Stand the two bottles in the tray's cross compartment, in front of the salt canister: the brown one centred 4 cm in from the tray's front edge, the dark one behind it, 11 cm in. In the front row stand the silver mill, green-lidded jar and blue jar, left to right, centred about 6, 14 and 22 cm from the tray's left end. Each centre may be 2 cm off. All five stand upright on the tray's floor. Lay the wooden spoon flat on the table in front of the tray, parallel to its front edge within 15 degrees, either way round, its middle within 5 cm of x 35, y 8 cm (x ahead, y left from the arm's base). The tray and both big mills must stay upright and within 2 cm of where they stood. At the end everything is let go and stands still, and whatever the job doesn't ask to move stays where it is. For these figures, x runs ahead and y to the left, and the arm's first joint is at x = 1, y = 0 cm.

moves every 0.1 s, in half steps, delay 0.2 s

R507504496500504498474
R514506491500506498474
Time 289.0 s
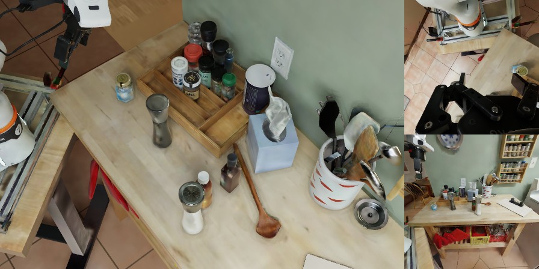C558 R424718442467594493533518593088e328656451

R535516475499516494476
R554524463498524489486
R579538445499536487495
R597546430497544485500
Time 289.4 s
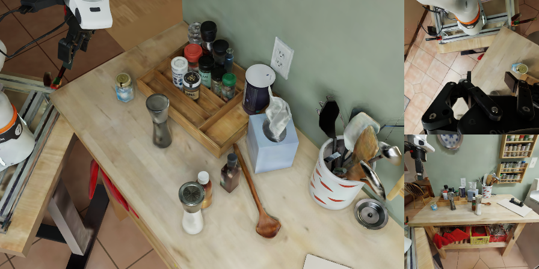C558 R426719441469595494535517592064e330656451

R611552423496550483500
R618556419496552483500
R620556419494552482500
R622552420494554482500
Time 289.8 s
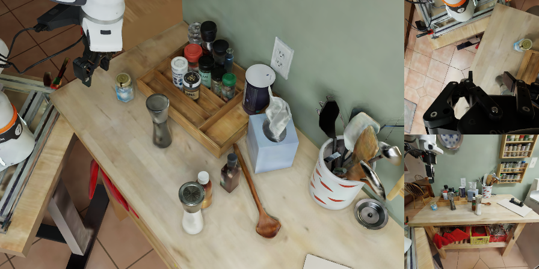C558 R439725431477597498554514583062e337653451

R624548420492554484500
R626546419492554484500
R626548417489552485500
R627550415487552485500
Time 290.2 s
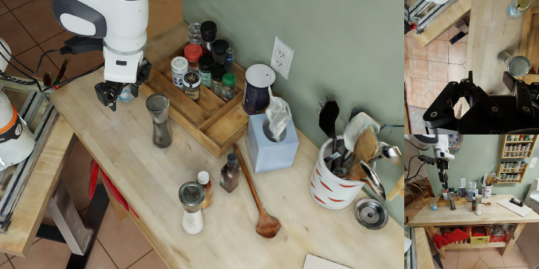C558 R456735420487599500574510566062e350651448

R627552413485552486500
R627552413484550488500
R627554413482550488500
R630554411482550490500
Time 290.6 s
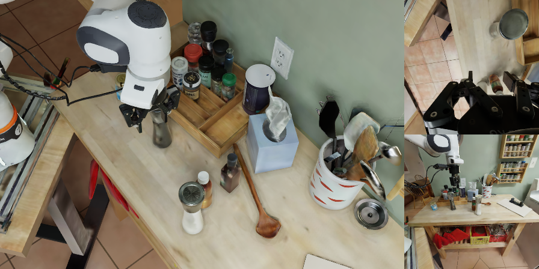C558 R473743408495600497589506545062e363651442

R624554416482548490500
R617552421483544492500
R602546434485538492500
R587540443489532493500
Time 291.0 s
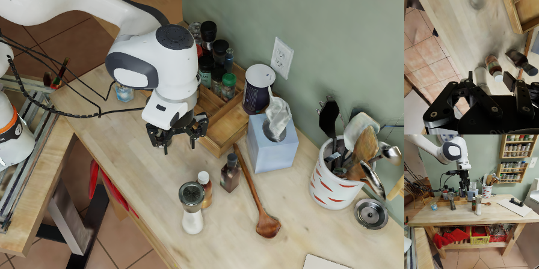C558 R489751396500599490597503522062e378653435

R566530456491522496500
R547520466493516496500
R530508476494510499500
R519498482494508499500
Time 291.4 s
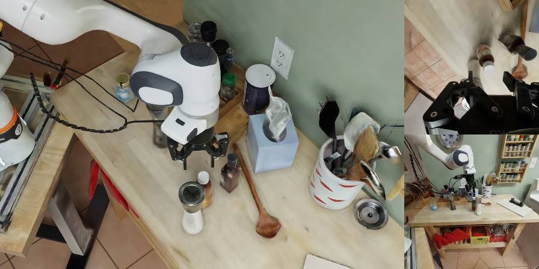C558 R500759390500599485600501508062e389658430

R513494487496504499500
R509492488
R509492490
R507494489
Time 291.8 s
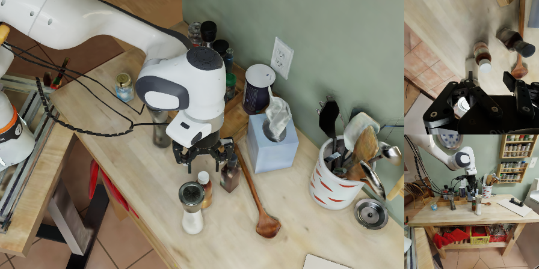C558 R502760388500599484600500506062e392659429

R504496491
R501498494
hold
hold
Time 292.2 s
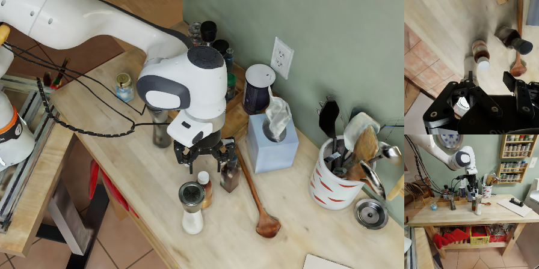C558 R503759387501599483600500505062e392659429

hold
hold
hold
hold
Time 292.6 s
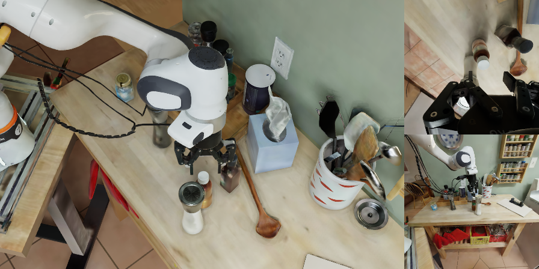C558 R503759387501599483600500505062e392659428

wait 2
R497508503
R494514507
R492544506
R493574504
R495578503
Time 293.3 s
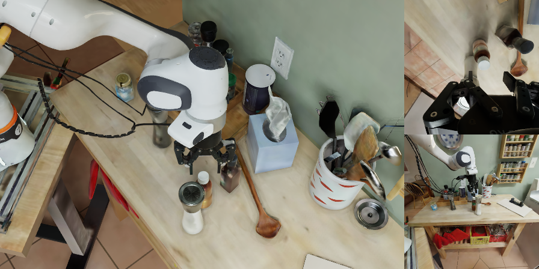C558 R503760387500599483600501505062e393659428

R500572502
R502550500
R502532500
R502516500499500494500
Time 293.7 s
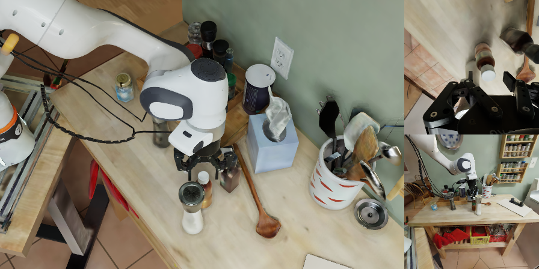C558 R502769388498599483600503505062e395661427

R500508500497500493500
R500506500
R498506500
R498504501
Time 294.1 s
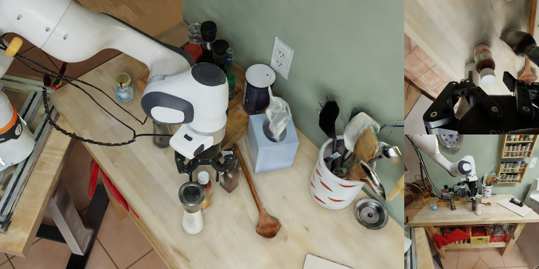C558 R502772388499599483600502504062e396662426

R498504501
R496502501
R494500501
R494496499
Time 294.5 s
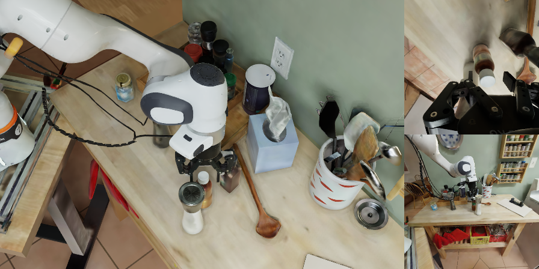C558 R503773388500599483600501504062e396662426

R494494501
R496492501
R498494501
hold
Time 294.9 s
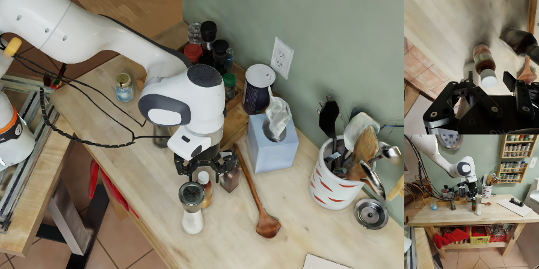C558 R502773387501598483600500504062e396661427

hold
hold
hold
hold
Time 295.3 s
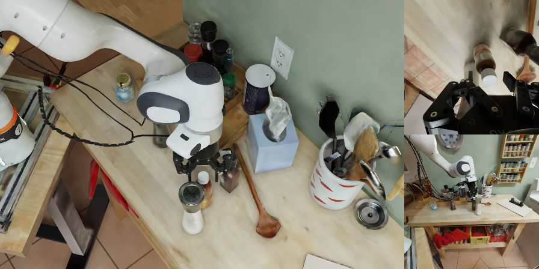C558 R502772388501598482600500505062e395661427

hold
R502502500501500502460
R502502500501500502460
R502502500501500502460
R502502500501500502460
R502502500501500502460
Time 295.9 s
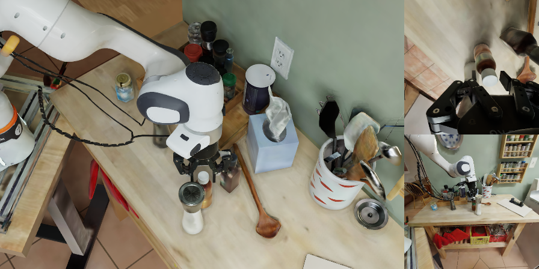C558 R502772388501598482600500505045e395661427

R502502500502500500468
R502502500502500500472
R502502500502500500472
R502502500502500500472
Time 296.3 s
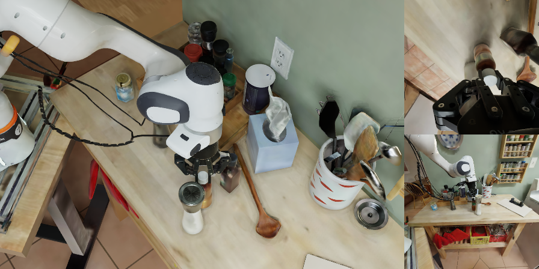C558 R502772388501598482600500505027e395661427

hold
hold
hold
hold
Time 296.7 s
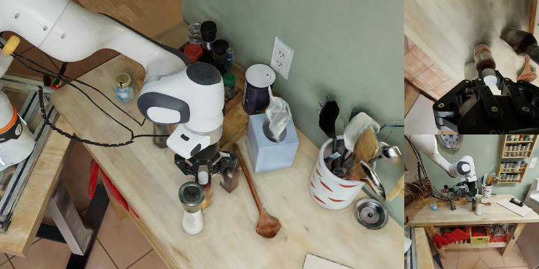C558 R502772388501598482600500504027e395661427

R501492502
R501482504
R497456514
R494430525
R489404555
R482386584
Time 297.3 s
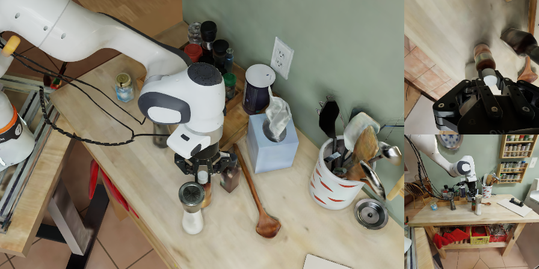C558 R501772388500599483600501503027e395661427

R480386621
R481396643
R496420657
R510442658495504497490
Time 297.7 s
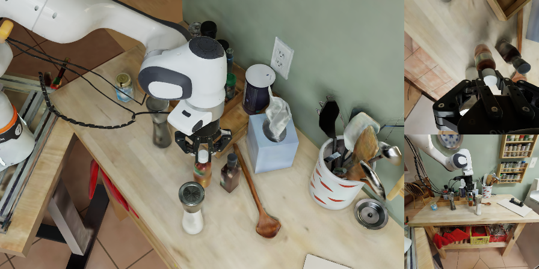C558 R502760400499599485600502505027e391658431

R528464642497504497490
R545478622497504497490
R556488587497504497490
R561498564495504497490
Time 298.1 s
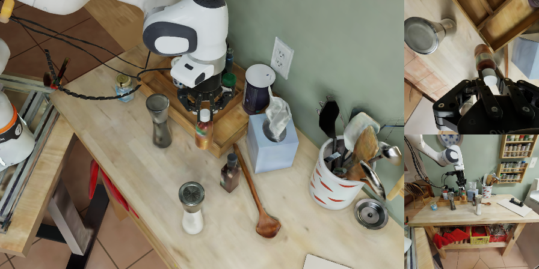C558 R503753425499599485600502507027e388657437

R554504533495504497490
R544506514493504496490
R529498501493504496490
R520490494493504496490
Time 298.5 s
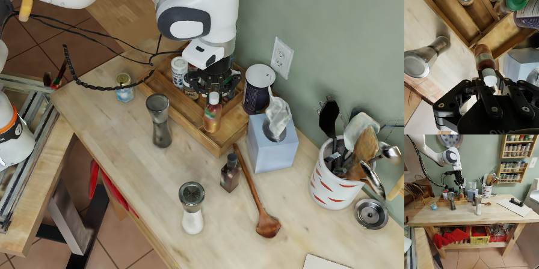C558 R509755437499599486600502506027e394659438

R514482493493504496490
R510478492491504496490
R508478494491502496490
R508480494491502496490
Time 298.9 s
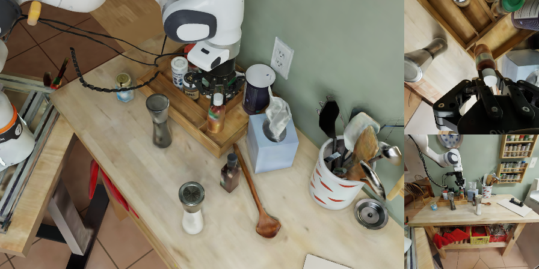C558 R512757437499599486600502506027e397661438

R505484495495502497490
R503488497
R499494498
R497496497
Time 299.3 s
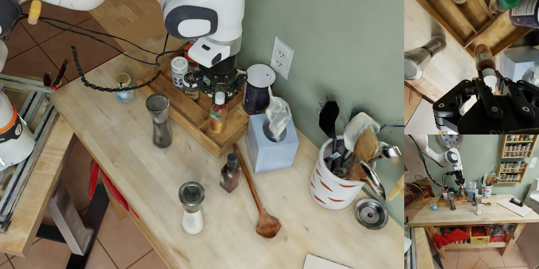C558 R513755437500599483600501505027e397661438

R496498499
R496498499
R496498499
hold
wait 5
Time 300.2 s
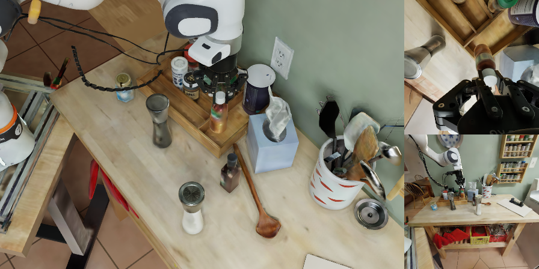C558 R513754437500599483600501504027e397661438

hold
R498502500
R498502500
R496514501
R493526503
R495556503
R501580502
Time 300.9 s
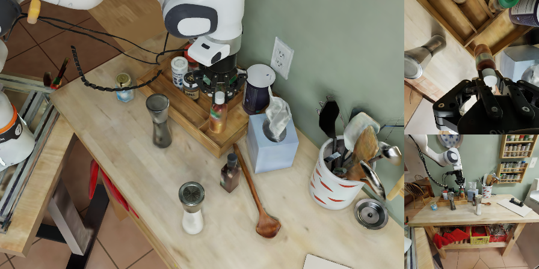C558 R512754437500598483600501504027e397661438

R508584502
R513580499
R517562498
R519548498
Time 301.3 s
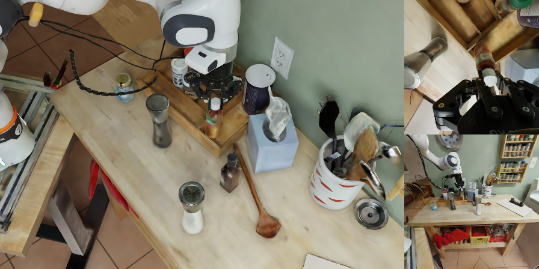C558 R510763437498598483600502505027e397661438

R521532499
R521524499
R519518498
R519516498
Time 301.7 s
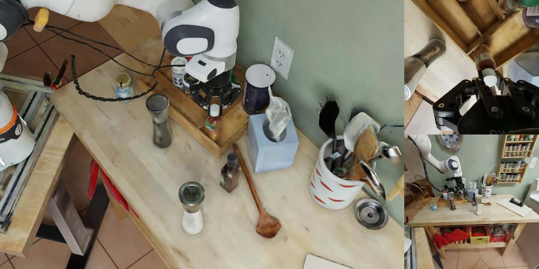C558 R510769437498599483600503505027e399662437

R519514498
R519514498
R519514498
R519514498
R516512500
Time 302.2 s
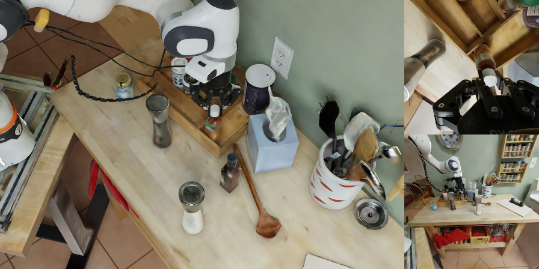C558 R510769437499599483600502505027e399662437

R512510501
R508504502
R505504503
R505504503
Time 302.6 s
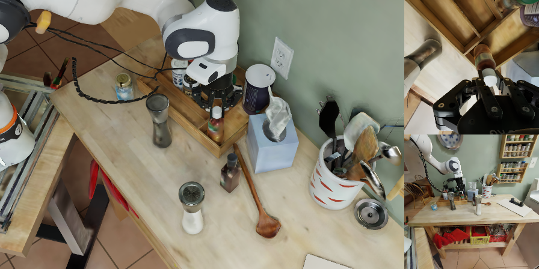C558 R511771437500599483600501504027e400663437

R506504501
R506504501
R504504501
R504504501
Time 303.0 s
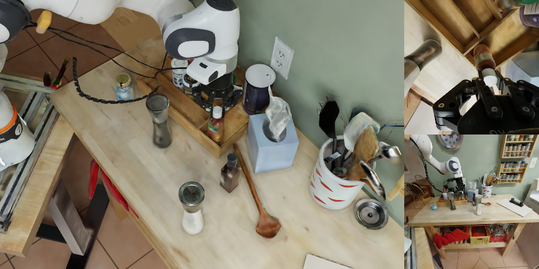C558 R512771437500598483600500504027e400663437

hold
hold
hold
R498504501
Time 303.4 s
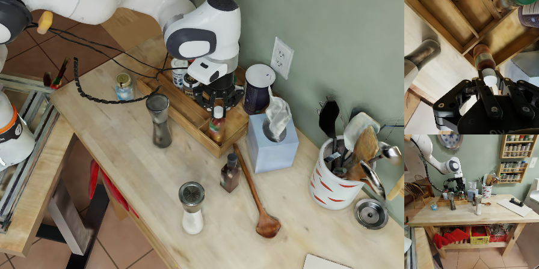C558 R512771437501599483600500504027e401663437

R498504501
R498504501
R498504501
R498504501
R498502501500500500534
R498502501500500500534
R498502500500500500534
R498498500500500500527
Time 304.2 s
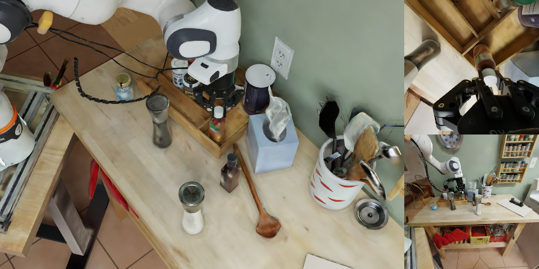C558 R512771437500599483600500504031e401663437

R499490498499500498518
R499484498499500498509
R499484498
R497486497
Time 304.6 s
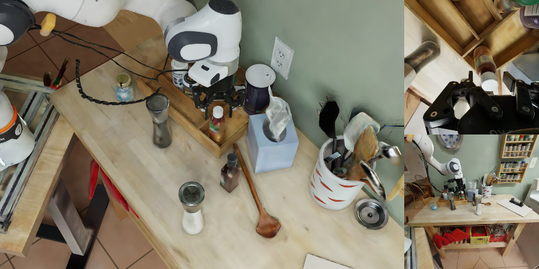C558 R512773437500599483600501504062e402664437

R495488497
R492492498
R490496498
R490500498
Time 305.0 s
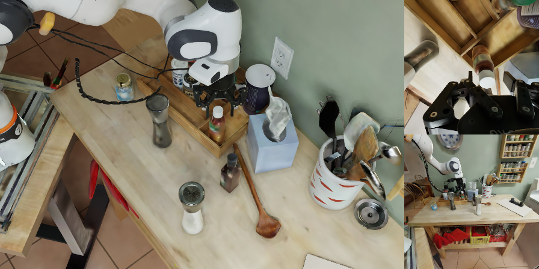C558 R513771437501599483600500505062e401664437

R490502498
R490504498
R492502498
R494500499
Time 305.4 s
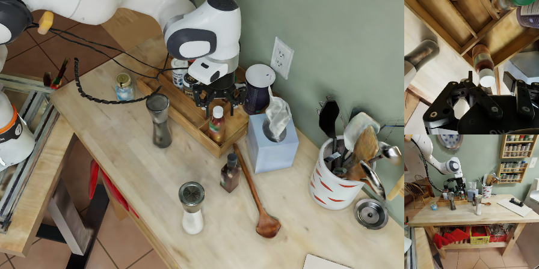C558 R513771437501599483600499505062e401663437

hold
hold
hold
hold
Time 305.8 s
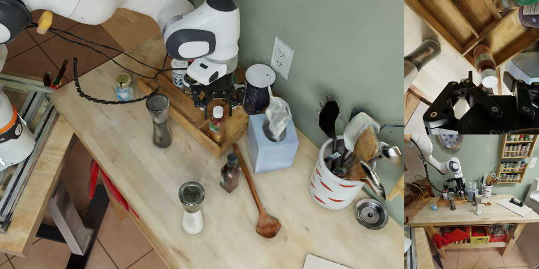C558 R512771437501598483600500505062e400663437

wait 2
R502490500
R502480500
R503456495
R507436489
R515426464506500499500
R520422441512498501500
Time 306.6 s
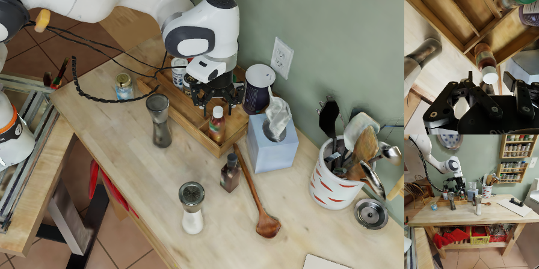C558 R511768436501598482600500504062e399662437

R529436404520498503500
R538450375526496502500
R543474368528496503500
R549492372528494503500
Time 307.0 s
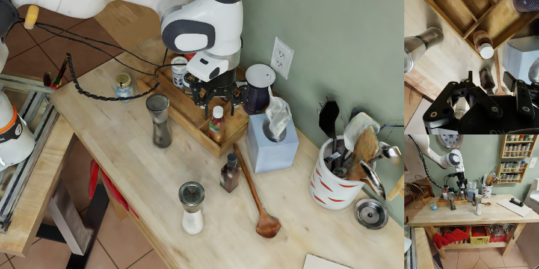C558 R513757426501599483600500502062e397661436

R550514399526494502500
R551526422524494502500
R546532453520494501500
R540532477516494500500
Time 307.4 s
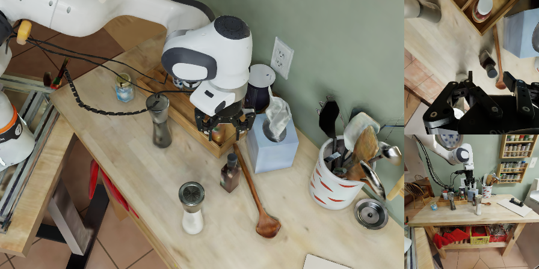C558 R515753405500600492600500502062e399663429

R534524496513494499500
R528514504511494498500
R525508506511494498500
R525504508511494498500
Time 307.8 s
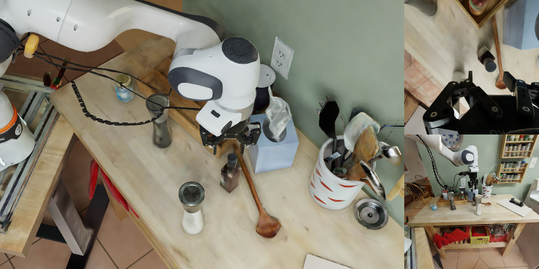C558 R517757400499600496600501502062e403666426

R523506507511496498500
R521508507509496498500
R519508505506496499500
R514508501
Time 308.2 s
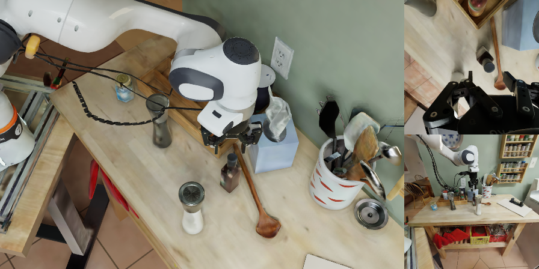C558 R518757400500600497600501503062e404667426

R508504500
hold
hold
R498496501
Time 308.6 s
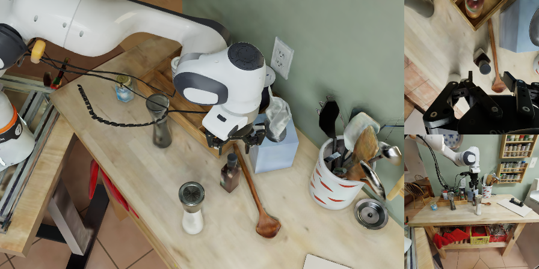C558 R520758400500600500600500505062e406668425

R496496501
R496498501
R494498501
R494498501
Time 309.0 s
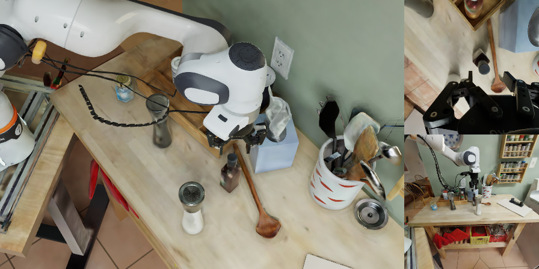C558 R521758401500600500600500505062e406669425

R494498501
R496498501
R496498501
R494510501
R494522499
R494544499
R498562500
R502564499
R507562496
R510548494
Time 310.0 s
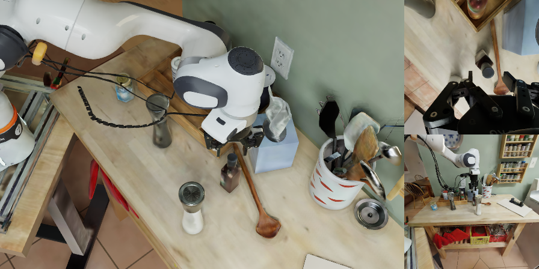C558 R519762401498600501600502505062e406669424

R512538493
R512524493
R512518493
R512514491
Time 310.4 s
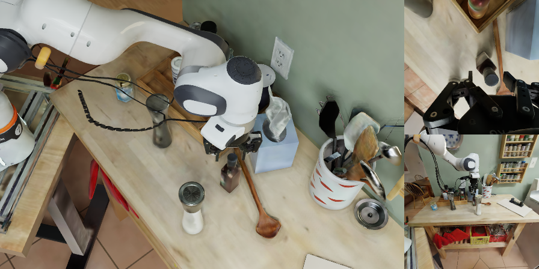C558 R519768402498600501600502505062e407670424

R512512491
R512512491
R512512493
R510512492
R505510495
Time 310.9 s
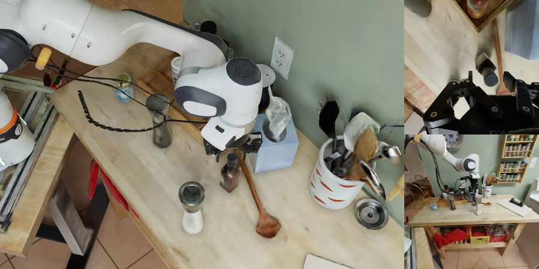C558 R519769401499600501600501505062e407670424

R503506497
hold
hold
hold
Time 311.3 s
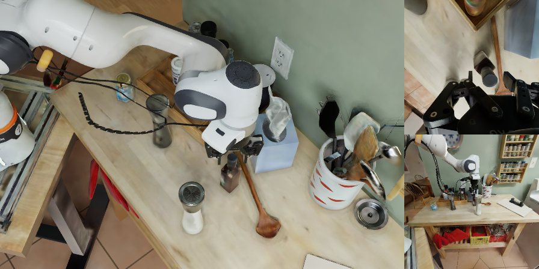C558 R520770401500600501600500505062e408670423

hold
hold
R500496500
R500496498
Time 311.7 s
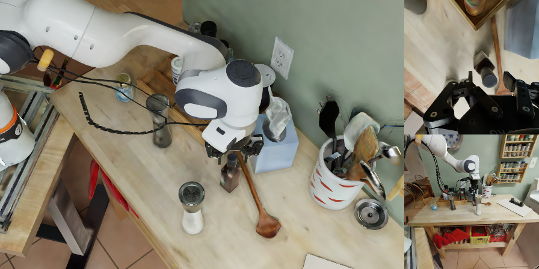C558 R520771401500600500600500505062e408670424

R500496498
R500496500
R500496500
R500496500
R500496500502500500460
R500496500502500500460
R498498501502500500460
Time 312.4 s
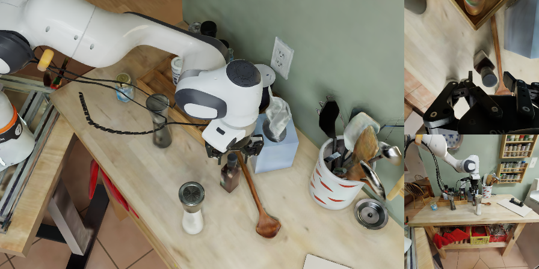C558 R520770400500600500600500505061e408670424

R498500501502500500460
R496500501502500500460
R496500501502500500468
R496500501502500500474
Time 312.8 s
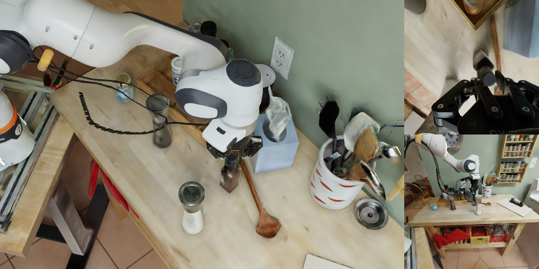C558 R521770400500600499600500504029e408670424

R496500501502500500474
R498500501502500500474
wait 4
R498488501
R497478503
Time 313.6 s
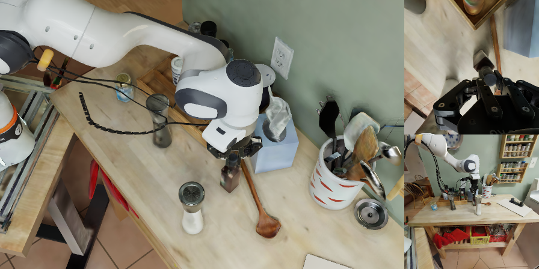C558 R521770400500600500600500504026e408670424

R499446506
R503414507
R507370524
R511340540
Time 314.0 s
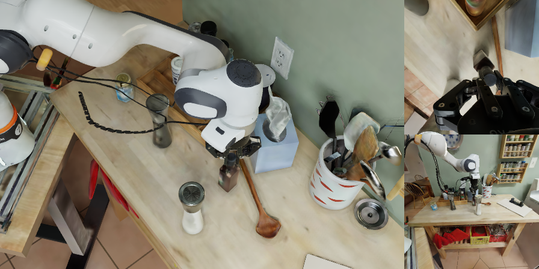C558 R520768400499600500600501504026e407670424

R514330571
R515334594
R519356622
R521376637
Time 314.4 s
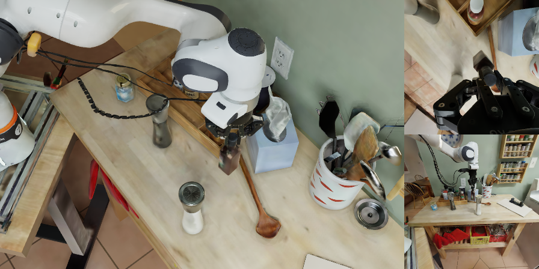C558 R519748406499600501600501505026e404666427

R524406650
R527430654
R528466642
R528492626
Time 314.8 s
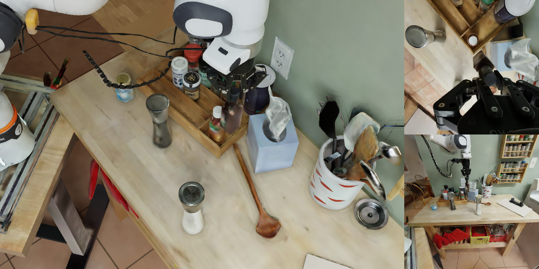C558 R520730427499600501600501506026e402664433

R527528593496504499490
R528552566496504499490
R529584534495504497490
R530606513495504495490
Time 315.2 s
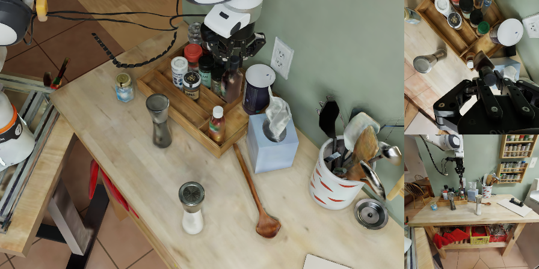C558 R521729447498600502600502506026e403665437

R527610500493504494490
R521602497493504494490
R518574494494504492490
R518550494494502492490
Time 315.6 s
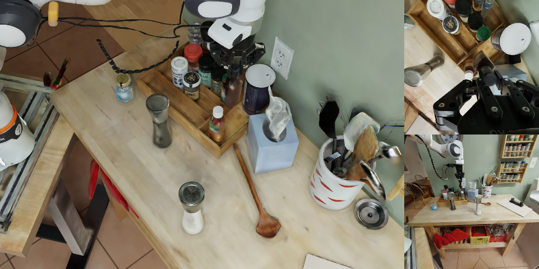C558 R522743451496600503600503506026e406666438

R518524492494502492490
R518508492494502492490
R520500492494502492490
R520498494494502492490
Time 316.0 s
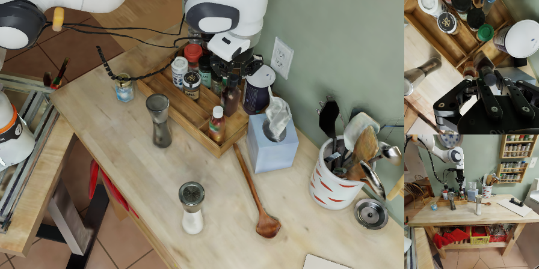C558 R522752451496600503600504506026e407667438

R520498494494502492490
R520498494494502492490
R515498495496502493490
R510500500
R506500501
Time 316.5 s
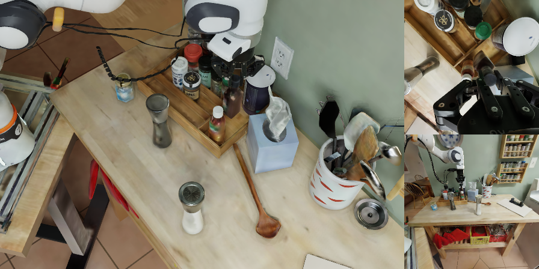C558 R523752450498600501600502505026e407667438

R501500502
hold
hold
hold
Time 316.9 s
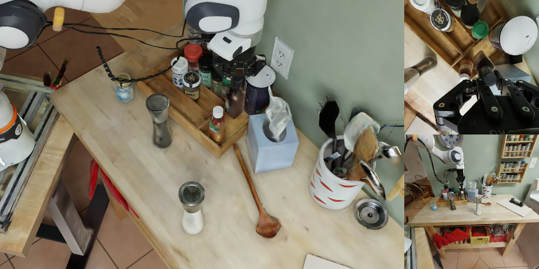C558 R525752450500600500600500504026e407667438

hold
R498512500
R498524500
R498554500
R499580498
R499584498
R500576498
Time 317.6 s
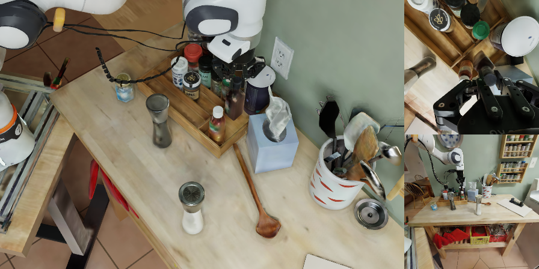C558 R524755450500600500600500505026e407667438

R500554498
R502536500
R502520500
R502512500
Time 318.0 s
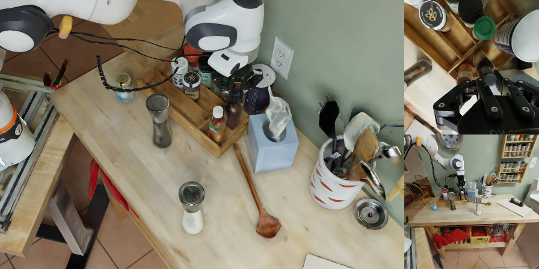C558 R524767450500600501600500505026e409669437

R502506499
R502504499
R502504499
R502504499
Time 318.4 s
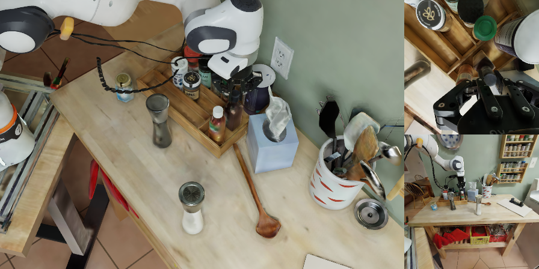C558 R524768450500600501600500505026e409670437

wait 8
R500502498500500500540
R500502500500500500540
R500502500500500500540
R500502502500500500538
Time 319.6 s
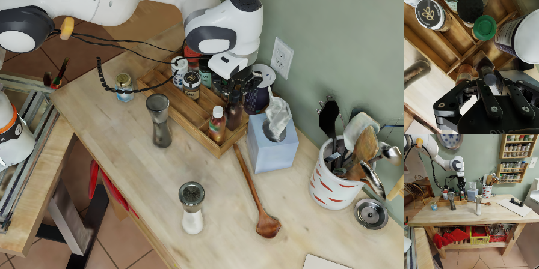C558 R524769450500600500600500504030e410670437

R499500504500500500530
R499500504500500500521
R499498504500500500512
hold
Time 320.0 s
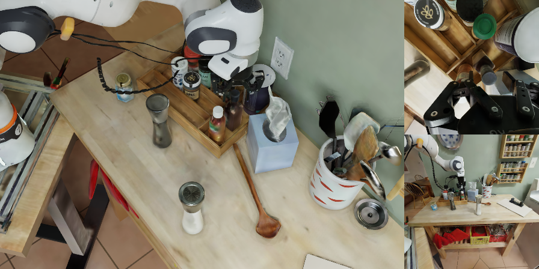C558 R524769450500600500600500504064e410670437

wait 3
R500488500
R500478500
R494462501
R485450505500498502500
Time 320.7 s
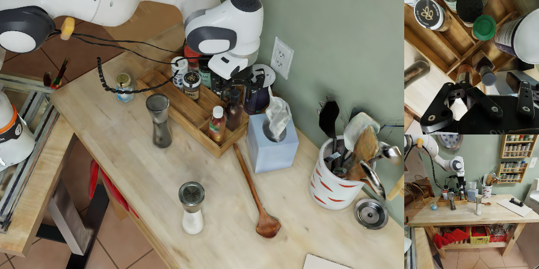C558 R525769450500600500600500504072e410670437

R450446513499494504500
R420446524499490504500
R378460537501482504500
R341474547501478504500
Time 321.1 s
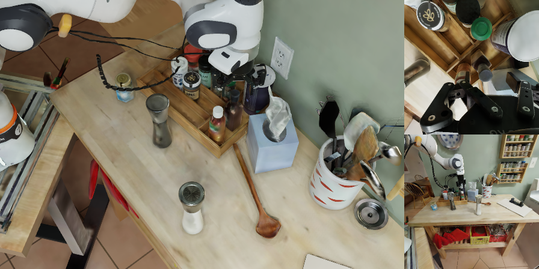C558 R525764451502600500600498505072e407668438

R315488551503474505500
R305498553503472503500
R299508549502472500500
R300516547502472499500
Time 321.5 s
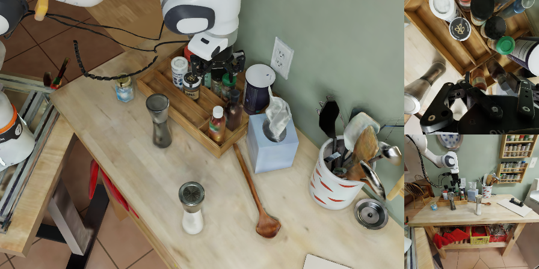C558 R508761458499600499599501514072e395660441

R302522546503472497500
R305524544503472497500
R307528543503474497500
R309530541503474497500
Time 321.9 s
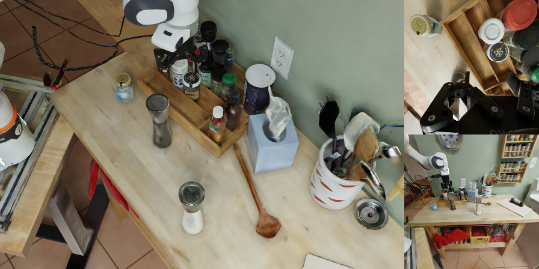C558 R484763468498600499596502526072e376653445

R323530536503476497500
R336532531503476497500
R365530524503480495500
R387528517503482495500
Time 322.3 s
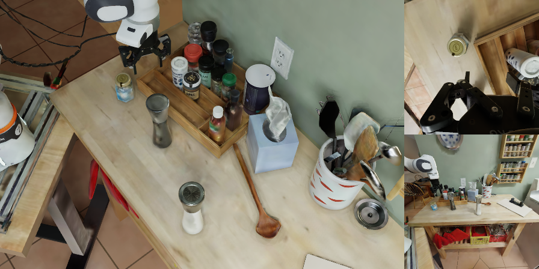C558 R459769476498600499593503538072e358651448

R420524508503488495500
R444520503505490497500
R466512498505494497500
R480506497504496499500
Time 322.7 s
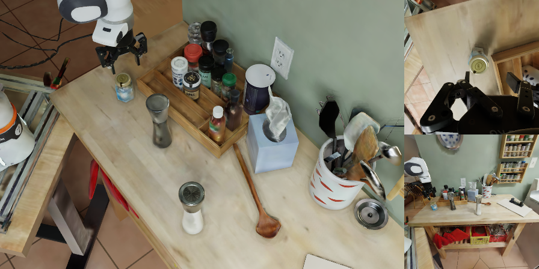C558 R444773480499600498590502544072e345652448

R486502497504496499500
R490500500504496499500
R490500500504496499500
R490500500504496499500
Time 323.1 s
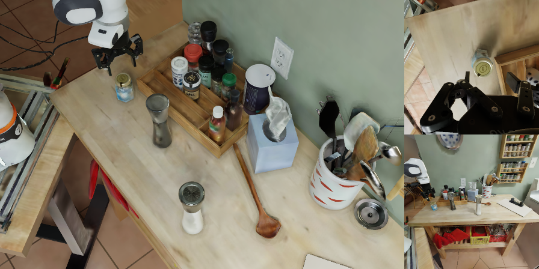C558 R442774480500600498589501545072e343652448

R490500498
R493498494
R497498495
R501498496
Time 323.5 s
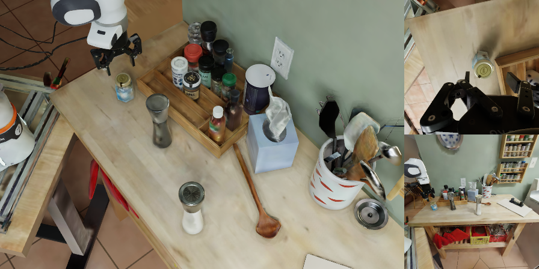C558 R441774480500600500589501546072e342652448

R503500497
R502502499
hold
hold
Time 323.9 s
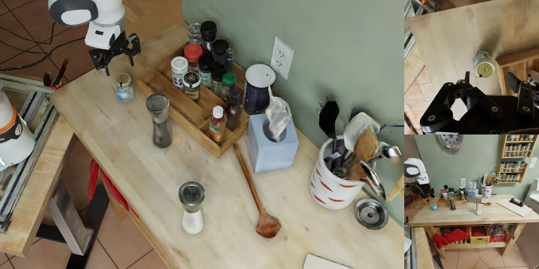C558 R441774480500600500588500547072e340652448

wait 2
R502514499
R505526497
R503548497
R502566499
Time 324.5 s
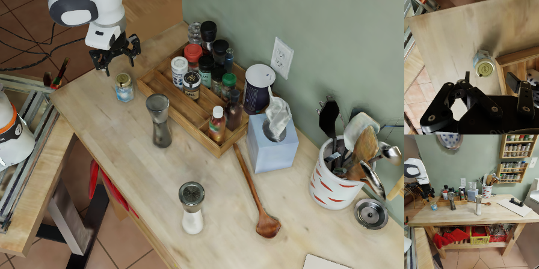C558 R441774479501600500589500547072e341652448

R502566500
R501560502
R501544504
R503532505
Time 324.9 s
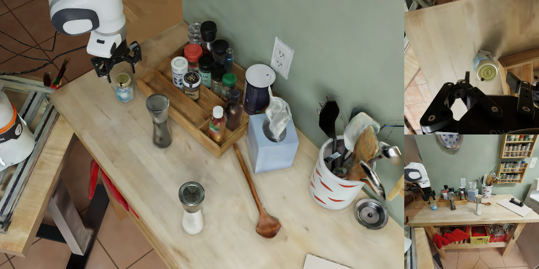C558 R441782479501600500589499546072e345652449

R503520503
R503512503
R502508500
R502506500
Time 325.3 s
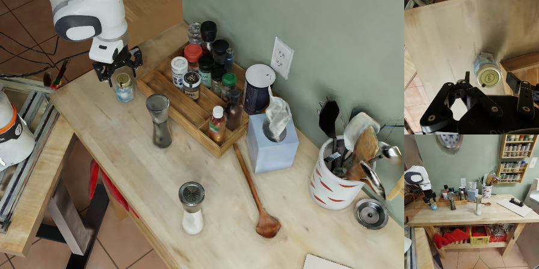C558 R441786479500600500589499547072e350651450

R502506500
R502506500
R502504500
R502504500
hold
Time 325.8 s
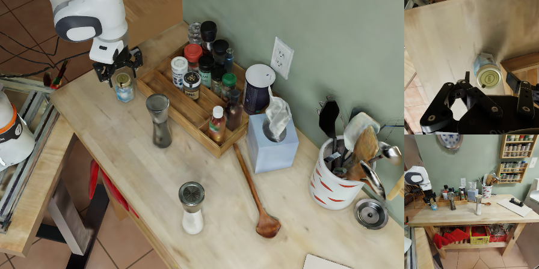C558 R441786479500600501589500547072e351651450

hold
R504498501
R503496503
R503496503
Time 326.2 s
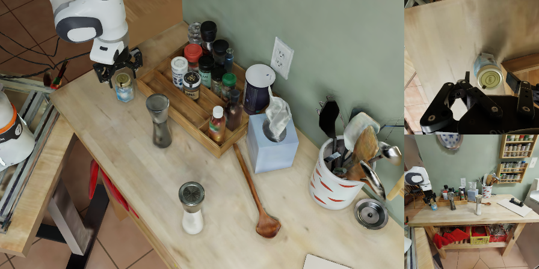C558 R441787479500600500588500547072e351651450

hold
hold
hold
hold
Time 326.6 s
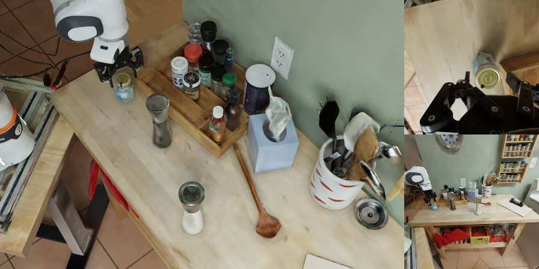C558 R441787479500600500588500547072e352651450

hold
R496500499500500502460
R498500500500500502460
R498500500500500502460
R498500500500500500460
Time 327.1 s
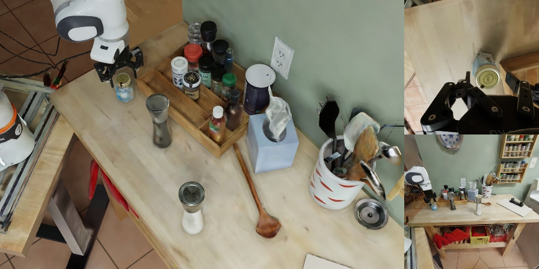C558 R441787479500600500589500546065e352651450

R498500500500500500460
R498500500500500500460
R498500500500500500460
R498500500500500500460
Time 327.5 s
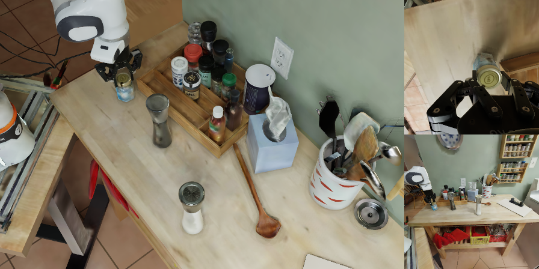C558 R441787479500600500589500547048e352651450

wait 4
R498488500
R498478500
R499446498
R502414499
R516380493501496496490
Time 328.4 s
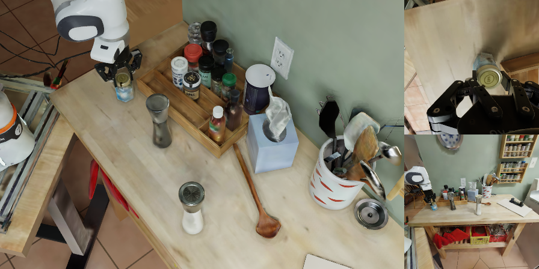C558 R441786479499600499589501546048e351651450

R527360490503490495490
R548364480503480495490
R565378470503472495490
R593406456503460497490
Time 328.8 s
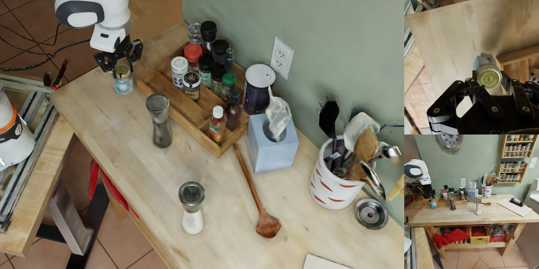C558 R443773478498600499588502547048e344652449

R616432445502452499490
R634462437502448500490
R647488436503444505490
R652512437503444505490
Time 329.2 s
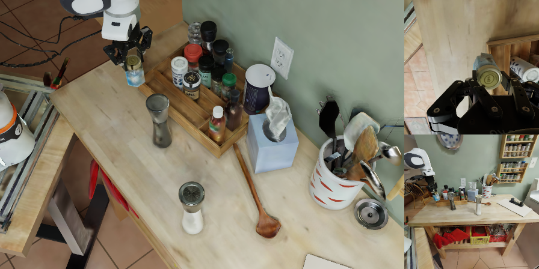C558 R455759471502600499580499561048e345652447

R656528438503442505490
R653538445503446503490
R647542450504448501490
R628542462502456499490
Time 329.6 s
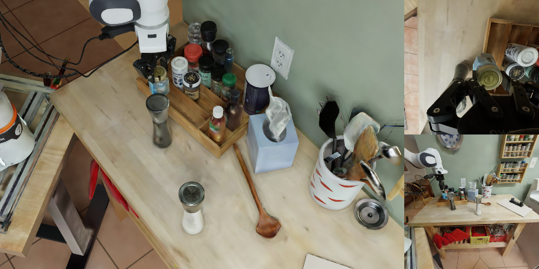C558 R473759461500600499562501578048e362651445

R610538470502462499490
R582530482503472497490
R561522492503478497490
R542510497501484494490
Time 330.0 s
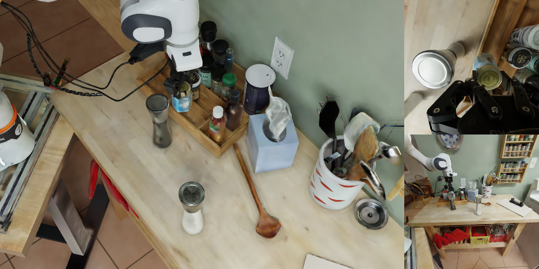C558 R488766454498600499547502588048e379653443

R529500499501488494490
R522494501501490494490
R520490501501492494490
R518490500501492494490
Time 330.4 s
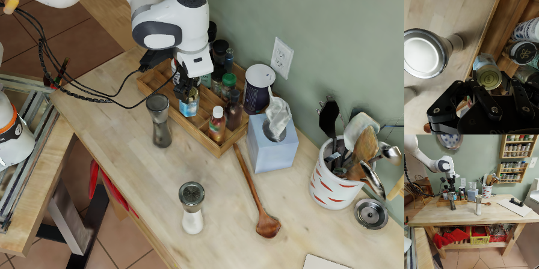C558 R492770453497600499543502590048e385655442

R516492500501492494490
R514494501501494496490
R510496500
R506498499
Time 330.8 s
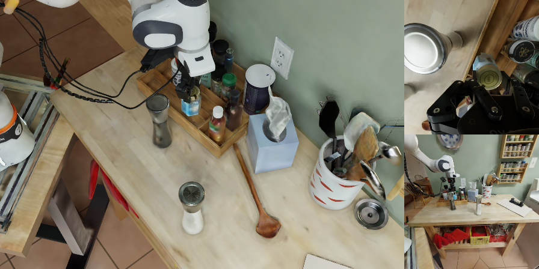C558 R494769453499600500541501591048e385655442

hold
hold
hold
hold
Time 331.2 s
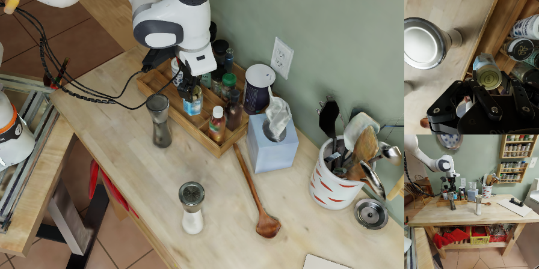C558 R495768453500600500539500592048e385655442

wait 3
R498506500
R496512499
R496520501
R496528501
R494536501
R492542500
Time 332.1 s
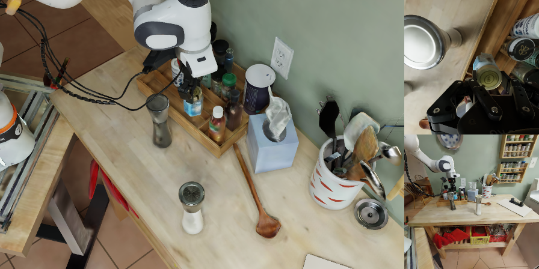C558 R495769453499600500539500592048e386656442

R492550498
R492556498
R492556498
R492558500
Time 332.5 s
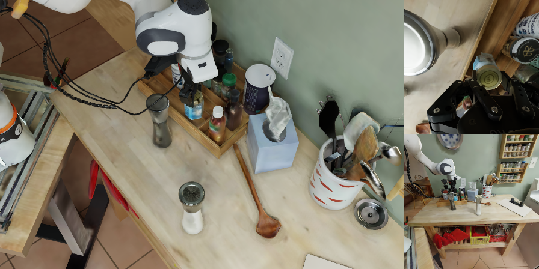C558 R495775453499600501539500592048e389657442

R492548500
R492538500
R494526501
R494516501
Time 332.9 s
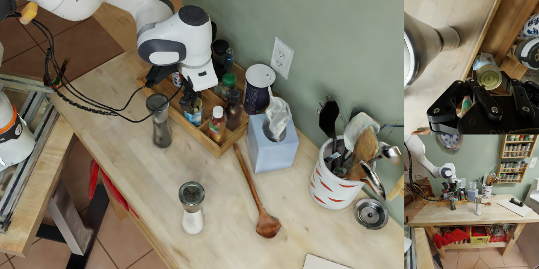C558 R495783453499600501539500592048e393659441

R494510501
R492506500
R491504502
R491502502
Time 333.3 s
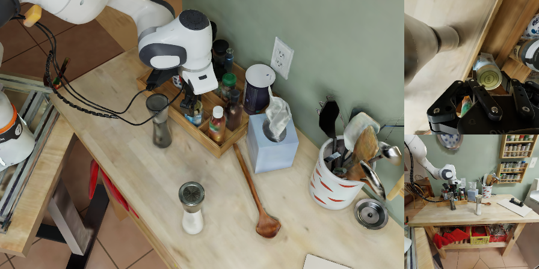C558 R495785453499600501538500592048e394659441

R491502502
R491502502
R491502502
R491502502
R491502502
R491502502
R493502503
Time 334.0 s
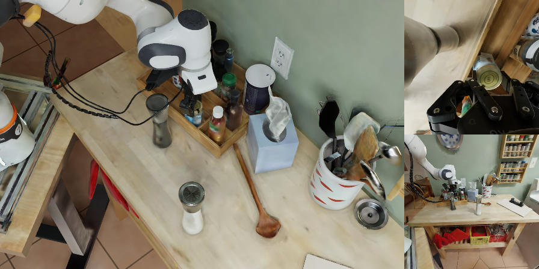C558 R495785453500600500539500592048e394659441

R494502501
R494502501
R494502501
R494502501
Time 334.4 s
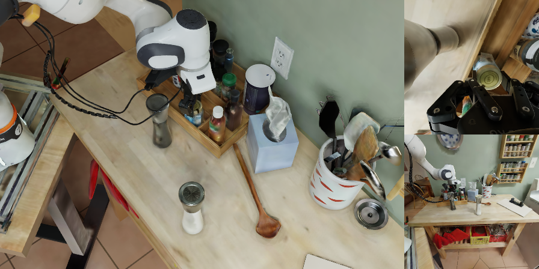C558 R495785453500600500540500592048e394659441

R494502501
R494502501
R496502501
R496502501
R496502501
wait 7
R500500500500500500524
R500500500500500500524
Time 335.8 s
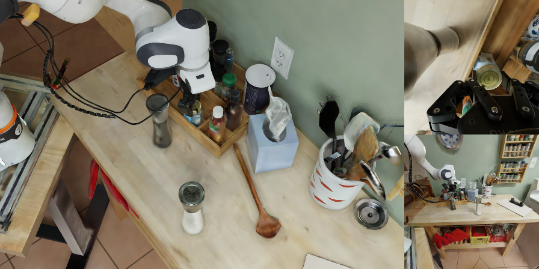C558 R494785453500600500540500592048e393659441

R500500500500500500524
R506498499500500498518
R515490497501500496509
R519488498
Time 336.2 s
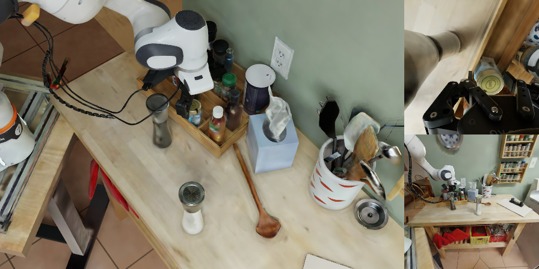C558 R492787453498600500539501592067e393659441

R519488498
R517490498
R511494498
R506498499
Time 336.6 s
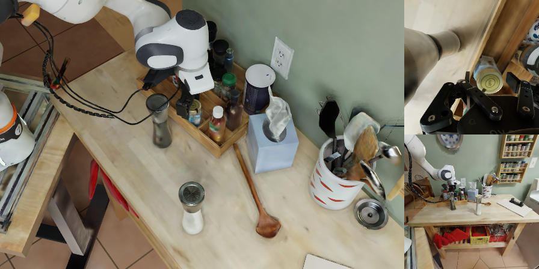C558 R493786453499600500539501592072e393659441

hold
hold
hold
hold
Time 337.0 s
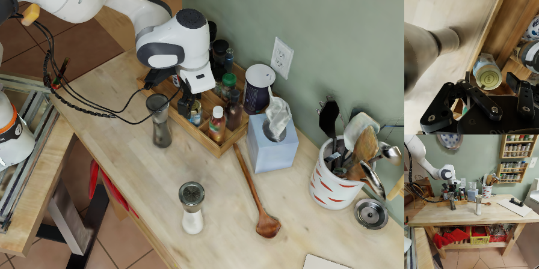C558 R494785453500600500540500592072e393659441

R500492500
R498480500
R503454503500502498500
R507432506
R524410520499514498500
R539400536497524495500
R562404558494536492500
R580416570492542490500
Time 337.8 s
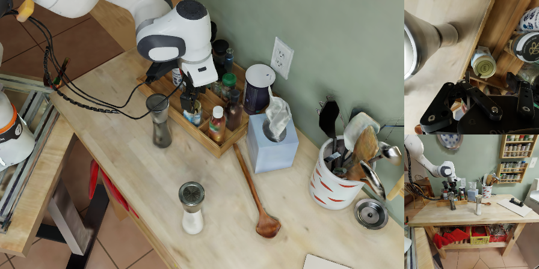C558 R498777453503600499542499591072e391658442

R590440571488544491500
R595462568488546491500
R590488556487540495500
R582506546488536497500
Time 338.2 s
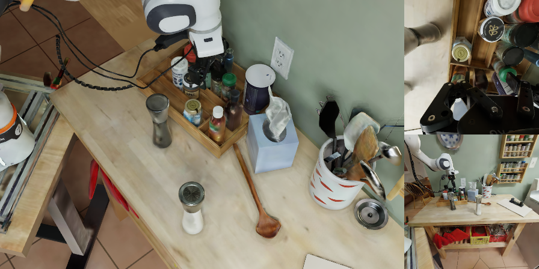C558 R509762463510599496559497581072e391658444

R563518529490526500500
R548524515492520500500
R530520505493512503500
R517514498493508503500
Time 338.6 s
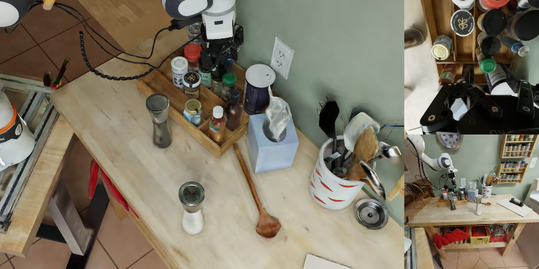C558 R518761471513599491571497571072e399662446

R509508496493504503500
R505504497493504503500
R502504499493502503500
R502504499495502503500
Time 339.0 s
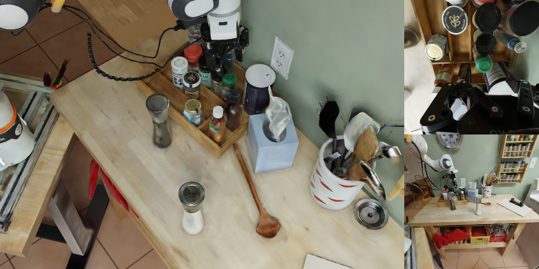C558 R521763471513599490573497568072e402664447

R502506499
R504506499
R502504499
hold
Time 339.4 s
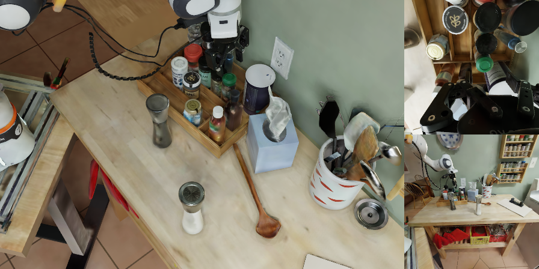C558 R521763471512599488573499568072e403665447

hold
hold
hold
hold
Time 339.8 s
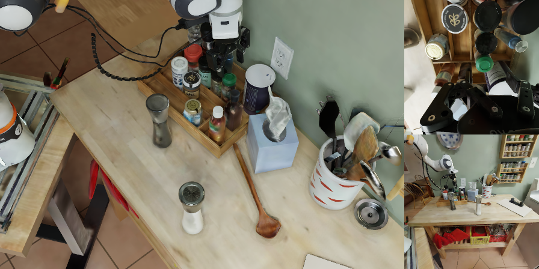C558 R522763471512599488574500568072e404665447

hold
R496512499500500500492
R494524499500500500492
R496544499500500500493
R496564499
R500566500
R502560500
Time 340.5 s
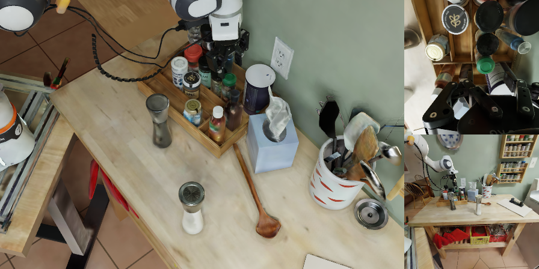C558 R521766471511599487574501568064e404666447

R502544500
R502532500
R501518502
R501510502
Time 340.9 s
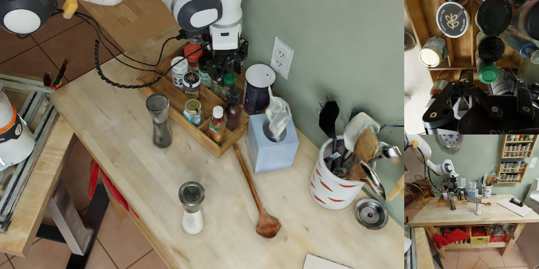C558 R521774471510599487574502567064e407668448

R500506502
R500506500
R500506500
R498504500
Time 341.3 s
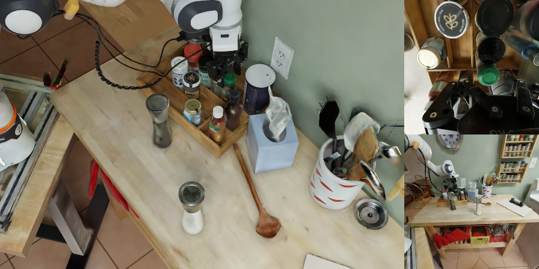C558 R521775471510599487574501567064e407668448

hold
hold
R496496499
R497494497
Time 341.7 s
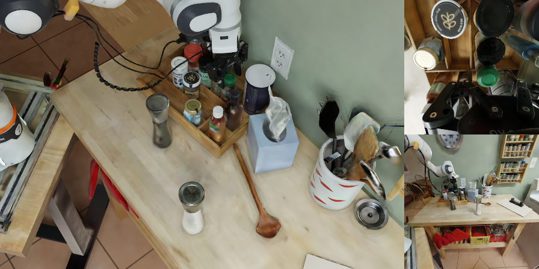C558 R522776471512599488574500568064e407668448

R497494497
R497494497
R496496499
hold
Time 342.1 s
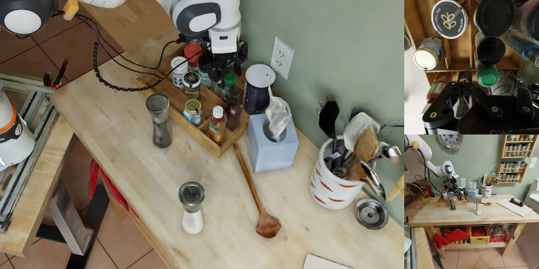C558 R521776471512599488574500568064e407668448

hold
hold
hold
hold
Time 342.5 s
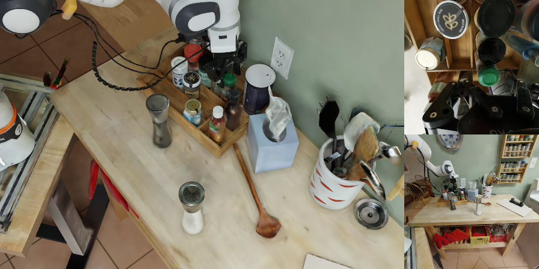C558 R521775471512598487574500568064e407667448

R502500500500500502460
R502500500500500502460
R502500500500500502460
R502500500500500502460
R502500500500500502460
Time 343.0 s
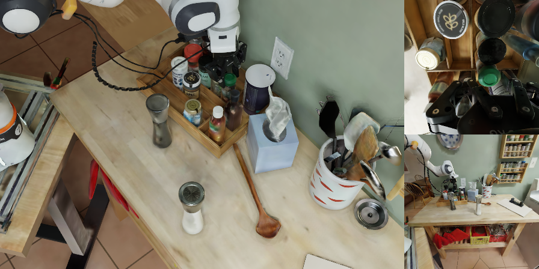C558 R521776471512598487574500568047e407667448

R502500500500500502460
R502500500500500502460
R502500500500500502460
hold
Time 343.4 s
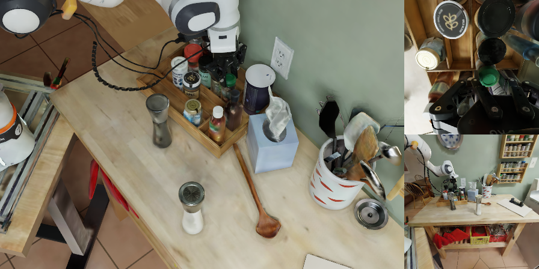C558 R521776471512598487574500568041e407667448

R503502503
R505502503
R505502503
R505490503
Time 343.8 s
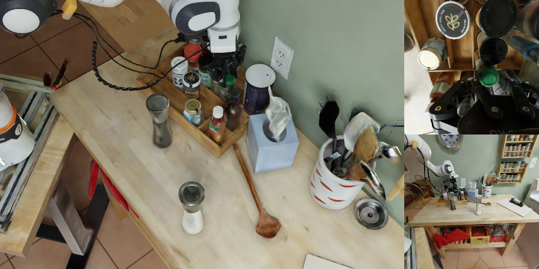C558 R520775470511599487574501567041e407667448

R503478503
R501444502
R501414502
R497378495
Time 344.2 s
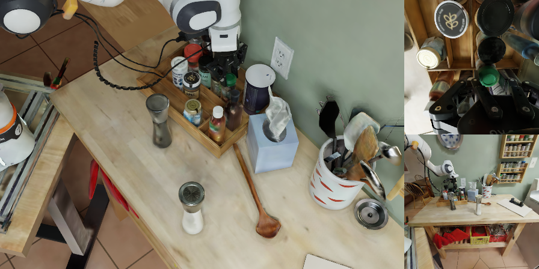C558 R521774471511599487574501567041e407667448

R490348489
R475344467502496499490
R460350450504492499490
R435380427504490499490
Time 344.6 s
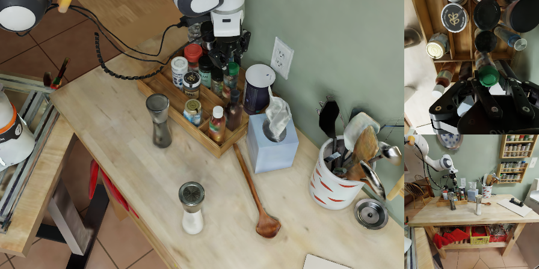C558 R522760470511598485575502567041e403665448

R416406412506486501490
R392444417506484501490
R375472429504484501490
R359500463504484501490
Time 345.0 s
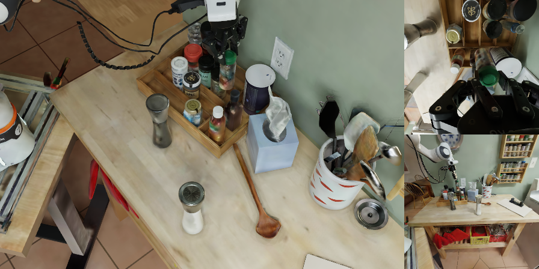C558 R517741461512598486572501569041e393659445

R352518490504482499490
R351542529505482497490
R352558553505482495490
R369570566505484495490
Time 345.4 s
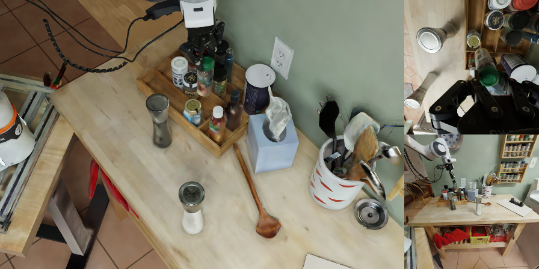C558 R502739455510599486568503574041e379653444

R388574564506486493490
R422572541506492493490
R448570521506498493490
R470556505506502493490
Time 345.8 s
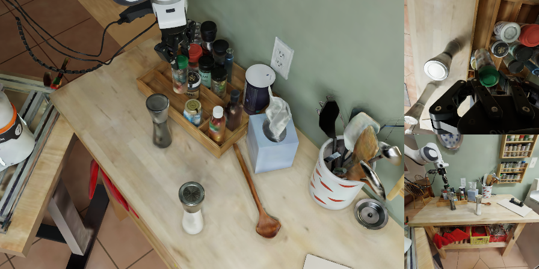C558 R485749465511599487561504579041e367651445

R482546500505504495490
R488526499503504495490
R494516499503502495490
R496508499503502495490
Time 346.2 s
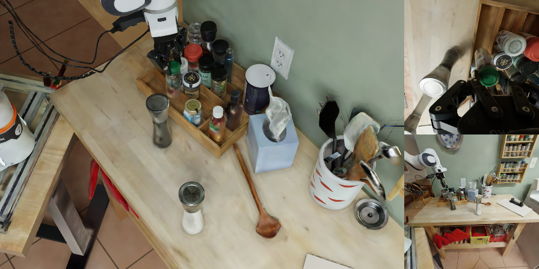C558 R481757466511599488560503580041e365651445

R498506500503502495490
R496506499503502495490
R496506499503502495490
R495506497503502495490
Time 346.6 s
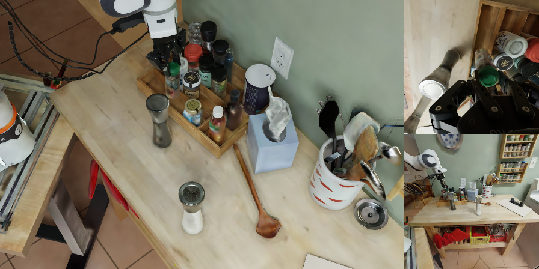C558 R481758467511599488560503580041e365651445

R495502497
R495498497
R494494499
R496492501
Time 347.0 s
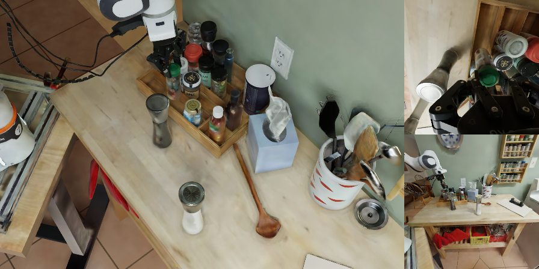C558 R481759466513599489560501580041e365651445

R498494501
hold
hold
hold
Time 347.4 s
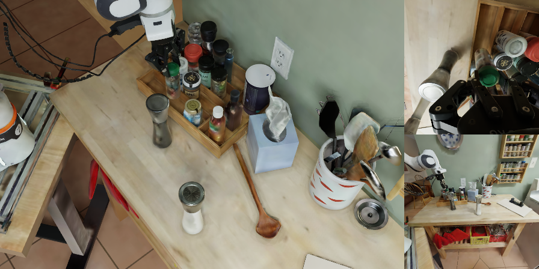C558 R480758466514598490561500579041e364651445

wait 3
R502514499
R504526499
R506556499
R508584500
R508588500
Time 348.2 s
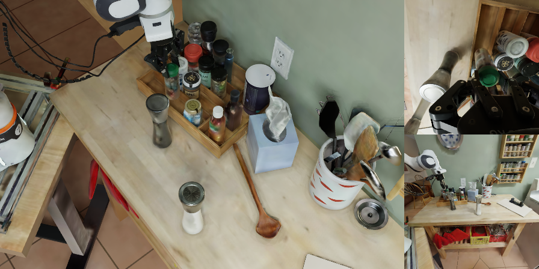C558 R480759466514598490561500579041e364651445

R509582498
R511562498
R513544499
R513528499
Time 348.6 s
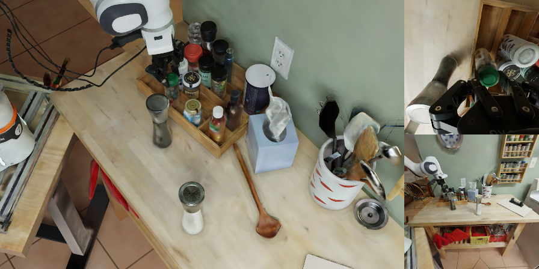C558 R479771466513599491561499579041e369651446

R511520496
R511512496
R509508496
R509508496
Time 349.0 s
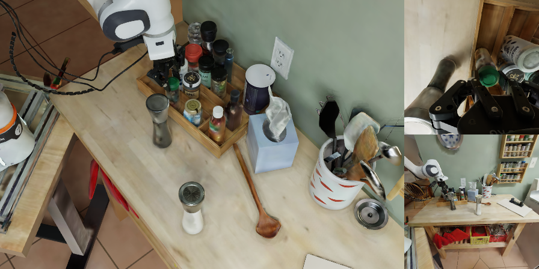C558 R480775467513599492561499579041e372652446

R509506496
R509506496
R507506497
R506506499
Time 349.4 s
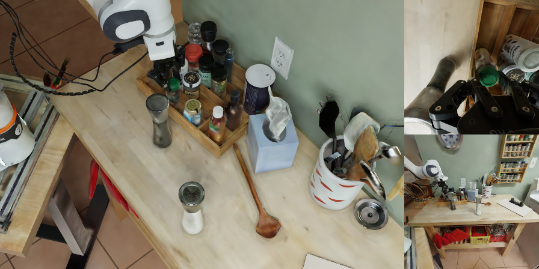C558 R480775466513599491561499579041e372652446

R504504501
hold
hold
hold
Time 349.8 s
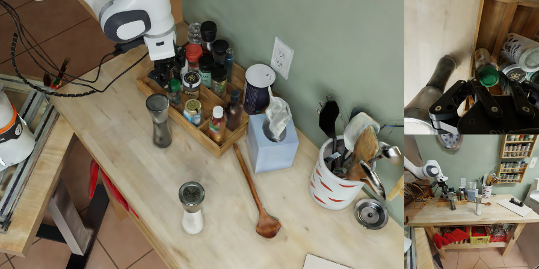C558 R481775466514598490561500579041e373652446

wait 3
R502502500500500502523
R502502500500500502523
R500502500500500502523
R498500500500500502517
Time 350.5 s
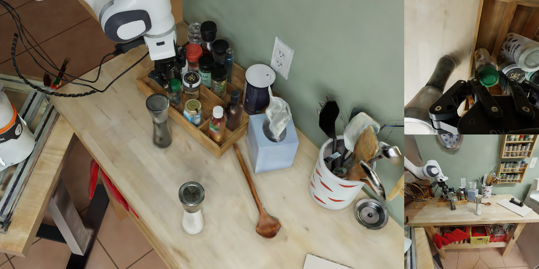C558 R481775466514598490561500580044e373652446

R498496500500500500508
R499492498
R497492497
R497494497
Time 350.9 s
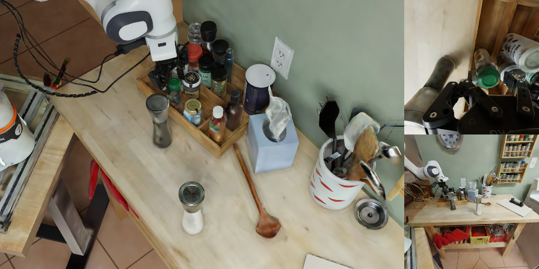C558 R481776466514599490561500580064e374652446

R495494497
R495494497
R495494497
R495496497
R495496497
R493498496
R492500498
R494502499
R494502499
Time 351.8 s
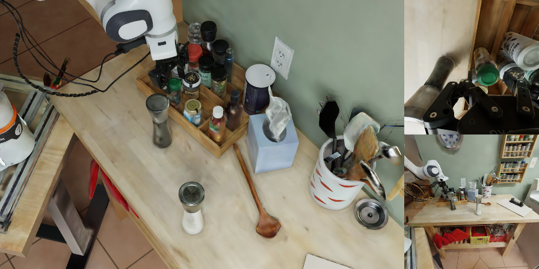C558 R482775466514598490561500579064e374652446

R496502501
hold
hold
hold
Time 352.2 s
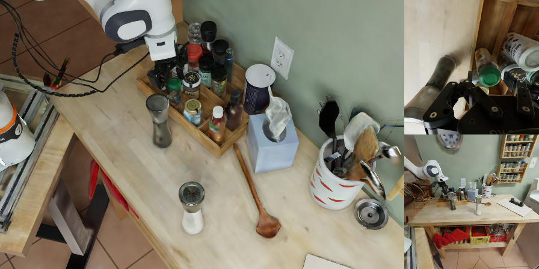C558 R481776466514598489561500579064e373652446

hold
R501490502
R501480502
R505458505
R510440509500498500500
R537424525497496495500
R560418541496492493500
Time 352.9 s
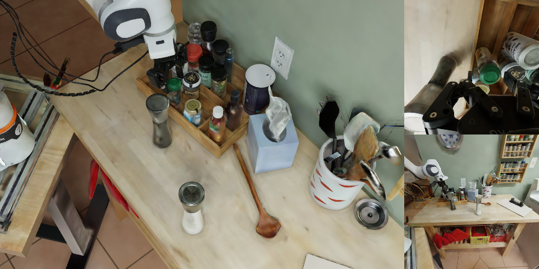C558 R481773465514598489561500579064e372652446

R590422562492488490500
R616432575489484487500
R637452582487484485500
R652470587488486483500
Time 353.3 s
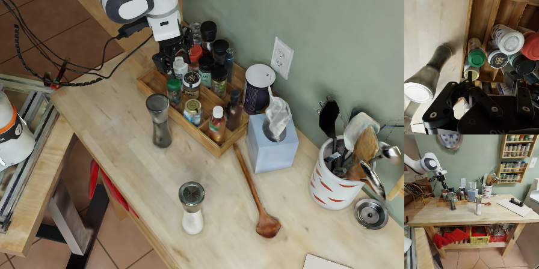C558 R488760470520597487558499582064e370652446

R653492585489488485500
R649504582489488485500
R631516572493492488500
R614522564494494490500
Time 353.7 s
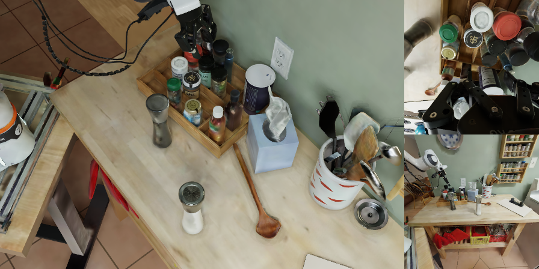C558 R505752480531593483550500587064e380654448

R585526549496496493500
R565528538
R544524525
R531520518
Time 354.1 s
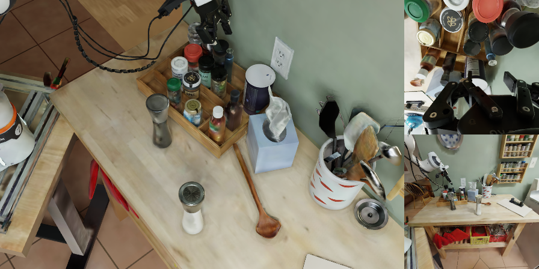C558 R518753487537591481546500589064e391658449

R523514514
R520512513
R518512512
R518514512
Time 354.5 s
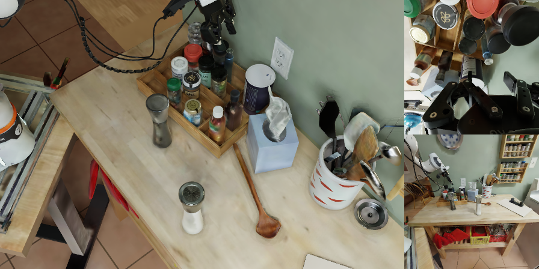C558 R520754488537591481545500589064e394660450

R516514512
R512512509
R509506504
R504502501
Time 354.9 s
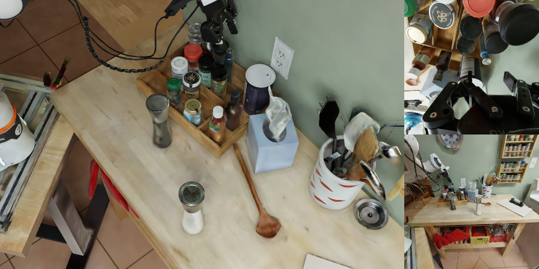C558 R522755490537591481546500589064e396661450

hold
R497496497
R497496497
R497496497
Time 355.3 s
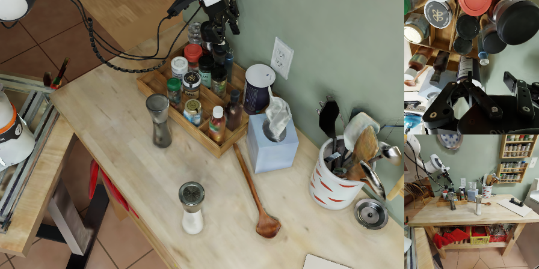C558 R523756490537591481546500589064e398662451

R497496497
R497496497
R494498499
R494496499
R494496499
R497496497
R497498497
R495510497500500500480
R493522496500500500480
R493544496500500500482
R494564499500500500492
R499566504
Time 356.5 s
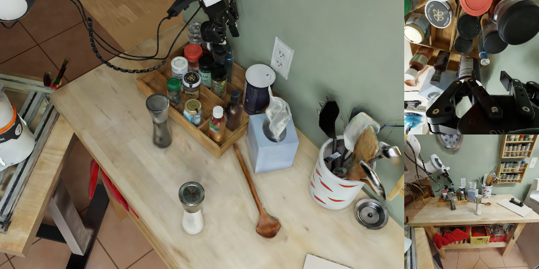C558 R523756490537591480546501589047e398662451

R504564507
R508552510
R508542510
R508530510
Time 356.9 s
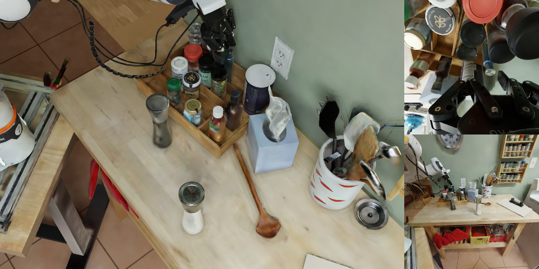C558 R521763489536591478547502588043e399663451

R508520510
R508516510
R508514510
R508514510
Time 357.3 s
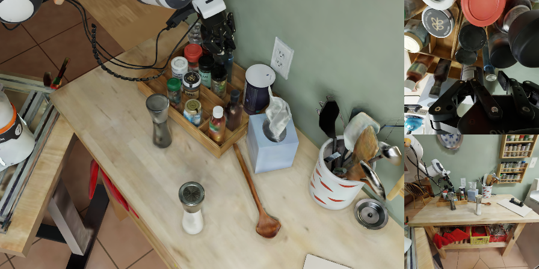C558 R521766489536591478547502588043e400664451

R508514510
R506514508
R503512505
R501506502
hold
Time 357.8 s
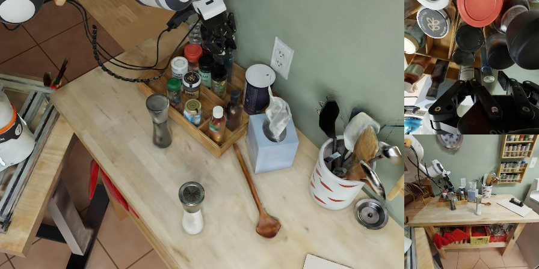C558 R522767490537591480546501589043e401664451

hold
R500496498
R500496498
R500496498
R500496498
R500496498
R500496498
R500496498
R500496498
R500496498500500500460
R500496498500500500460
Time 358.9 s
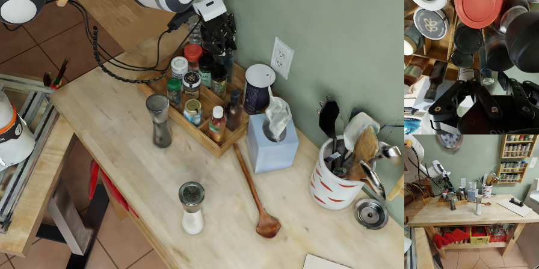C558 R522768490537591480546500589043e402664451

R499496498500500500460
R498498500500500500468
R498500500500500500477
R498500500500500500481
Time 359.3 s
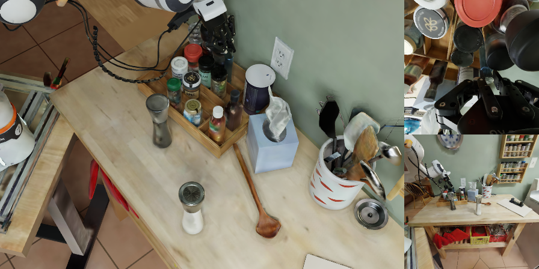C558 R522768490537591480546500589020e402664451

R498500500500500500482
R498500500500500500482
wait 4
R498490500
R498478500
R498448500
R496420499
R494382501
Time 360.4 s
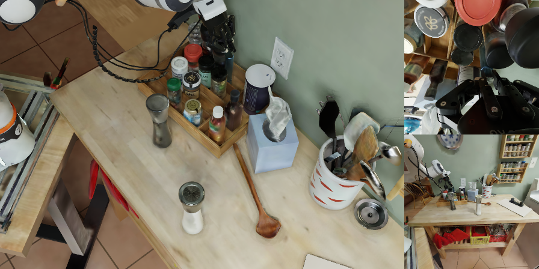C558 R523767490538591480546500589018e401664451

R493354503
R491344504501498506490
R488348505501496506490
R472370504500498508490
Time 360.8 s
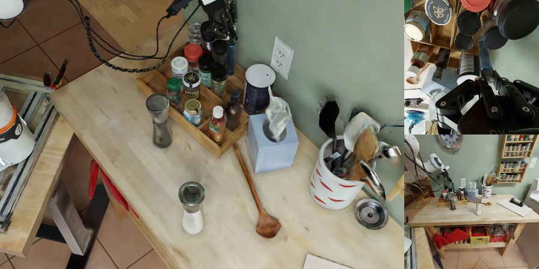C558 R523750489540589480548499588018e395661450

R457392500502498509490
R425416495502502509490
R399430491502504509490
R362456484502506509490
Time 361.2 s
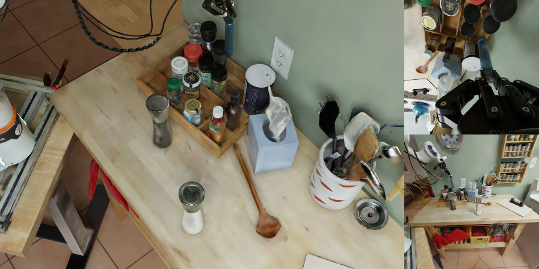C558 R520729488540589479549499587018e387657450

R333476477503508507490
R316508471501510506490
R307532465501514504490
R315564467501516504490
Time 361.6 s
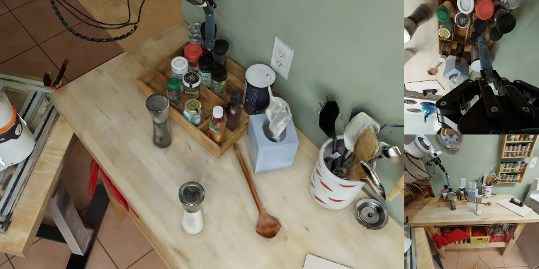C558 R504721487538590478552500585018e373653449

R326588469503514503490
R361608480504512501490
R390620486506508499490
R425612495506506499490
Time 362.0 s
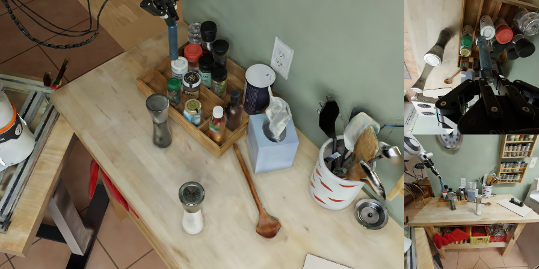C558 R480730482534590473558503581018e352651447

R452602501508504500490
R474572506506502499490
R490548508
R500522510
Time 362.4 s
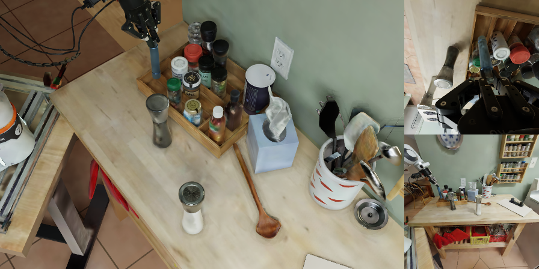C558 R468747479533590472561502579018e345651447

R506506510
R510498511
R510496509
R510496509
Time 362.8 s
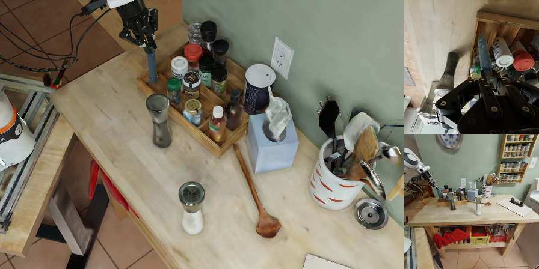C558 R466751479532591473561501579018e345651447

R510496509
R508498508
R507498506
R505498505
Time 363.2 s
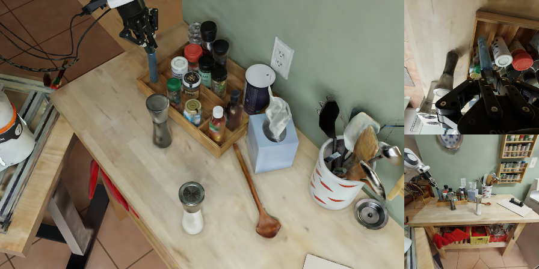C558 R466751480533591474561501579018e345652447

R505498503
R505500503
R503500503
hold
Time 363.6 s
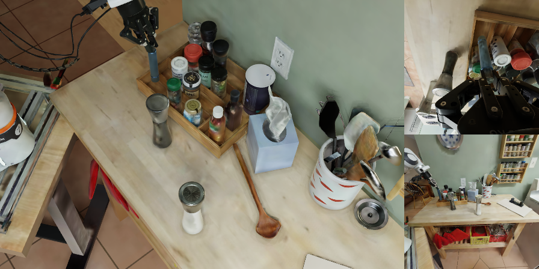C558 R467751480534590474561500579018e345652447

hold
hold
hold
hold
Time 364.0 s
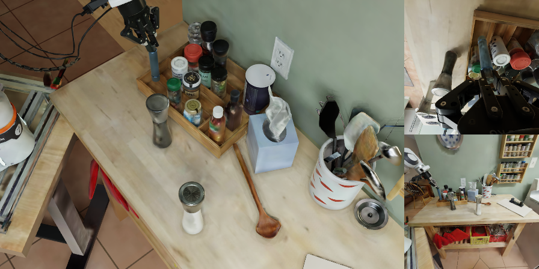C558 R467751480534591474561500579018e345651447

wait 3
R499512498
R500524500
R498554500
R498582500
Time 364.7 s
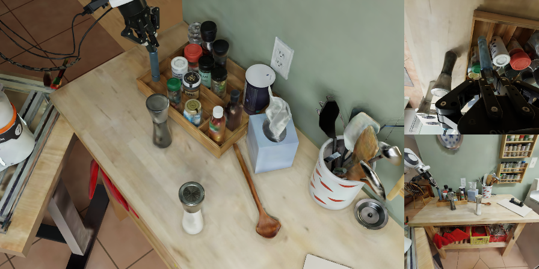C558 R467751481533591474561500579018e346651447

R498588500
R498582500
R498560500
R498542501
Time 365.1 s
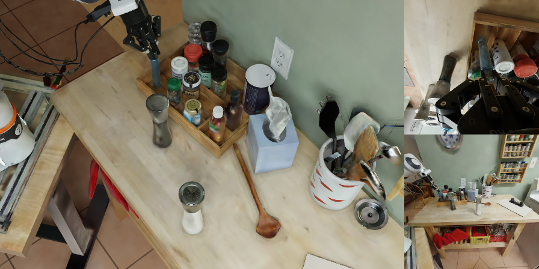C558 R468760480533590473561501579018e351651449

R498528501
R496520501
R496514499
R494510499
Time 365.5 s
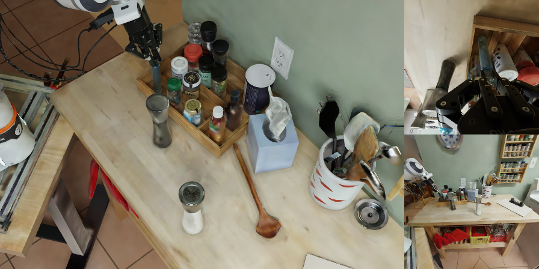C558 R468767481532591473561502579018e355651449

R494508499
R494506499
R494506499
R495506497
R495506497
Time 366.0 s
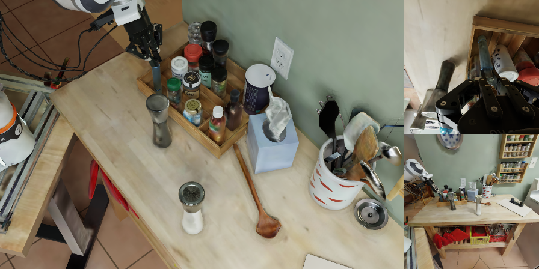C558 R468767481533591473561501579018e356651450

R495502497
R495502497
R495502497
R495502497
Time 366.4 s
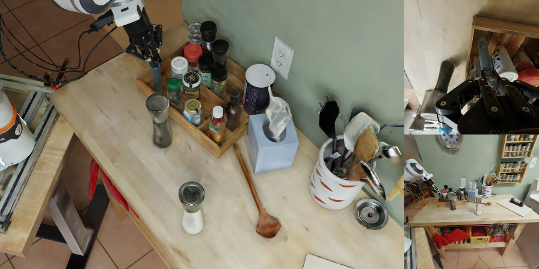C558 R468768481533591474561500579018e356651450

R497502497
R497502497
R497502497
R497502497
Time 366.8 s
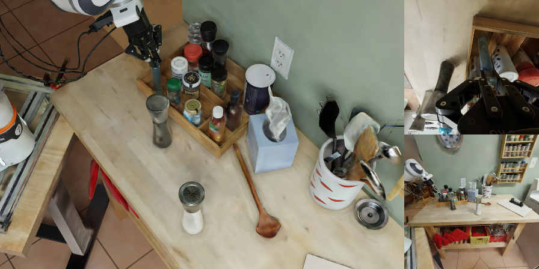C558 R468768481534591475561500579018e355651450

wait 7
R498502500500500502532
R498502500500500502532
R498502500500500502532
R503494503500500500523
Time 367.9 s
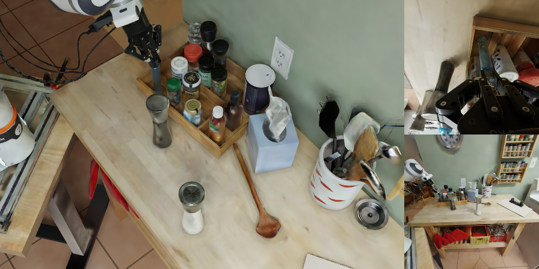C558 R467768480534591474561500579022e355651450

R507490506502500499514
R509490506502500499505
R509490506
R509490506
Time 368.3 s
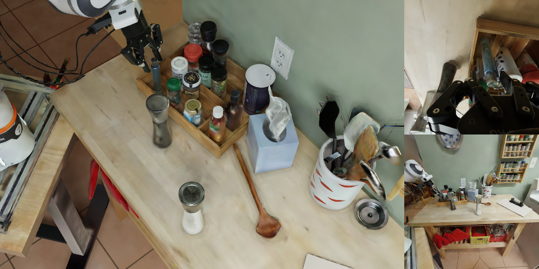C558 R466769480533591474561501579050e355651450

R507490506
R505494503
hold
hold
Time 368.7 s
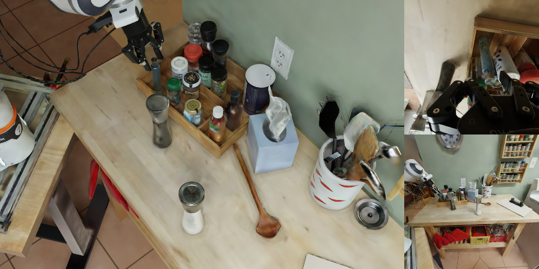C558 R467768480534591474561500579050e355651450

hold
hold
R498490500
R500478498
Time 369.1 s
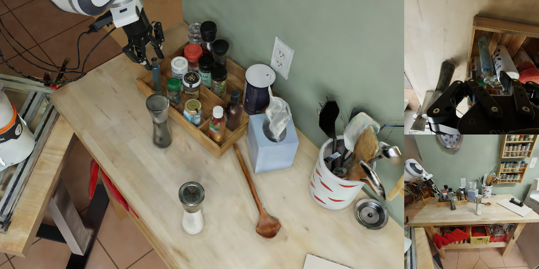C558 R467768480534591474561500579050e355651449

R510450486500500502500
R517428473501502502500
R538418445505508505500
R553420422508512508500
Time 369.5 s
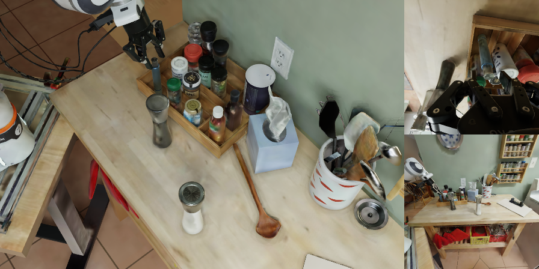C558 R469765479533591475562499579050e354651449

R572440396511516513500
R586462378515520516500
R599488369517522516500
R609510369518522519500
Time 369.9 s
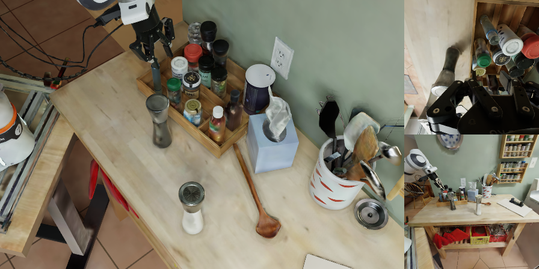C558 R476753467529593478567497574050e353651447

R615528371518522519500
R618538374520524519500
R620544374521524517500
R620546374521524515500
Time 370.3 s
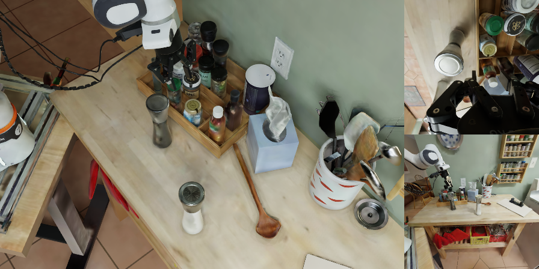C558 R489751446521596484576494564050e364651444

R622550373521524515500
R622554373522522513500
R623558371522522513500
R623562371522524511500
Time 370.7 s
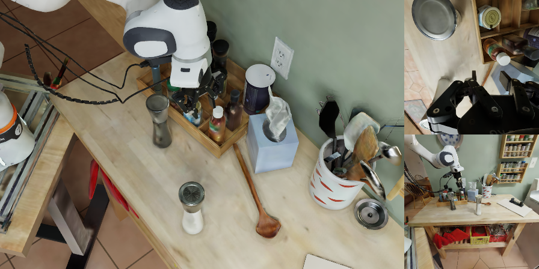C558 R504755426514599493585492553050e382655439

R623568371522524511500
R625570371522524511500
R620572376522522509500
R616574383521520507500
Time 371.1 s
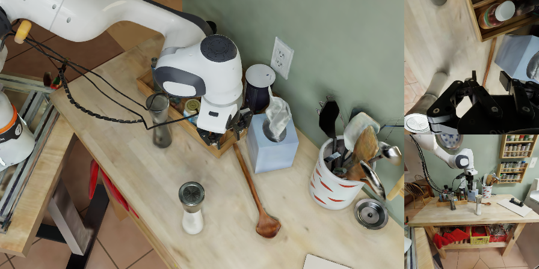C558 R519761407510600502591490540050e400664431

R601572401517518506500
R587568418515514506500
R564576447509510504500
R546584472505504503500
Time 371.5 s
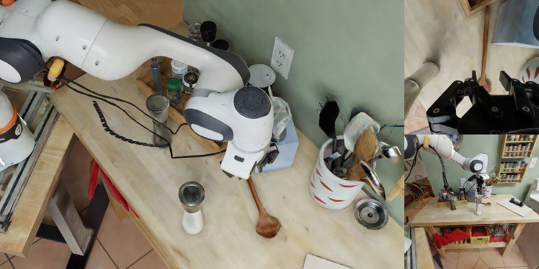C558 R532769390508599512595489529050e415678421

R529596488
R519602496
R515588497
R513572497
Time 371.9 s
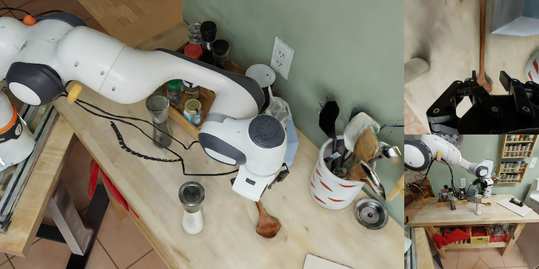C558 R537780385507599515596490526050e423690417

R513548497
R513530499
R511520498
R511516498
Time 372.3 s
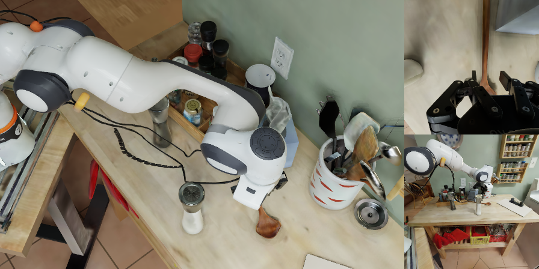C558 R538788385506599515596490527050e425693416

R511518498
R508518500
R506516499
R504510499
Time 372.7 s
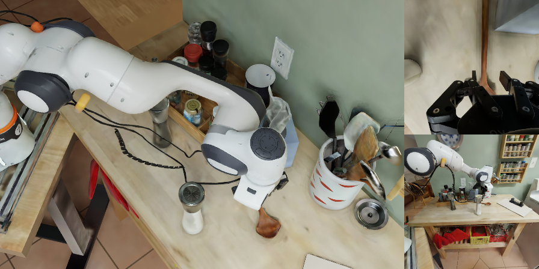C558 R538789385506599515596490527050e425694416

hold
hold
R498494500
R498496500
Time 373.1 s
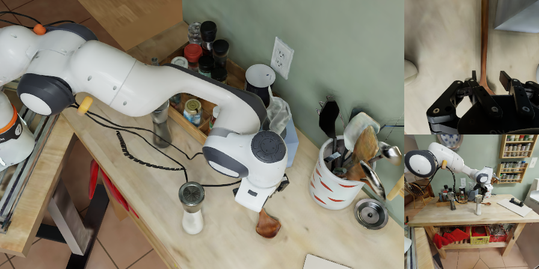C558 R539791385507599515596489527050e426696416

R496498501
R496498501
R496498501
R496498501
R494498501
R494498499
R498510500
R500522500
R500544500
R500564500
R502568499
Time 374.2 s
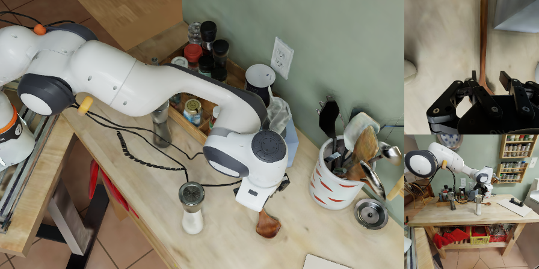C558 R539791385507599515596489527050e426696416

R504564499
R504548499
R505534497
R505518497
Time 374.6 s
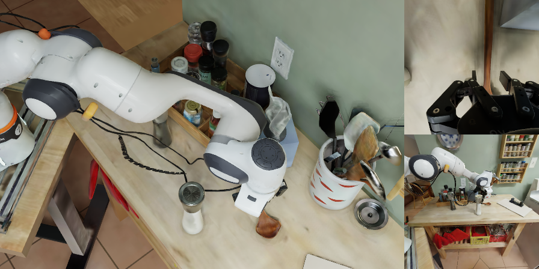C558 R539800385506599515596491526050e428699415

R505510497
R505506497
R505506497
R505506497
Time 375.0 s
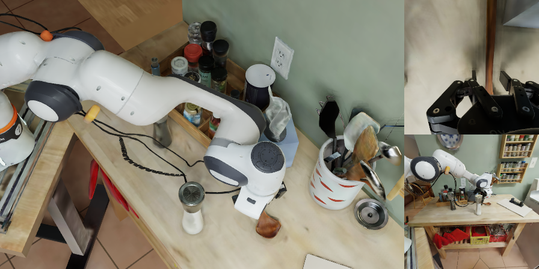C558 R539802385506599515596491526050e428701415

R504506499
R502506499
R500504500
hold
hold
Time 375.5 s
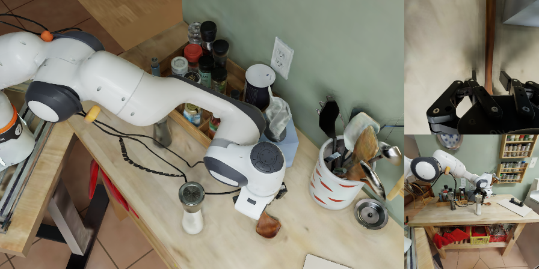C558 R540803385506599515596490526050e428701415

hold
hold
R500498500500500500460
R500498500500500500460
R500498500500500500460
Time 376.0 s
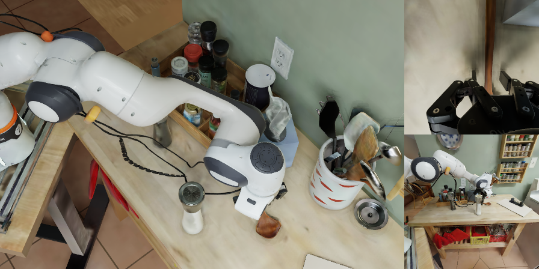C558 R540803385507599515596490526049e428701415

R498500500500500500462
R498500500500500500471
R498500500500500500481
R498500500500500500483
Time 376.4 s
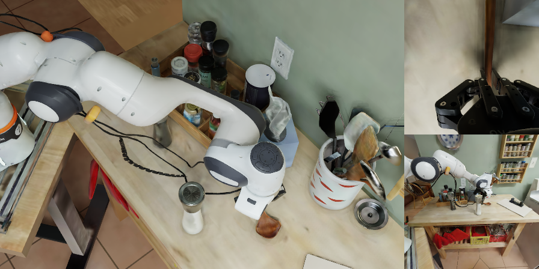C558 R540803385507599514596490526018e428701415

R498500500500500500483
R498500500500500500483
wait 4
R497492495
R498482489
R497456470500496500490
R497430452500494500490
R490396436501486502490
R482374428501478502490
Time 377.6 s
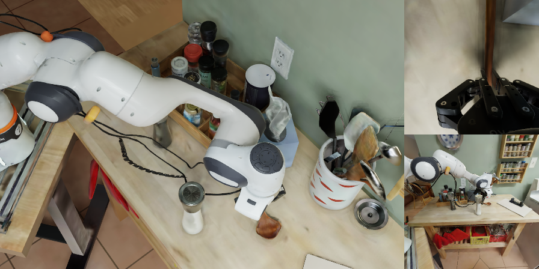C558 R540802383507599514596489527017e428701414

R472372446501468502490
R463378465500460502490
R443392505501450504490
R428402534501442504490
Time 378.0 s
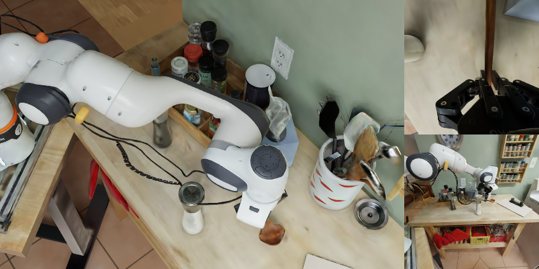C558 R537786374506599515592488537017e425698412

R407418564501438504490
R386430582501438506490
R365444596499444506490
R351454601499448504490
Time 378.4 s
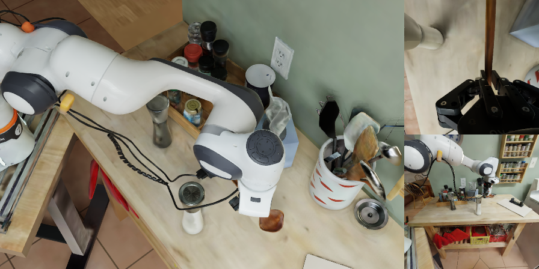C558 R531774377503599516579488561017e420688413

R337470599498458501490
R326482595498466501490
R314498584496478501490
R308510574496488499490
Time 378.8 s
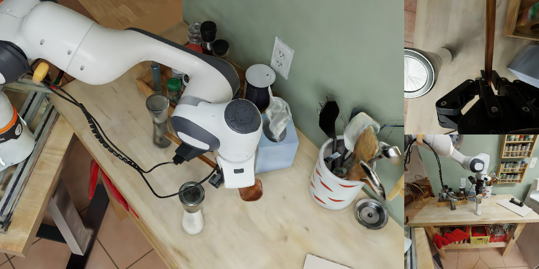C558 R514769391496598517561489578017e407672420

R309526562499502498490
R313536553499512496490
R322546549501520496490
R331554547501524494490
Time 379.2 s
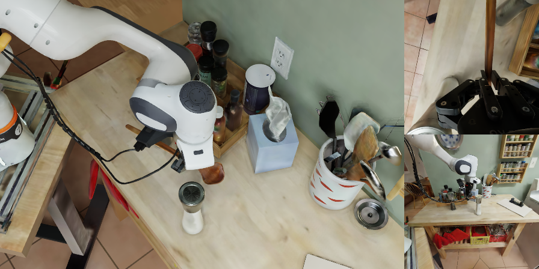C558 R489773402493599515556491582017e391659428

R345560556499528494490
R357562565499528494490
R380556581499528496490
R402550592499526496490
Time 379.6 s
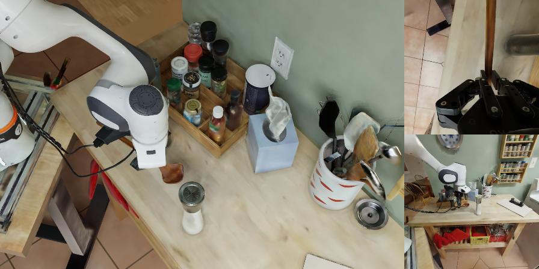C558 R465785410495599516563491577017e377653435

R435534592499524496490
R460520583499522494490
R481506563499518494490
R495496548499516494490
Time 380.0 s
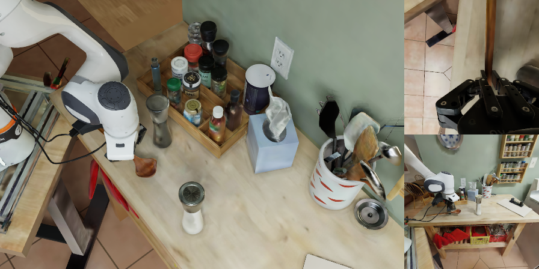C558 R448796422496599516570491571017e369651440

R506488528499514496490
R514484518501512496490
R518482510501510496490
R521482507501510496490
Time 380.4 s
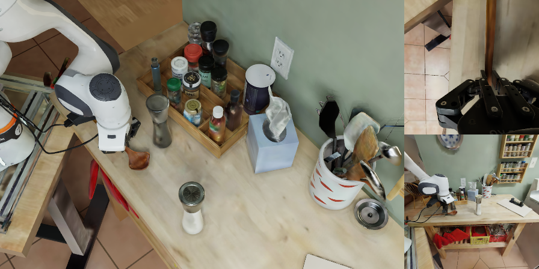C558 R444798428497599516572491569017e367651442

R521482507501508496490
R521482507501508496490
R519482508501506496490
R515486508
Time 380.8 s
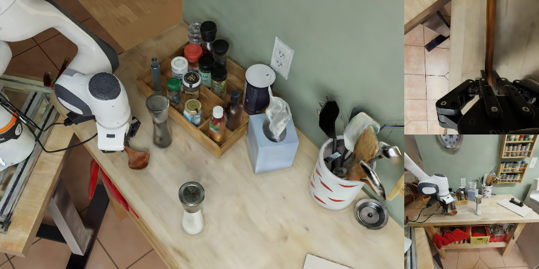C558 R444798428498599515573491567017e366651442

R511492505
R506498501
hold
hold
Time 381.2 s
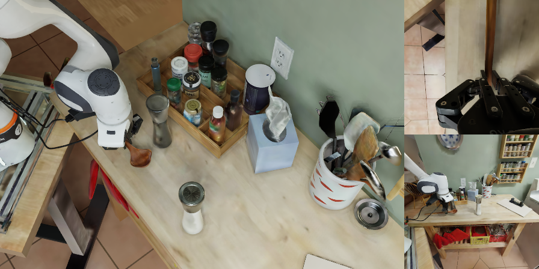C558 R447796429500599515575490566017e365651443

hold
hold
hold
hold
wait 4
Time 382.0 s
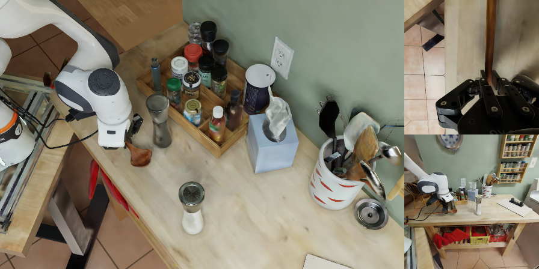C558 R447796430500599516575490566017e365651443

hold
hold
hold
hold
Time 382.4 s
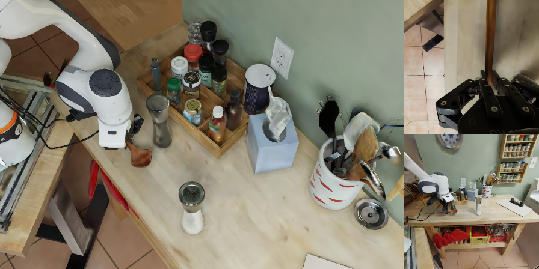C558 R447796430500599516575490566017e366651443

hold
R499506498
R498514500
R498528500
R500540498
R502538499
R504534499
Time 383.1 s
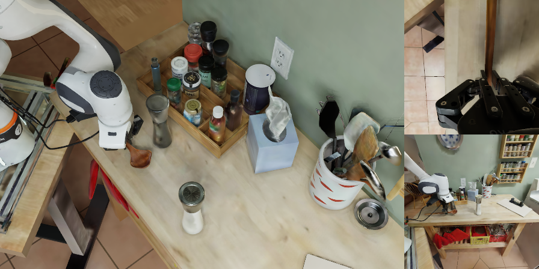C558 R446798430499599516575490565017e367651442

R506522499
R508512500
R508506500
R508504500
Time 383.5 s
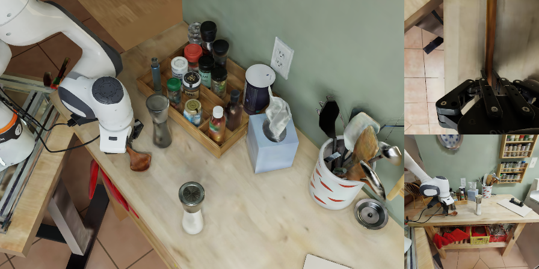C558 R446802430498599517576491565017e371652441

R508504500
R504504501
R501504502
R499502504
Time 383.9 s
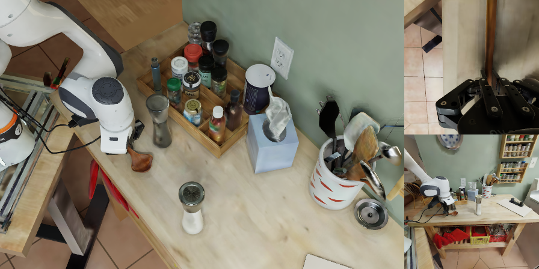C558 R447802429499599516575490565017e372652440

R497502503
R497500503
R496500501
hold
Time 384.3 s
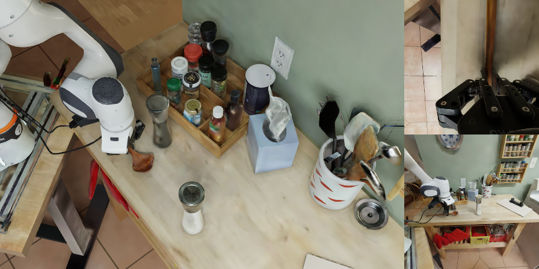C558 R447802429500599516575490566017e373652440

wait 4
R496498499500502500531
R496498499500502500531
R496498499500500500531
R496500499500500500522
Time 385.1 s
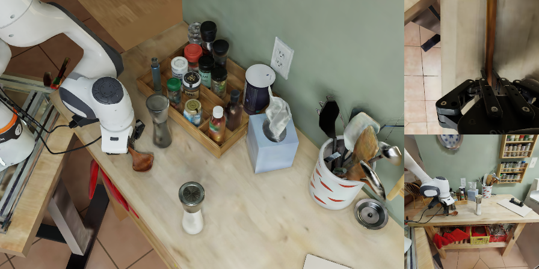C558 R447802429500599516575489566021e373652440

R498498500500500500514
R500498500500500500505
hold
hold
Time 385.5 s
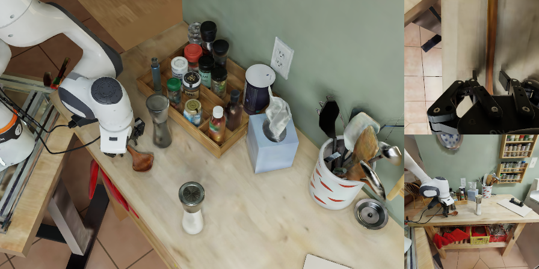C558 R446803430500599516575490565048e372652440

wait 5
R502486500
R500474500
R494444499
R486416497
R480386491
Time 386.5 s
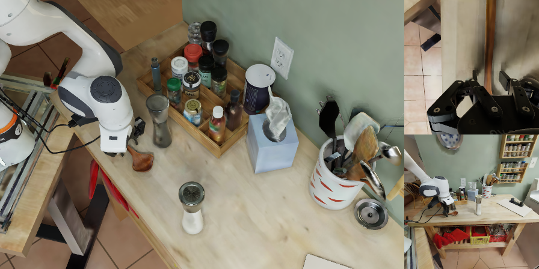C558 R447801429501599516575489566048e370651441

R473366485
R472368481
R472380481495504503500
R475412482495504505500
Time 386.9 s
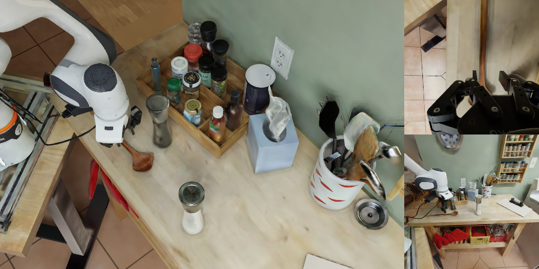C558 R446787430501598518574487566048e357651446

R479438483495504505500
R484468482494504507500
R488486483496504507500
R492496482496504507500
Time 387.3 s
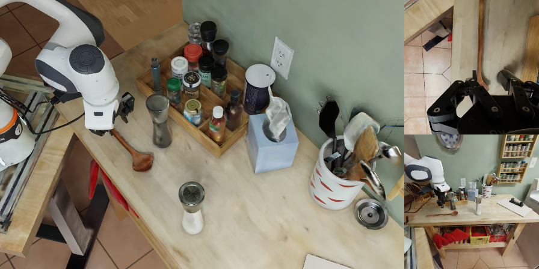C558 R443773430502598518573486567048e342652451

R494500482496504507500
R494500482496504507500
R493500484496504507500
R495500486496504507500
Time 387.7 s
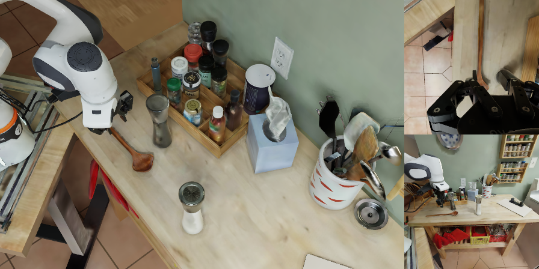C558 R443772430502598518573486567048e341653452

R500498492497504505500
R503498497
R504500499
R504504501
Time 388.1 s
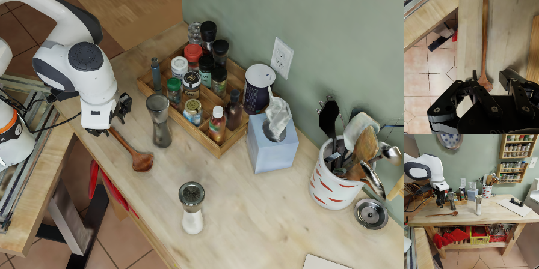C558 R442772428500599516575489566048e341653452

R504504501
R502504500
hold
hold
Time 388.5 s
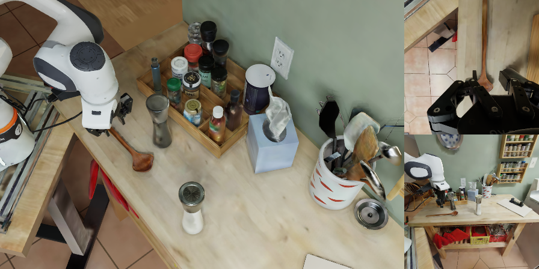C558 R442772428499599516575490565048e342653452

hold
hold
hold
hold
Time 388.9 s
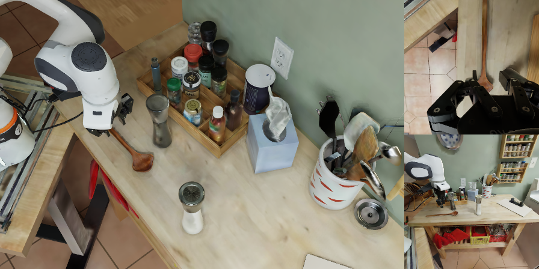C558 R442772428499599516575490565048e342652452

hold
hold
hold
hold
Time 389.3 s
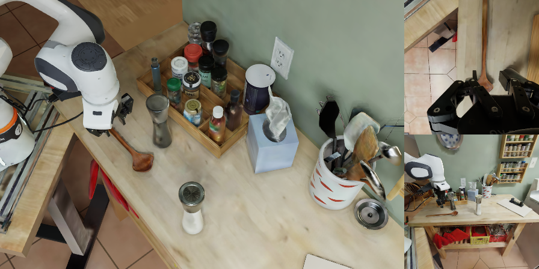C558 R442772428499599516575490565048e342652452

hold
hold
hold
hold
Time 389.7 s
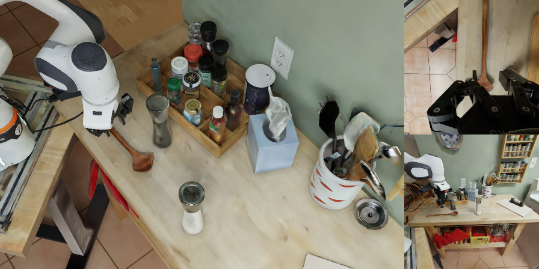C558 R442772428499599516575490565048e342652452

hold
hold
hold
hold
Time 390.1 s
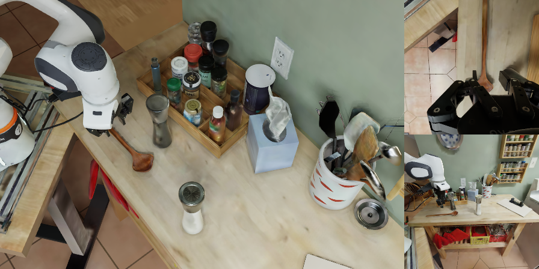C558 R442772428499599516575490565048e342652452

done
